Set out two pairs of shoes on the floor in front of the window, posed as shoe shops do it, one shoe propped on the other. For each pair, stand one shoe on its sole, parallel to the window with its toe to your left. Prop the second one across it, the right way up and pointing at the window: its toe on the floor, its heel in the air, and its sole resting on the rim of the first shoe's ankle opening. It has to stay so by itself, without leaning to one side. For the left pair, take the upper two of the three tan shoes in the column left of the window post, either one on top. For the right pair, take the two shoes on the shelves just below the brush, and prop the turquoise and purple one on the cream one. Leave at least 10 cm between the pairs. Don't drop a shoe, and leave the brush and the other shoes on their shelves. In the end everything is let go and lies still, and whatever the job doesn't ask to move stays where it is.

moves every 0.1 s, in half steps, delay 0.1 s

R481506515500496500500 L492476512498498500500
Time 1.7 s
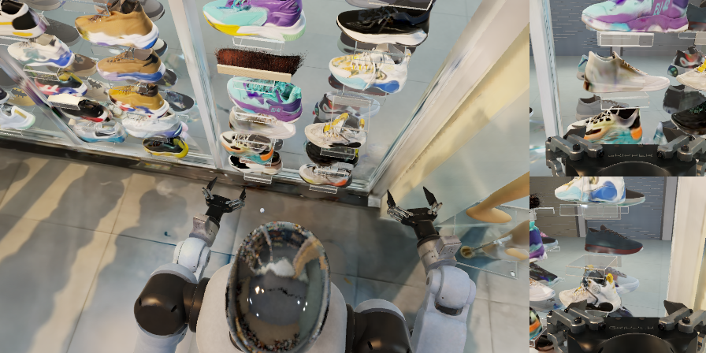C566 R600737352490526596599502510104e587749198 L474778375531528591595498468104e427755219

R459512530498490498500 L483452524496496501500
R429520551495482497500e580478529 L471408545498494502500e456522559
R412528565495478497500e603472547 L463386555498492502500e445530586
R395536573493474497500 L469384552501494504500
R394534575493474497500 L473402543500494502500
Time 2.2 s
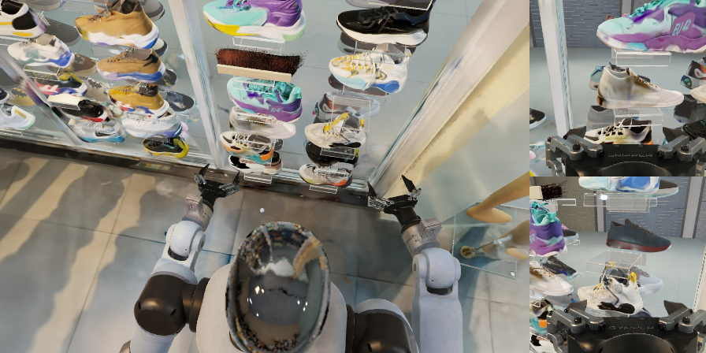C566 R582743365476530592597500526104e603747209 L467761384526534590596497473104e417758233

R392532577495474497500e588486611 L477422536e407490590
R393534579495474497500e587478622 L480432531502496502500e361456594
R395538579493472495500 L482438531499498506500
R395532581493472495500 L485428532499498504500
R397532580495474495500 L476416538499496504500e395422616
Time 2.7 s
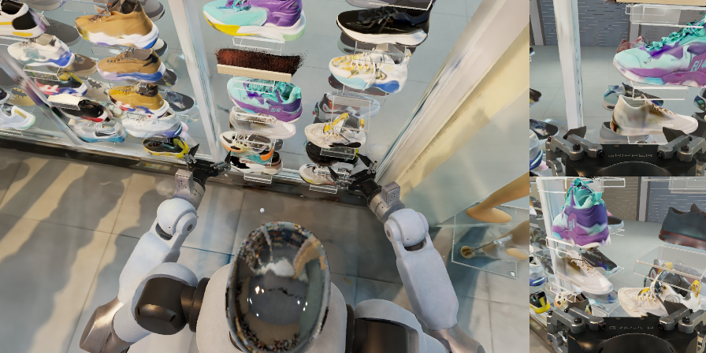C566 R557750382457535583589499546104e617746236 L461746391522536590597496478104e398754253

R397532580495476497500e504500638 L472410541499496504500e403408618
R395534581493474497500e498490640 L468400548499494506500
R399534582495474495500 L463394553497492505500
R403532579495476495500 L460382558499492504500e447384610
R408534576493478495500 L455376563499490504500e455372600
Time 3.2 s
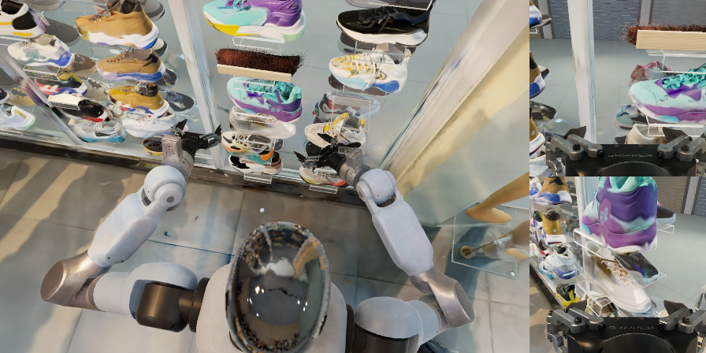C566 R526759404438541567574499568104e614747272 L454721403517542589598497483104e379731283

R430526561495484497500e475474598 L456390559497486505500
R451522546495488497500e488470574 L459402554497486503500
R479514525497494497500 L468414548496486501500e498420566
R494504510 L461418548497482503500e503424561
L460422550494478501500
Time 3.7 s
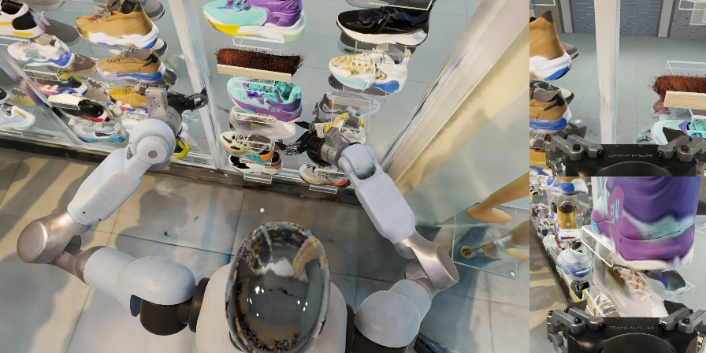C566 R515763413433544560567500574104e609744289 L445701415506547588600498494104e375709303

Re516480507 L457420555494474499500
Re520474508 L468432550493476497500e535450572
R502500502 L472448541493478497500
R500500500 L474462532493478497500
L472466529496478499500
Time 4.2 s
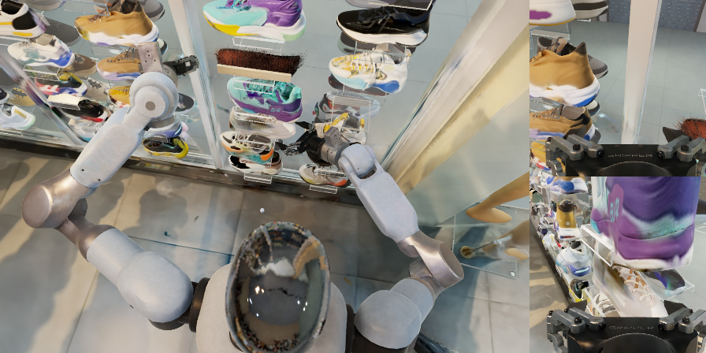C566 R515763413433544560567500574104e611741290 L437687426489554583599497515104e381694318

Re518476506 L468468530494476501500
Re522470507 L470472531492474500500e518386506
L463468535492468500500
L457466538492464500500
L452464541489460498500
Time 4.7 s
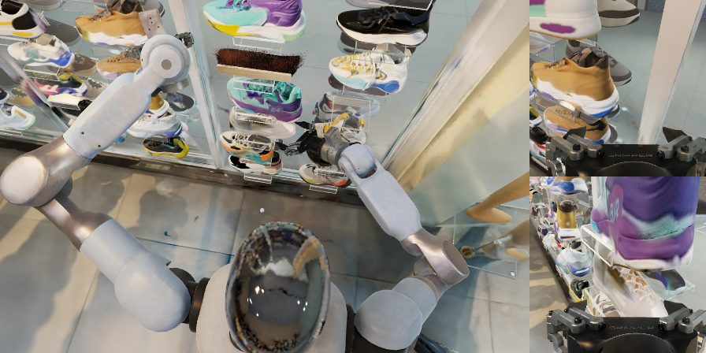C566 R515763413433544560567500574104e613739291 L430682434472561574593497537104e387666322

Re516476507 L446460545489456498500
Re518472508 L451464540492462500500
L459470530494470499500
L474484514498484498500
L485490505500494502500
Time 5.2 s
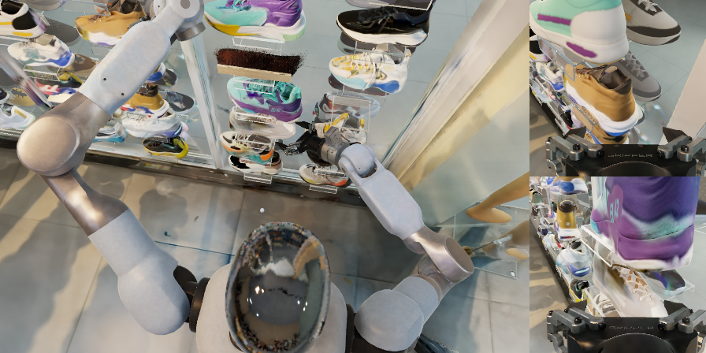C566 R515763413433544560567500574104e615736292 L422675442454567558578500562104e404644327

L494498501
hold
hold
hold
hold
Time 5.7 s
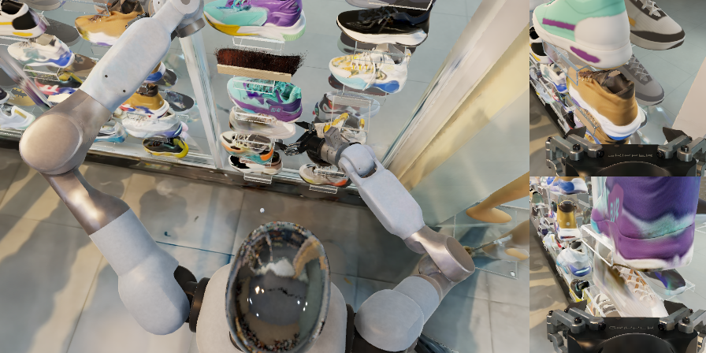C566 R515763413433544560567500574104e615735292 L421675443453567557577500563104e406643327

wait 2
R487508517500498500500 L484510512500496500500
R477516534500494500500 L466520524500492500500
R467524546500492500500 L454530535500490498500
R471528554500494500500 L449532538500490498500
R469530552500496500500 L449532536500488500500
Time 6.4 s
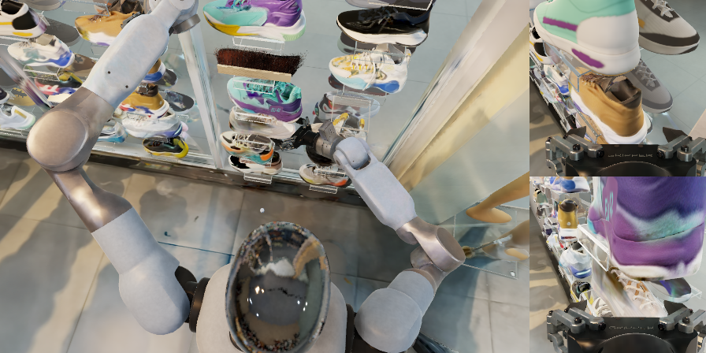C566 R510766420430543557563500577104e610735299 L414678448450567555574500567104e407645330

R470530548500496498500 L453530535500486500500
R467528538e462490541 L461526529500486500500
R470526531498496500500 L464522524500484500500e526528533
R470526523 L470518521500484498500e528528533
R474524522 L480520519499486496500
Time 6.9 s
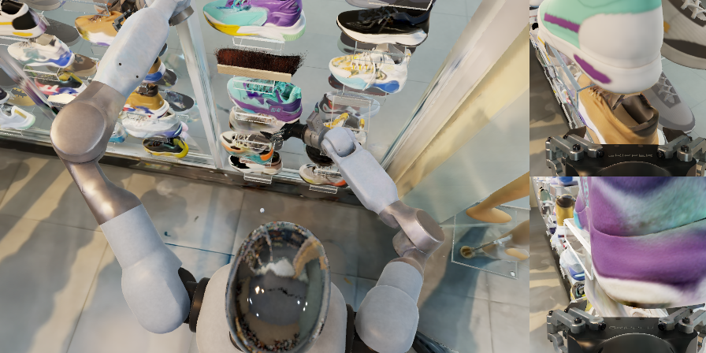C566 R500773430428544554560500580104e599734310 L403685456443567548564500577104e413650336

R471522517 L479512515500486498500
R473520516500498498500 L479512515500486500500
R484514510500498498460 L486510509500492500460
R493506506500500500460 L491510504500496500460
R497504503500500500460 L495504503500500500460e497514505
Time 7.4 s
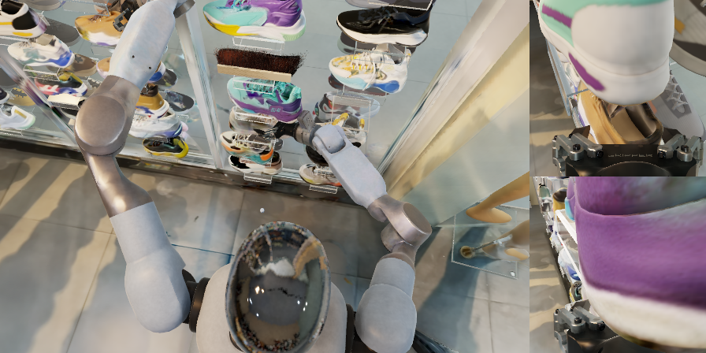C566 R495776434428544554560500580087e593735314 L399687459439567543558500582086e419653341

R496504499500500500460 L494504499500498500460e495514505
R498504498500500500460 L498506498500498498460
R497504497500500500460 L498506498500500498460
R497506497 L498506498500500498460
R498506498 L498506498
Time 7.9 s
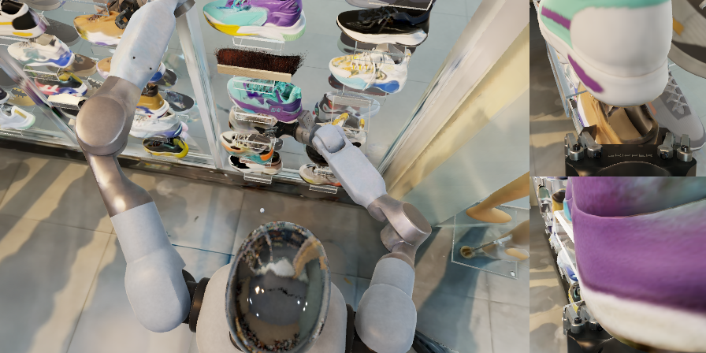C566 R495776434428544554560500580079e593735313 L399686459439566543558500582075e419654341

R498504498 L498506498
R497504497 L498504500
R497504497 L498504500
R498504498 L498504500
R500504498 L498504500
R500504498 L498504500
R500504498 L498504500
R503494479 L510502490500502500490
R509486459 L522500479500506500490
R508486445498500500490 L536498467498508500490
R503488442500502500460 L544500466498508498490
R498492462500500500460 L546500467500508498490
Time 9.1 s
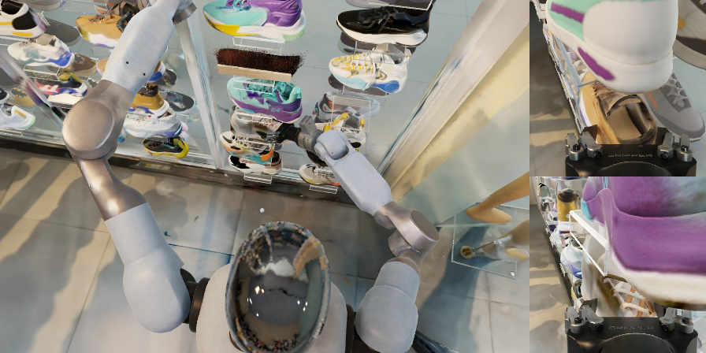C566 R497775427429544555561499579076e598736309 L402686455440567544560500580073e414653339

R494494483500498502460 L542498468500508500490
R495496495500500502460 L527498482498506502490
R495496495500500502460 L513498495
R495496495 L506496499
R495496495 L504496499
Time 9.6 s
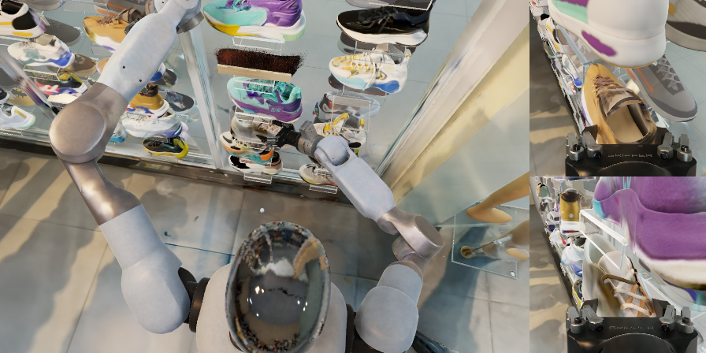C566 R497775424430544556562499579074e601737306 L408687450442567546562500578072e411649335

R495496497 L504496499
R497496497 L504496501
R498496498 L504496501
L504496501
L502496500
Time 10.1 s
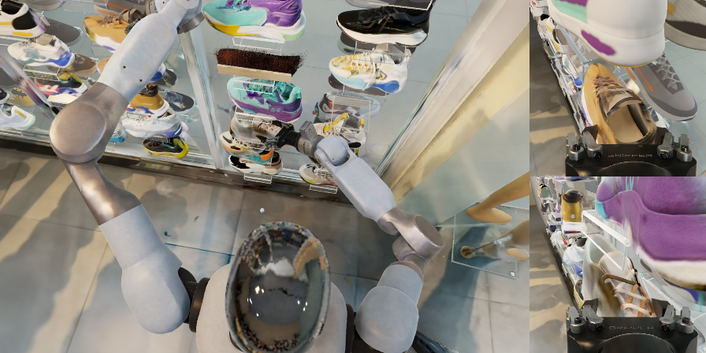C566 R497774423429544555561500579074e601737306 L408687450442567546563500578072e412648335

hold
hold
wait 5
R500502502500506500490
R498504502500512500490
R498504502500516500490
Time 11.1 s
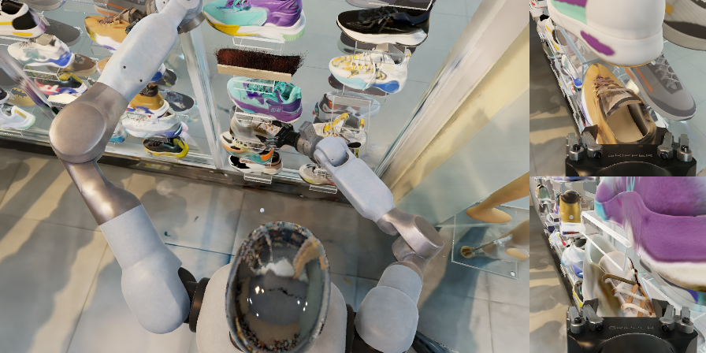C566 R496774424431544557563500577074e600738305 L409686450442567546563500578072e412648335

R500506500500518500490
R502508500500518500490
R504510499498518498490
R504512499498518498531e496510493
R504514499498516498531e499506494
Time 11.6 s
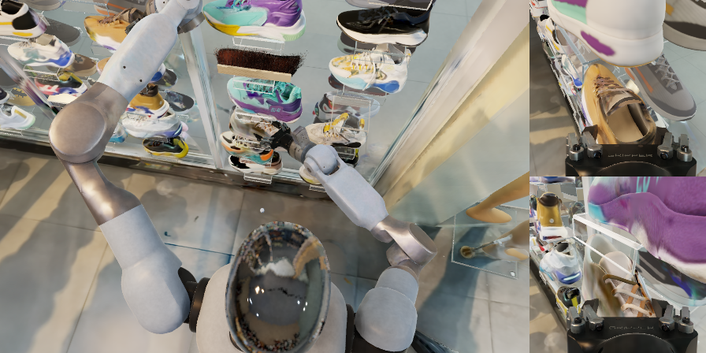C566 R496774425440543568575500566074e598743302 L409686450442567546563500578072e412648335

R505514497500508498526
R506504499502504498509
R509502502
R511504502e512486506
R509506504500494498500e520472514
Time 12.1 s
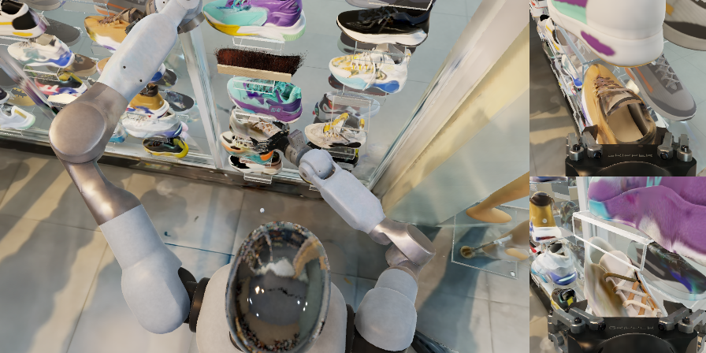C566 R495776423443544570578501563102e598743302 L409686450442567546563500578072e412648335

R508502508502484498500
R508502510500478498500
R510508510499476496500
R509506514499476496500
R507508515499478494500
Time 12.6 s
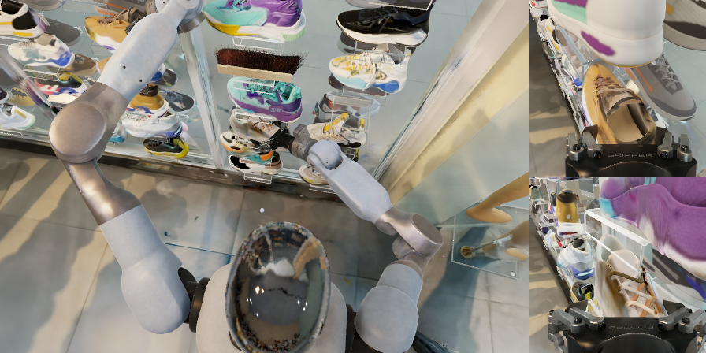C566 R493776423431544557564501577102e600736307 L409686450442567546563500578072e412648335

R505506515499484496500
R503504514499488496500
R503508512501488496500
R501502512502490498500
R505506513500496498460
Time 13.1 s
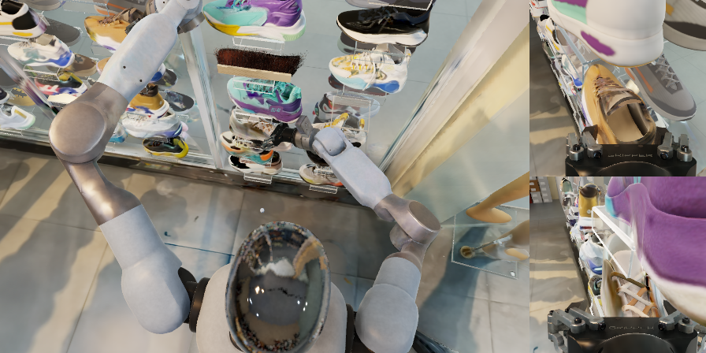C566 R491777424423546545550500586102e598730314 L409686450442567546563500578072e412648335

R505504513500500498460
R503504505500500498460
R495504497500500500460
R497504497500500500460
R497506497500500500460
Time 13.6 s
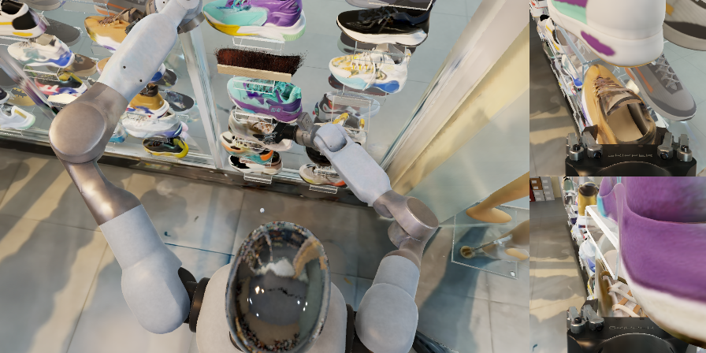C566 R492777426423547544550500587073e596729315 L409686450442567546563500578072e412648335

R498506498500500500460
R498504498
R500504498
R500504498
R500504498
R500504498
R500504498
R500504498
R500504498
R505494478500504498490 L498500474500504500490
R513486458500510498490 L498500447500506498490
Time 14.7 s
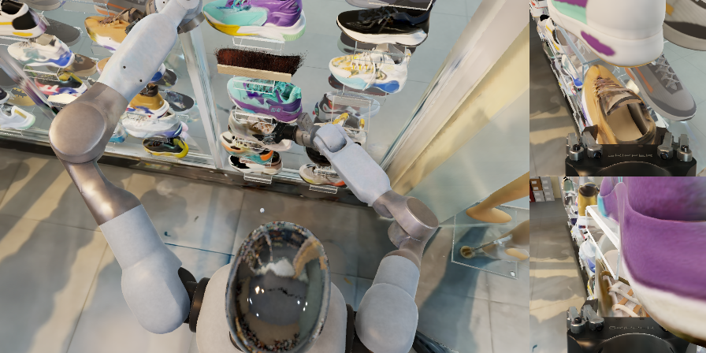C566 R492777425424547545551500586073e599730312 L409686448443567547563500577072e409647331

R521486421500512500490 L498498416498508498490
R525488400500512502490 L499498402498510498490
R526490386500514502490 L496510392498510500490
R527490383500514500490 L498524390498510500490
R541492380495520497490 L503562401496506499490
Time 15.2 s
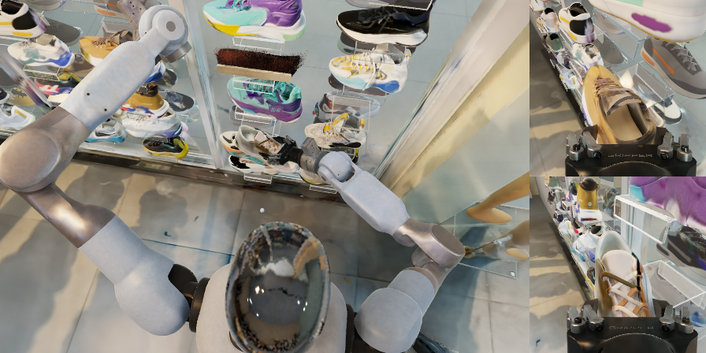C566 R500777404431549554562500579073e613734296 L407688427447569549568499574072e396642317

R557492387491526496490 L503590413
R573490404486532493490 L503622430496498501490
R587492421481538490490 L504636446496496501490
R593492438481540488490 L506646452494496499490
R594494444480540486490e529474463 L503648450494494499490
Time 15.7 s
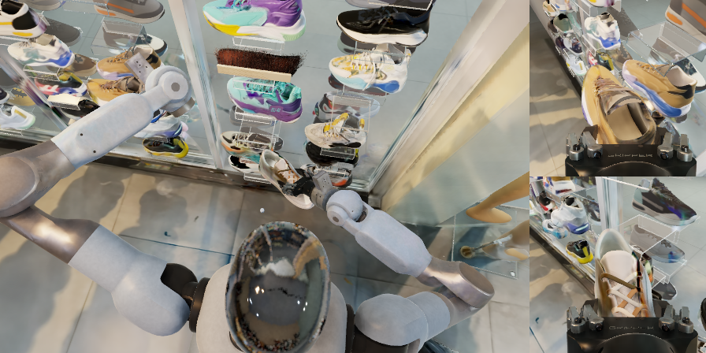C566 R519781378454563562582504557072e625735274 L407713409447570548566498575072e385648308

R599500449481540488490e530466471 L503646450496494499490
R606506452483540487490 L503648450496494499490
R612520450482544492490 L503650448494494499490
R616528450482546494490 L503648448494494499490
R624540452485548495490e529458457 L500648447494492499490
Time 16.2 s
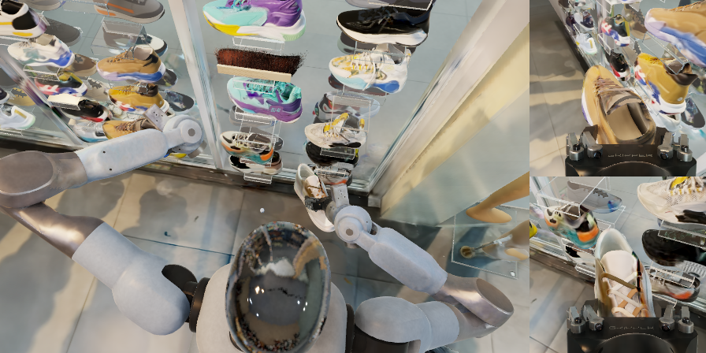C566 R546787363485579559598504521072e630730263 L407748398445571544560498580072e384658314

R626548451487548497490e529452455 L501646449494492501490
R632560450489548496490 L500646447494494501490e512574546
R630566450489548498490 L500646447494494499490e509588541
R635572453490550500490 L500634447493492497490
R638572457492550500490 L500616455494494499490
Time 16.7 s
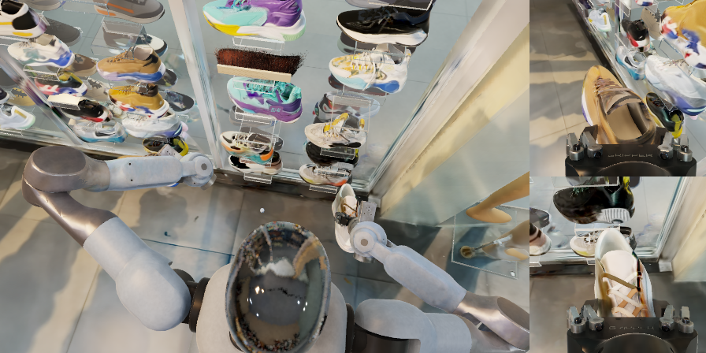C566 R577802349509586550597503477072e636721251 L407783387442572539555499583072e387674324

R636574455492550500490 L502612454495492497490
R633576454492550500490e500494465 L502612452495492497490
R619582453494550499490e492516471 L502618446495490497490
R608586453494552499490 L500622445493490497490
R584594453496552499490 L502634436493490495490
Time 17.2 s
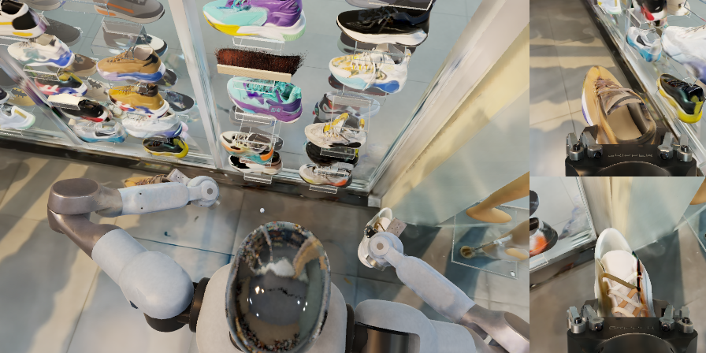C566 R609826334527591533575502433072e635722243 L408812377441573534550499587072e384709317

R576594456497554497490 L503638438495490497490
R553602453495554497490 L502646428493488497490
R543602456497554495490 L502646426493490497490
R523608456499552496490 L500642428493490497490
R512610454499552494490e426596498 L500640426493488497490
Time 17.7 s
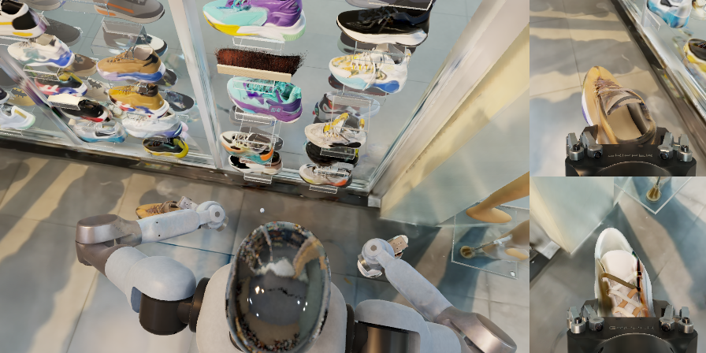C566 R618853323539591515536500407072e624739243 L410846364441576529544500590072e391738304

R503614456499552494490e410600502 L498638429493488497490
R496616454499554494490 L498638427493490497490
R502608454498552492490 L496634429494490499490e567582432
R501602459501548494490 L496630429494490499490e577580430
R508576472501538494490e414554511 L494604436493490497490
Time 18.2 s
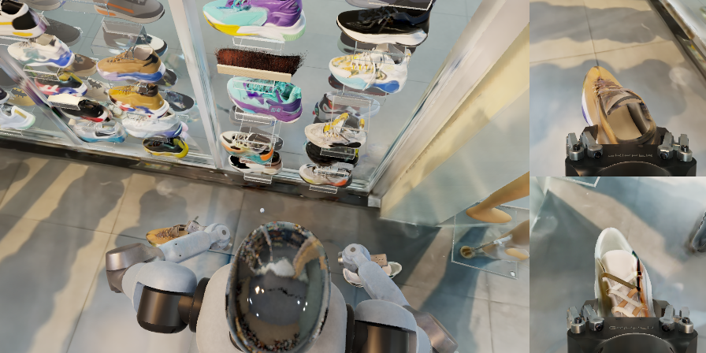C566 R613880313545589497496499400072e605759245 L412876352442578524538500592072e404756292

R511554475499528494490e426542506 L491578449494492499490
R511526483498516498490 L491538477e533524474
R514506491498506498490 L497514484e516514480
R516496500 L497504486
R513496503 L500504490
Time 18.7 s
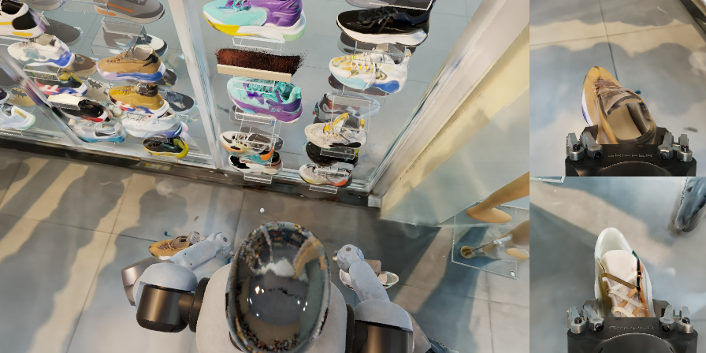C566 R612890308545589490481499402072e592766247 L411889345442579520535502594072e413764285

R513496503 L500504492
R511496504 L500504492
R509496504 L501502494
R507496503 L501502496
R504498501
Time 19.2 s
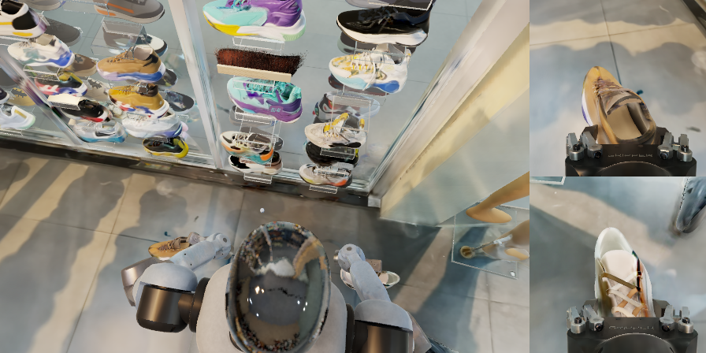C566 R614889309546588490480499402072e592767248 L411889345441579519535503594072e414764284

hold
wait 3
R492520500500502500490 L506524499498506502490
R484542502498504500490 L512548497498512502490
R476556501496506501490 L515562495497516503490
R480560500496508501490e433524548 L509564496497518505490e571530488
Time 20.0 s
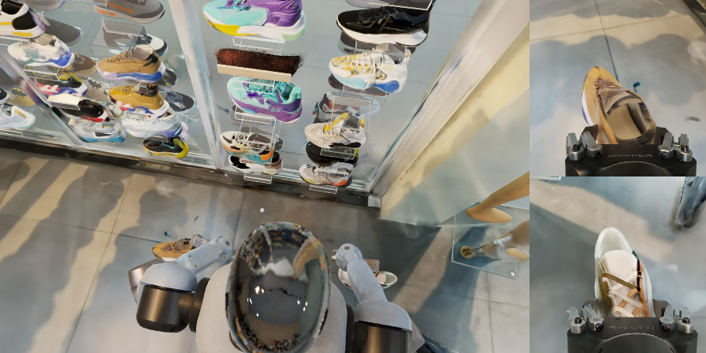C566 R611895310545588489479499402072e588768251 L414896344443579522540503592072e419767284

R479560498496508501490e430520553 L516554497499512504490e574526490
R475558491494508499490 L521546483
R472546494496504501490 L516534488495500497490
R469536499 L513522501494500491490
R473532498499502506490 L503516503494498491490
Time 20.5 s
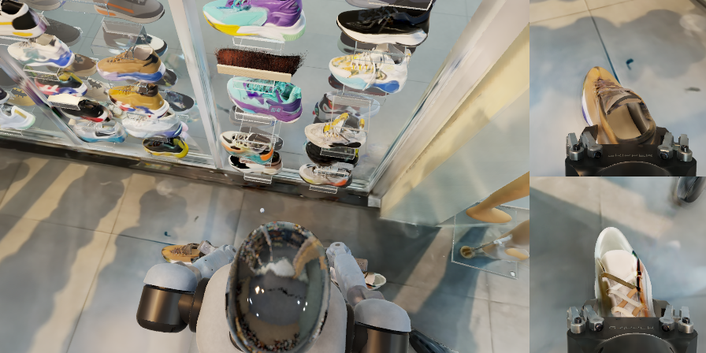C566 R604908311544589485474497403072e573772264 L421908342446580524547505588072e433772284

R471532498501502512490 L503516505494498491490
R477530497503502512490 L502512508496500491490
R478528495503500512490 L500510508498500492490
R480524494501500512490 L498504509
R482522494500502510490 L497500507
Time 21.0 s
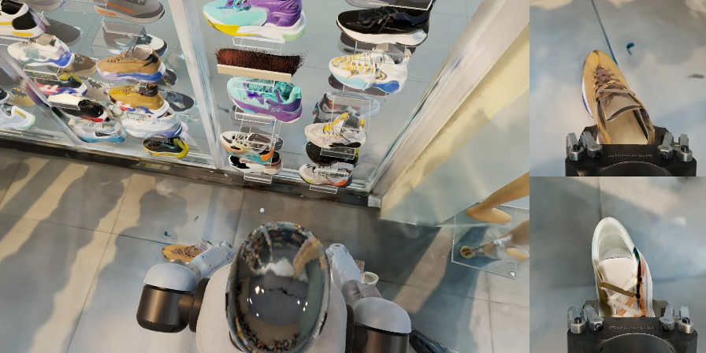C566 R598915313536593487475497403072e569772269 L423912341452586520547506588072e433771285

R485520495500502510490 L496498509
R484520493500502510490 L496498509
R490512492 L495498507
R496504491 L495498507
R496502491 L496498509
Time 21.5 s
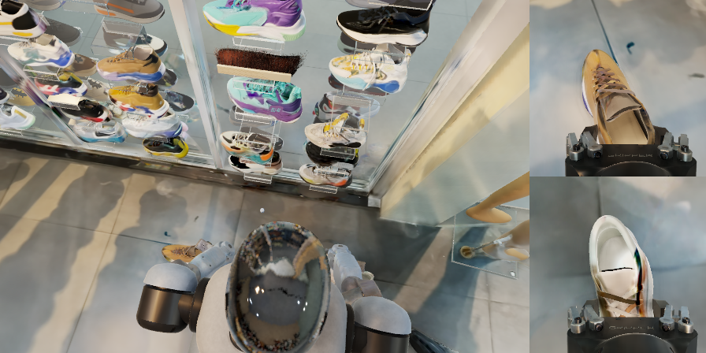C566 R595918313529595488474496404071e568771273 L423913341452586520547506588072e433771285

R496504491 L496498509
R496504493 L495498507
R498502492 L495498507
R498502492 L496498509
R499502494 L496498509
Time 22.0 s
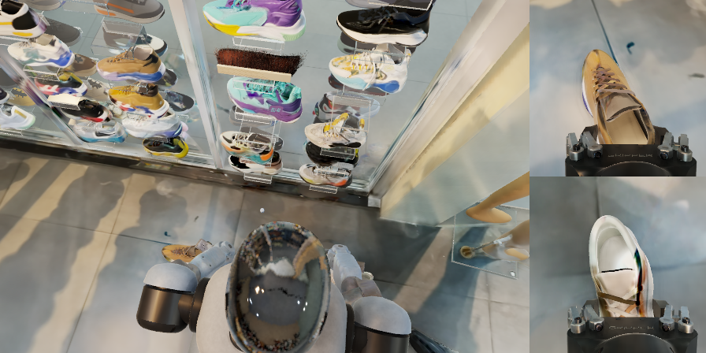C566 R595919313529595488474496404071e568771273 L423913341452586520547506588072e433771285

L495498507
L495498507
L496498509
L496498509
L495498507
R500500498500500500533 L497498507500500500533
R500500498500500500533 L497496507500500500533
R500498500500500500528 L498496509502500500528
R503494512502500500510 L498498502500500500511
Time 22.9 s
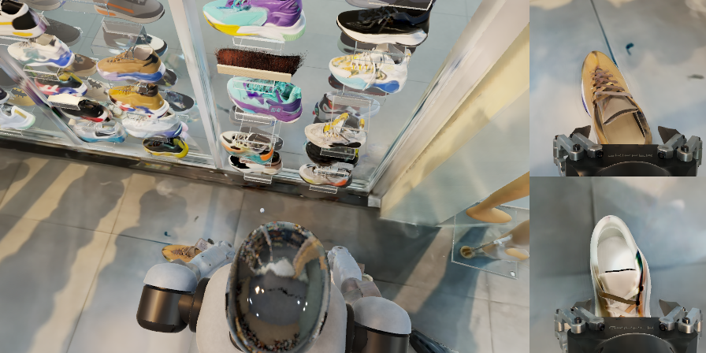C566 R594919311529595487473495404097e569771271 L422912342452586520547505588097e432771285

R494474512 L514478497
R485454505 L525456494
R474434514 L544440496
R468420521 L552434493
R470404529506490501500e551492433 L544422506502506498500
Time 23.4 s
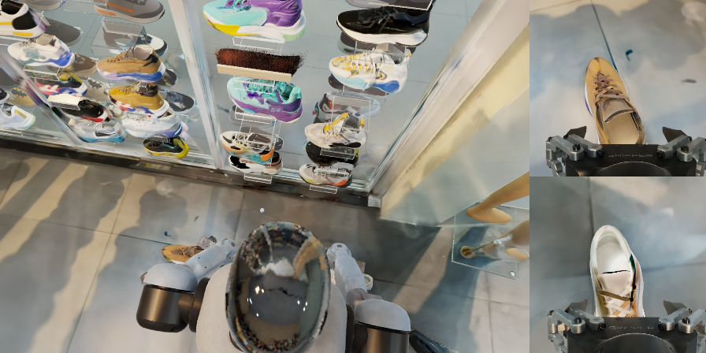C566 R593909311529595486472494404103e575772259 L426903342451585519546506589103e425769282

R472394531506484499500e554488441 L535410519501510496500e449484472
R486382540507466494500 L505402552503518495500e436474479
R496372548507452494500 L481402572503522495500
R503368549507446494500 L460398589504524499500
R501368551507446494500e565464463 L467396591503526497500
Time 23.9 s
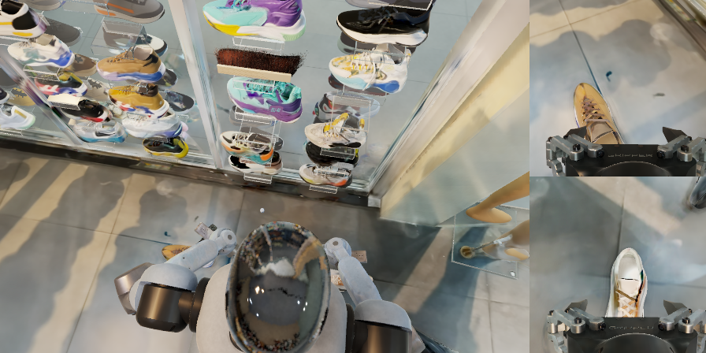C566 R592881318536593497498497400103e591767246 L427880352456586526558505581103e409762280

R498370548507448494500e560464466 L469396591505526497500
R498370546509450494500 L465394592506524499500e439448512
R496366546510448492500 L468394587504522499500e447452512
R483366545508448492500 L469390589506520499500
R474364547510448492500 L472388586506518501500
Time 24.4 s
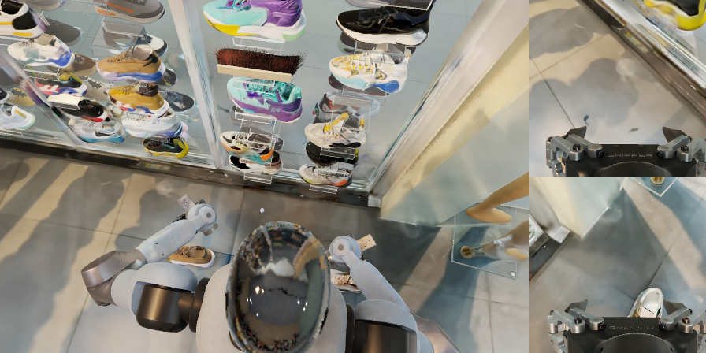C566 R594848329539590519544500410103e609755240 L417854375463585537574503567103e392749285

R469362554514448491500e547456490 L476384583506516501500
R459362554516450490500e537460490 L483382580507512503500
R454362551517452492500 L483378580507510505500e484470518
R447362555519452492500 L494378575509506502500e492480520
R439360559521450491500 L494374573509502504500
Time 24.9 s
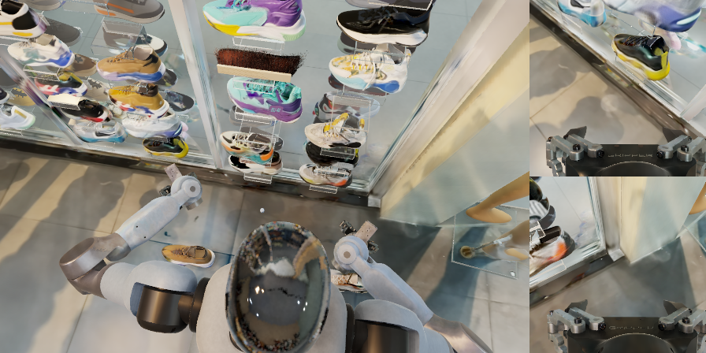C566 R587815342533582546579503439103e621744239 L411825394466583545582502558103e385738291

R431360556523450493500 L501372569510500506500
R431358556523452493500e518476508 L505368569512498506500
R429364559523454493500e513484513 L510368565512496506500
R433364566525456494500 L512368563512492506500
R434370572527456494500 L517380556512492506500
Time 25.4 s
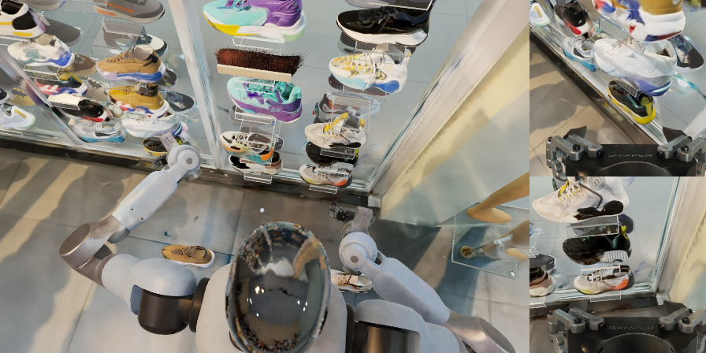C566 R568778358510568572598504483103e628735244 L410789412459576550579503561103e385732302

R435374578528458496500 L515390550512494506500
R439384583527460500500 L513410542509496504500
R442388589527462502500 L499416539508496507500
R447398594527466502500e513470559 L500420535506496507500e489374562
R446404598528468504500e510472565 L500416537506494509500e499374558
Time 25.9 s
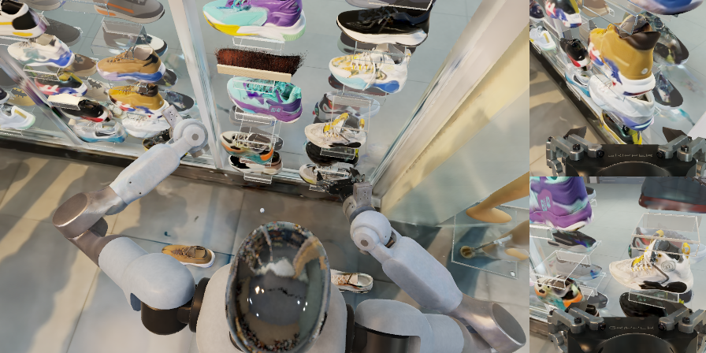C566 R552752377482551584598505518103e631730253 L414769421455572553576500565103e386716316

R446414600528468504500 L497402544508494510500
R445418600526468506500 L500396545508494508500
R450424599524470507500 L503382551510492510500
R454424598524472507500e484492577 L504370556512490510500
R466442577518478506500e488486566 L503366559512490510500
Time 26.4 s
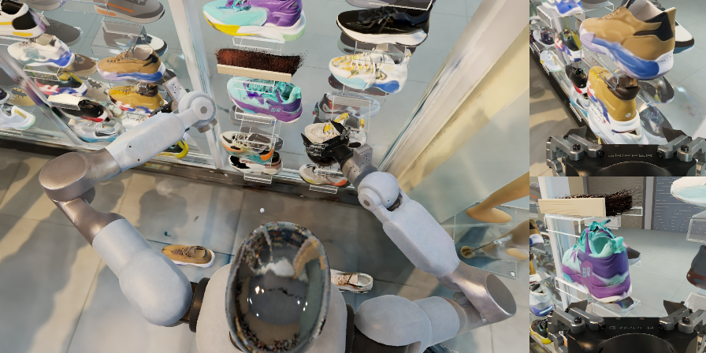C566 R536730402453529584588502548103e630728270 L415745432447565554572501569103e390687329

R476458559513484503500 L500372555510490510500
R488480529506492501500 L497400542508492508500
R498494511 L497424531508494507500
L495466513
Re506490501 L499490504
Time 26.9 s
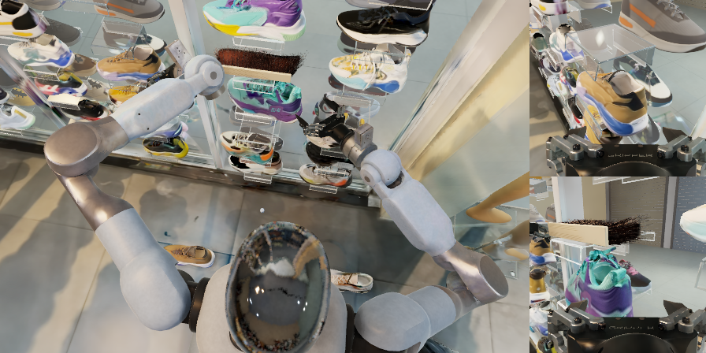C566 R532723412445521581583500556103e627727280 L416720443440558556568499573103e400667335

R495498497e506490501 L498504498e504490499
L500504498e504490499
R497498497
hold
hold
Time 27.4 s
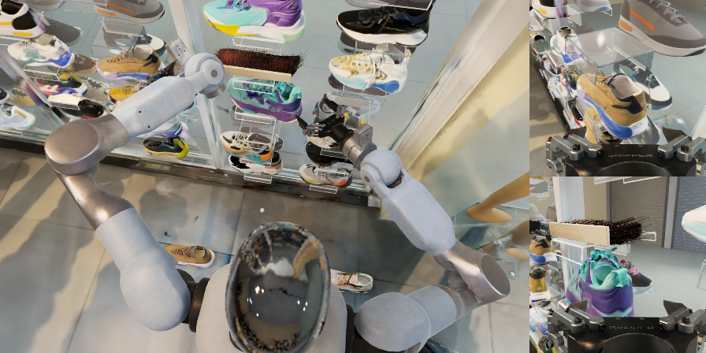C566 R531723411445522580582500557103e628726280 L416719443440557556568500574103e401665335

hold
hold
hold
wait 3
R488510511500492500500 L483504516500496500500
R474518520500484500500 L468510530500492500500
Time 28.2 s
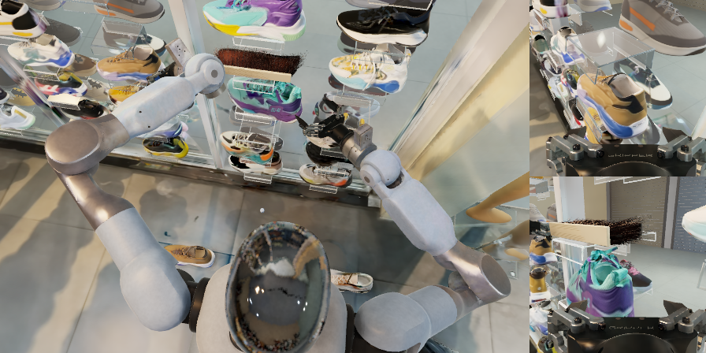C566 R531723411443521580582500558103e628726281 L416719444440557555567500574103e401665336

R470528531500482500500 L449516540498488500500
R469530534500480500500 L444520545498486500500e533494521
R467530536500482500500 L444518541500484500500e540492524
R467524538500486500500 L443512537500482502500
R468518532498490500500 L451514527500482502500
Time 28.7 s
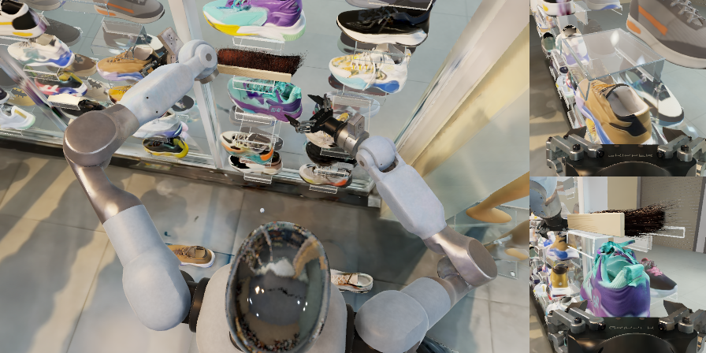C566 R521728418430520569570500571103e623726290 L405723454435558549560499580103e408666340

R472512529498492498500 L457520520498482502500
R471508527500494498500 L466516514500484500500
R471506525500494500500 L469514509500484500500
R470508521500494500500 L471514508500484500500
R473508525500496500500 L475514508500486500500
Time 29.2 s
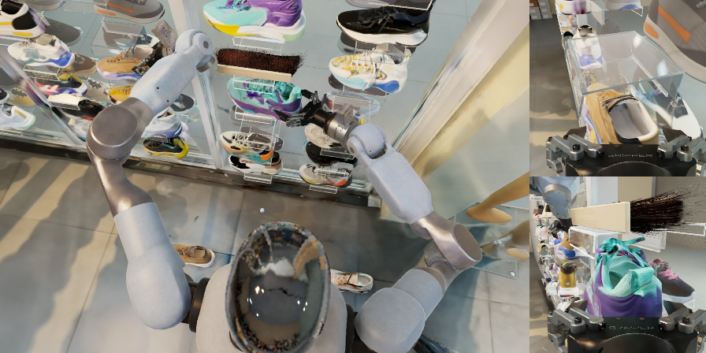C566 R512731424425521563565500576103e616727299 L397726458428557539548500588103e416669346

R481506516500498500460 L482510504500492500460
R492504510500498500460 L488508503498496500460
R499502504500500500460 L496504501498500500460
R498504502500500498460 L495506497500500498460
R500504500500500498460 L495506497500500498460
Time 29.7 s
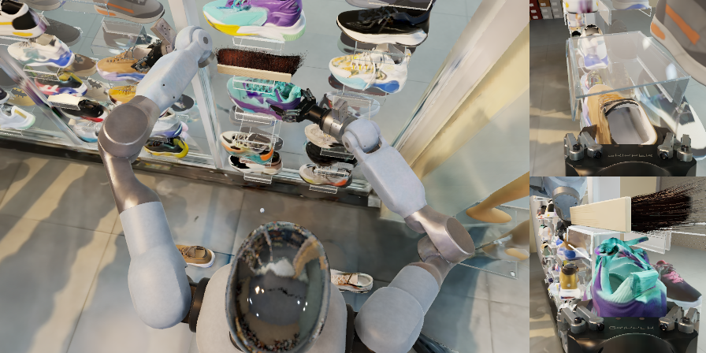C566 R509731426424520562563500578088e613727303 L394727460426557536543500590076e421672348

R500504500500500500460 L496506499500498500460
L496506499
L496506499
L498506498
L498506498
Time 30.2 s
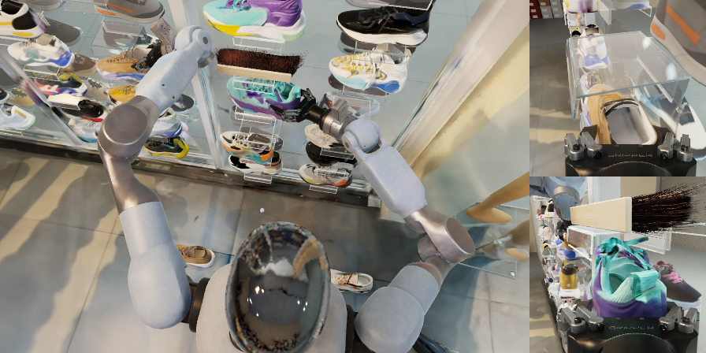C566 R509731427424520562563500578088e614727302 L394727460426557536543499590075e419671347

L498506498
L498506498
L498506498
L498506498
L498506498
R514502497 L508500480498504500490
R527502492 L520496463498510500490
R548500487498498498490 L519496428498512498490
R561500487498494498490 L512498405498512498460
R558496467 L504498388498512498460
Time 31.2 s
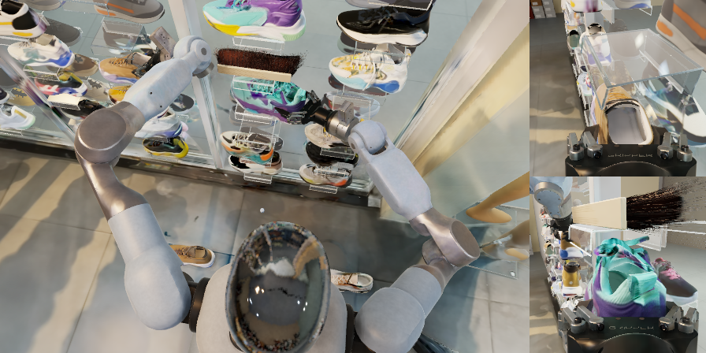C566 R514732424423521560561500579087e617726299 L396727450428558539548499588070e409667341

R550490450 L503496387498512498460
R530486422500500498490 L503498385497514497460e426456416
R512480405 L501498385498516498490
R506478390500504498490e542502411 L501516387493524497490
R508480381497508497490e541496399 L506536390490530494490e416524390
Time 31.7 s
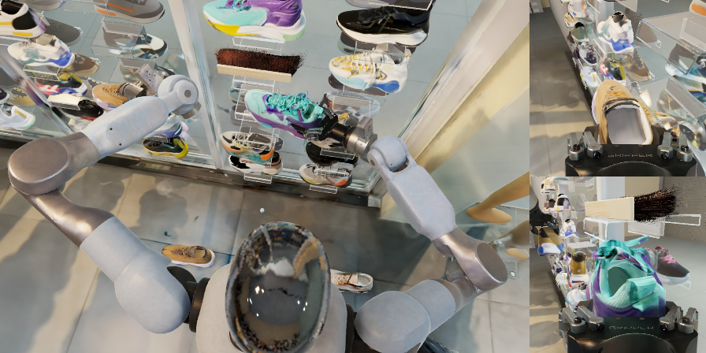C566 R525733408425525561563500578086e628722283 L394729420435561545558501582069e387662319

R508480369497512497490 L511558411488538492490e425542394
R511484364497514495490 L516568435486542491490
R522504368494514493490 L515576446483542489490
R537524379492516492490 L511578450486542491490
R559552407490518492490 L512582452486540491490
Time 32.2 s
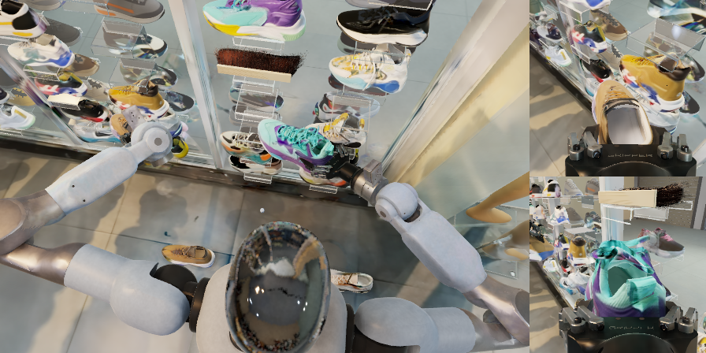C566 R534736378437534570574501567086e638712255 L397747400459572555583505556069e369677293

R570568429488516494490 L514586452483540489490
R583586451487516495490 L517594455483538489490
R585592459486516493490 L519606457483538489490
R590592464486518493490 L521620458484536491490e498502464
R593592465486518493490 L520628459482532494490e497466497
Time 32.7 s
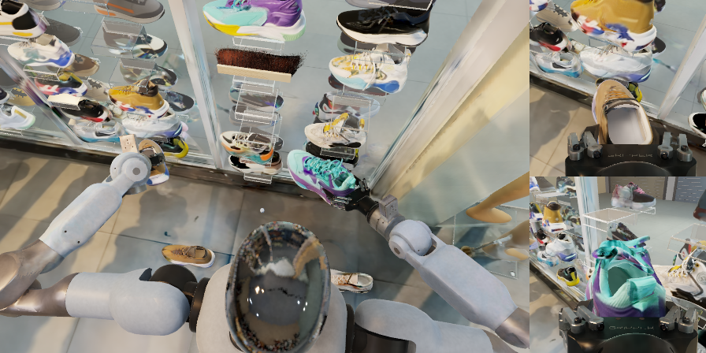C566 R555757363451546574584502554086e642691238 L404773388488583554598502520069e365697273

R593592465486518493490 L521632465483528496490
R595592465486518493490 L524632472485524497490
R595592465488518492490 L526634478487520499490
R595592467488518492490 L529634481487518499490
R592596469487520495490 L527636484486516501490
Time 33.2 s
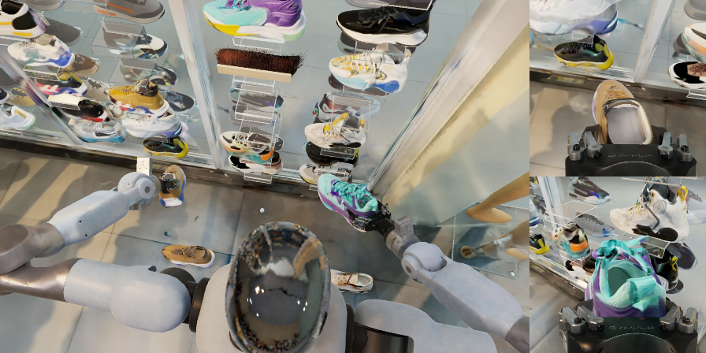C566 R579783353467559574592502540086e641684235 L414806381505589544600496496069e367688287

R590598472486520493490 L528638488488514503490e554510640
R581606476486522493490 L530638487490514502490e556548615
R576610483487524495490 L536638488489514498490
R565618488487528495490 L538634494489514498490
R562622492486530493490 L534632498492514500490
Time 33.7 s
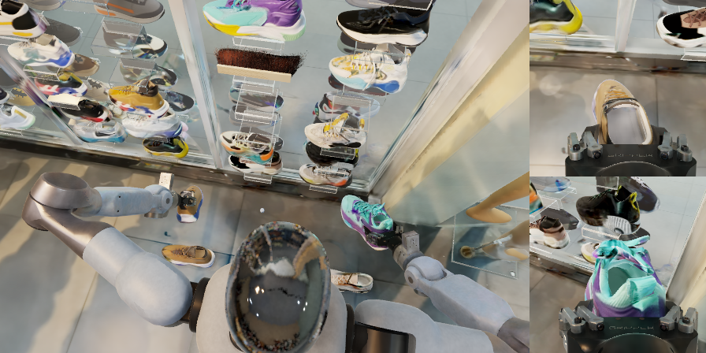C566 R600811346485570570598500520086e641694237 L425840378513593534598492484069e382692319

R544626496487530495490e476620493 L534630497492514500490e562598550
R540628503488532494490e462634488 L532626497492512500490e558606530
R535628509489534496490 L523598501496508501490
R532630513488534494490 L517572502498506500490
R527622521490534494490 L508534508
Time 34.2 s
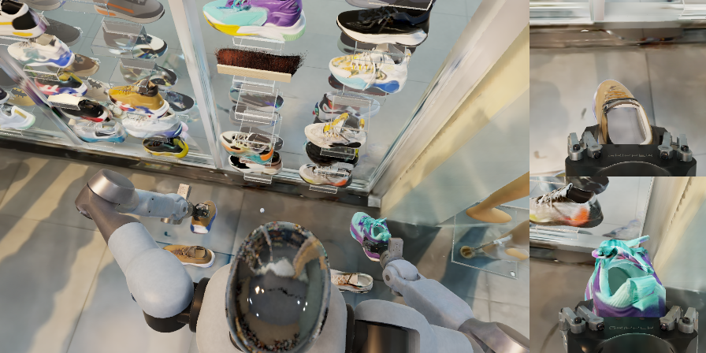C566 R609846344508579561600496493086e633724238 L434869375517595525596489474069e396712331

R527620519488532494490 L500508510
R526592515491526496490e438586524 L501498512
R524564515495520497490e449564518 L502498510
R521526514500512498490 L502498510
R514504509 L504498509
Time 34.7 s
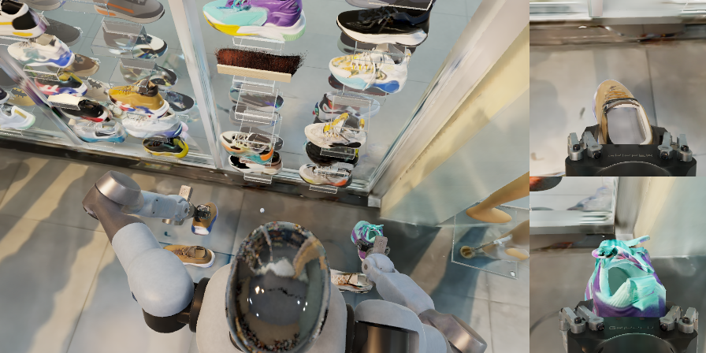C566 R612872345522584550596491472086e619747243 L434872375517595525596490474069e399715332

R510488516 L504498507
R506488517 L501498504
R506488517
R505488515
R505492511
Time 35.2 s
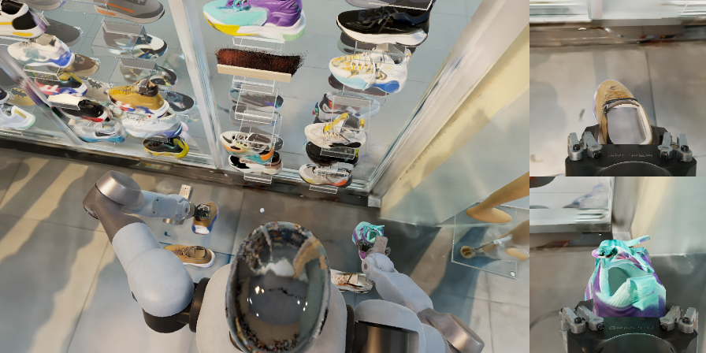C566 R614872345523584550595491471086e618748244 L434872376517595525596490474069e399716332

R501494506
R501496504
hold
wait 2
R499518494496498501490 L499516494493504504490
R497538488491498504490 L496532491487506507490
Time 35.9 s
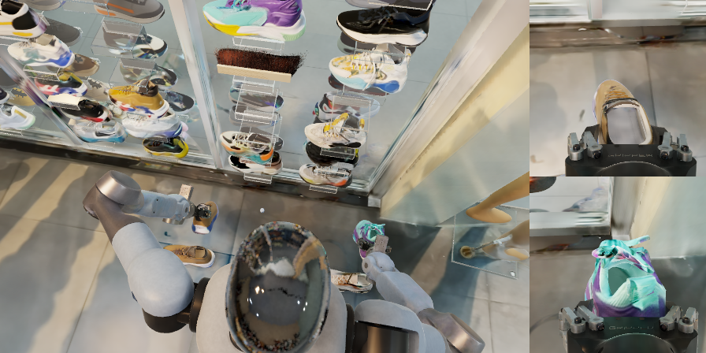C566 R614872347523583550595491471086e618748244 L434873376517595525596490473069e400716332

R498558480487498505490 L495546485483508508490
R499564476487498505490 L489552480482510510490
R500560471486496503490 L485554479484508510490
R501554467488498503490 L487552478484508510490
R498542464496498501490 L485546469489506507490
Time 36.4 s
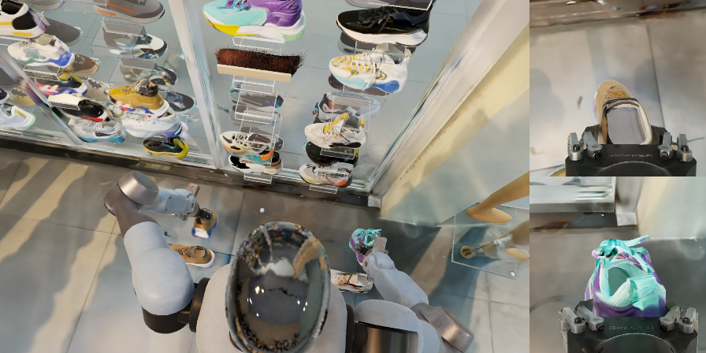C566 R613884342518589543596493474086e614752248 L434883373512599510594492467069e409723335

R497534460 L488538464e500532482
R494530454504500499490 L488528456504500501490e480520476
R492526457508500498490e485512469 L494520456510496498490
R491524459506498499490 L499516457507498496490
R494522462506498499490 L499516457505500497490
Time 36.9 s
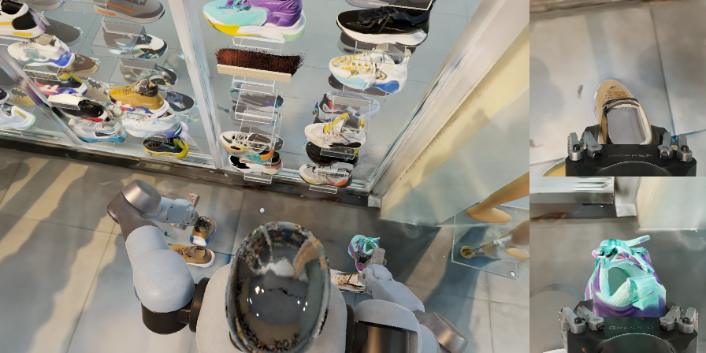C566 R613891335519586547596493474086e612754245 L432890366511599513594494466069e409729332

R500512480 L498510474
R497510484 L498506484
R494506491 L499502494
R494506493 L499502494
R494506493 L499502494
R496504493 L499502494
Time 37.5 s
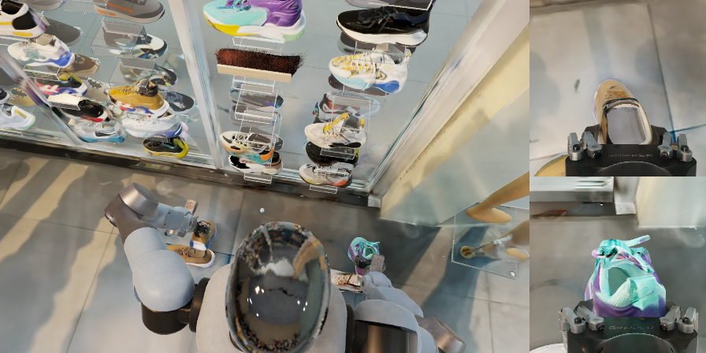C566 R613892333519585549596493474086e610755243 L432892362513598515594493466069e407730330

R497504495 L499502494
R499502494 L499502496
R499502496
R499502496
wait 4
R500500500500500500518 L500498500500500500535
R500498500500500500518 L500498500500500500535
R500498500500502500516 L500498500500500500531
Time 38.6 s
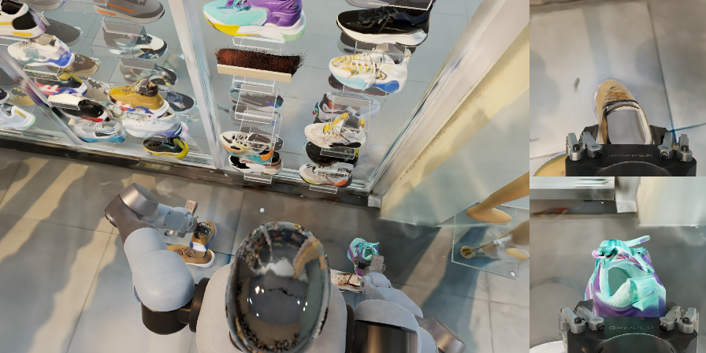C566 R612893332519585549597493475092e611754242 L432892362512598515594493466081e407730330

R500498500500502500505 L500498500500500500513
R499478486 L499472496
R499456476 L500448492
R497438466 L504428489
R488428464 L509420484
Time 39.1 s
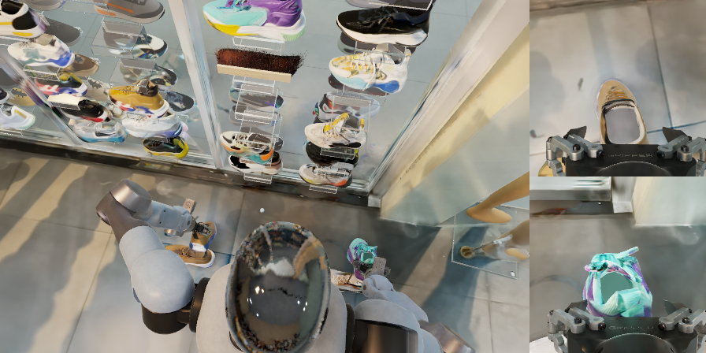C566 R613887328520585548596492474102e615750238 L430885361512598515594494466103e402724330

R485426462 L509416484
R483426463 L509416484e440440470
R487432468 L509426486e445450465
R490440472e521456467 L512434489
R491466488e509478477 L513460495
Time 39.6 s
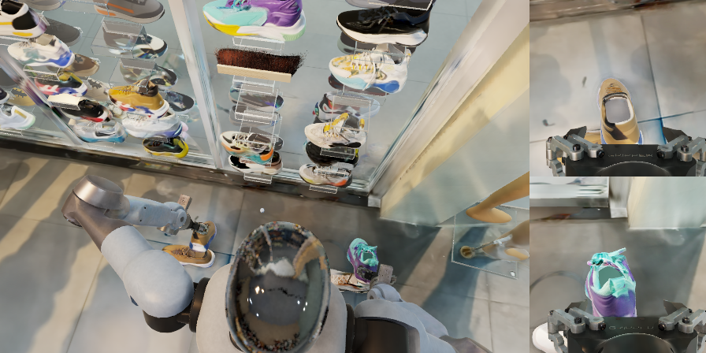C566 R612870317520585548596493474102e624737229 L430866357512598514594494466103e390709326

R495488497 L510486500
R498496502 L503500497
hold
hold
hold
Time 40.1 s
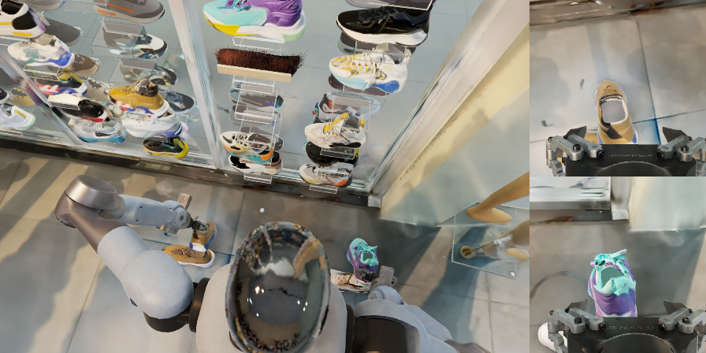C566 R611867316519585549596493474102e625734227 L431862357513598515594493466103e388706324

hold
hold
hold
hold
hold
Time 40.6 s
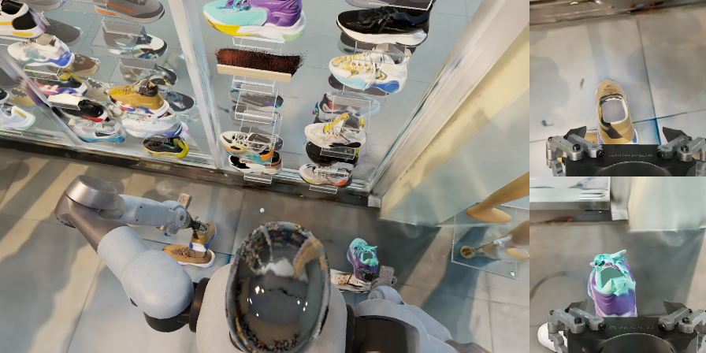C566 R611867316519585549596493474102e625734227 L431862357512598515594493466103e388706324

hold
hold
hold
hold
hold
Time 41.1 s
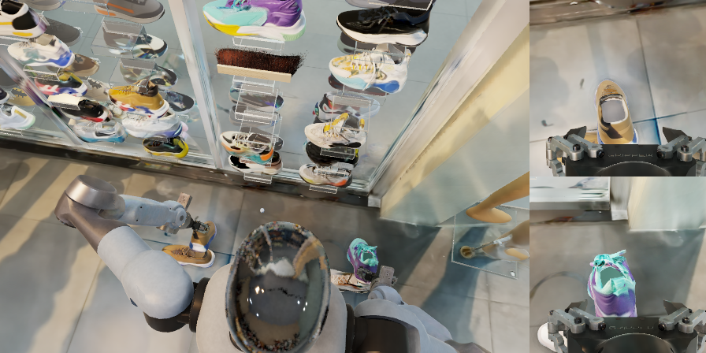C566 R611867316519585549596493474102e625734227 L431862357512598515594493466103e388706324

done
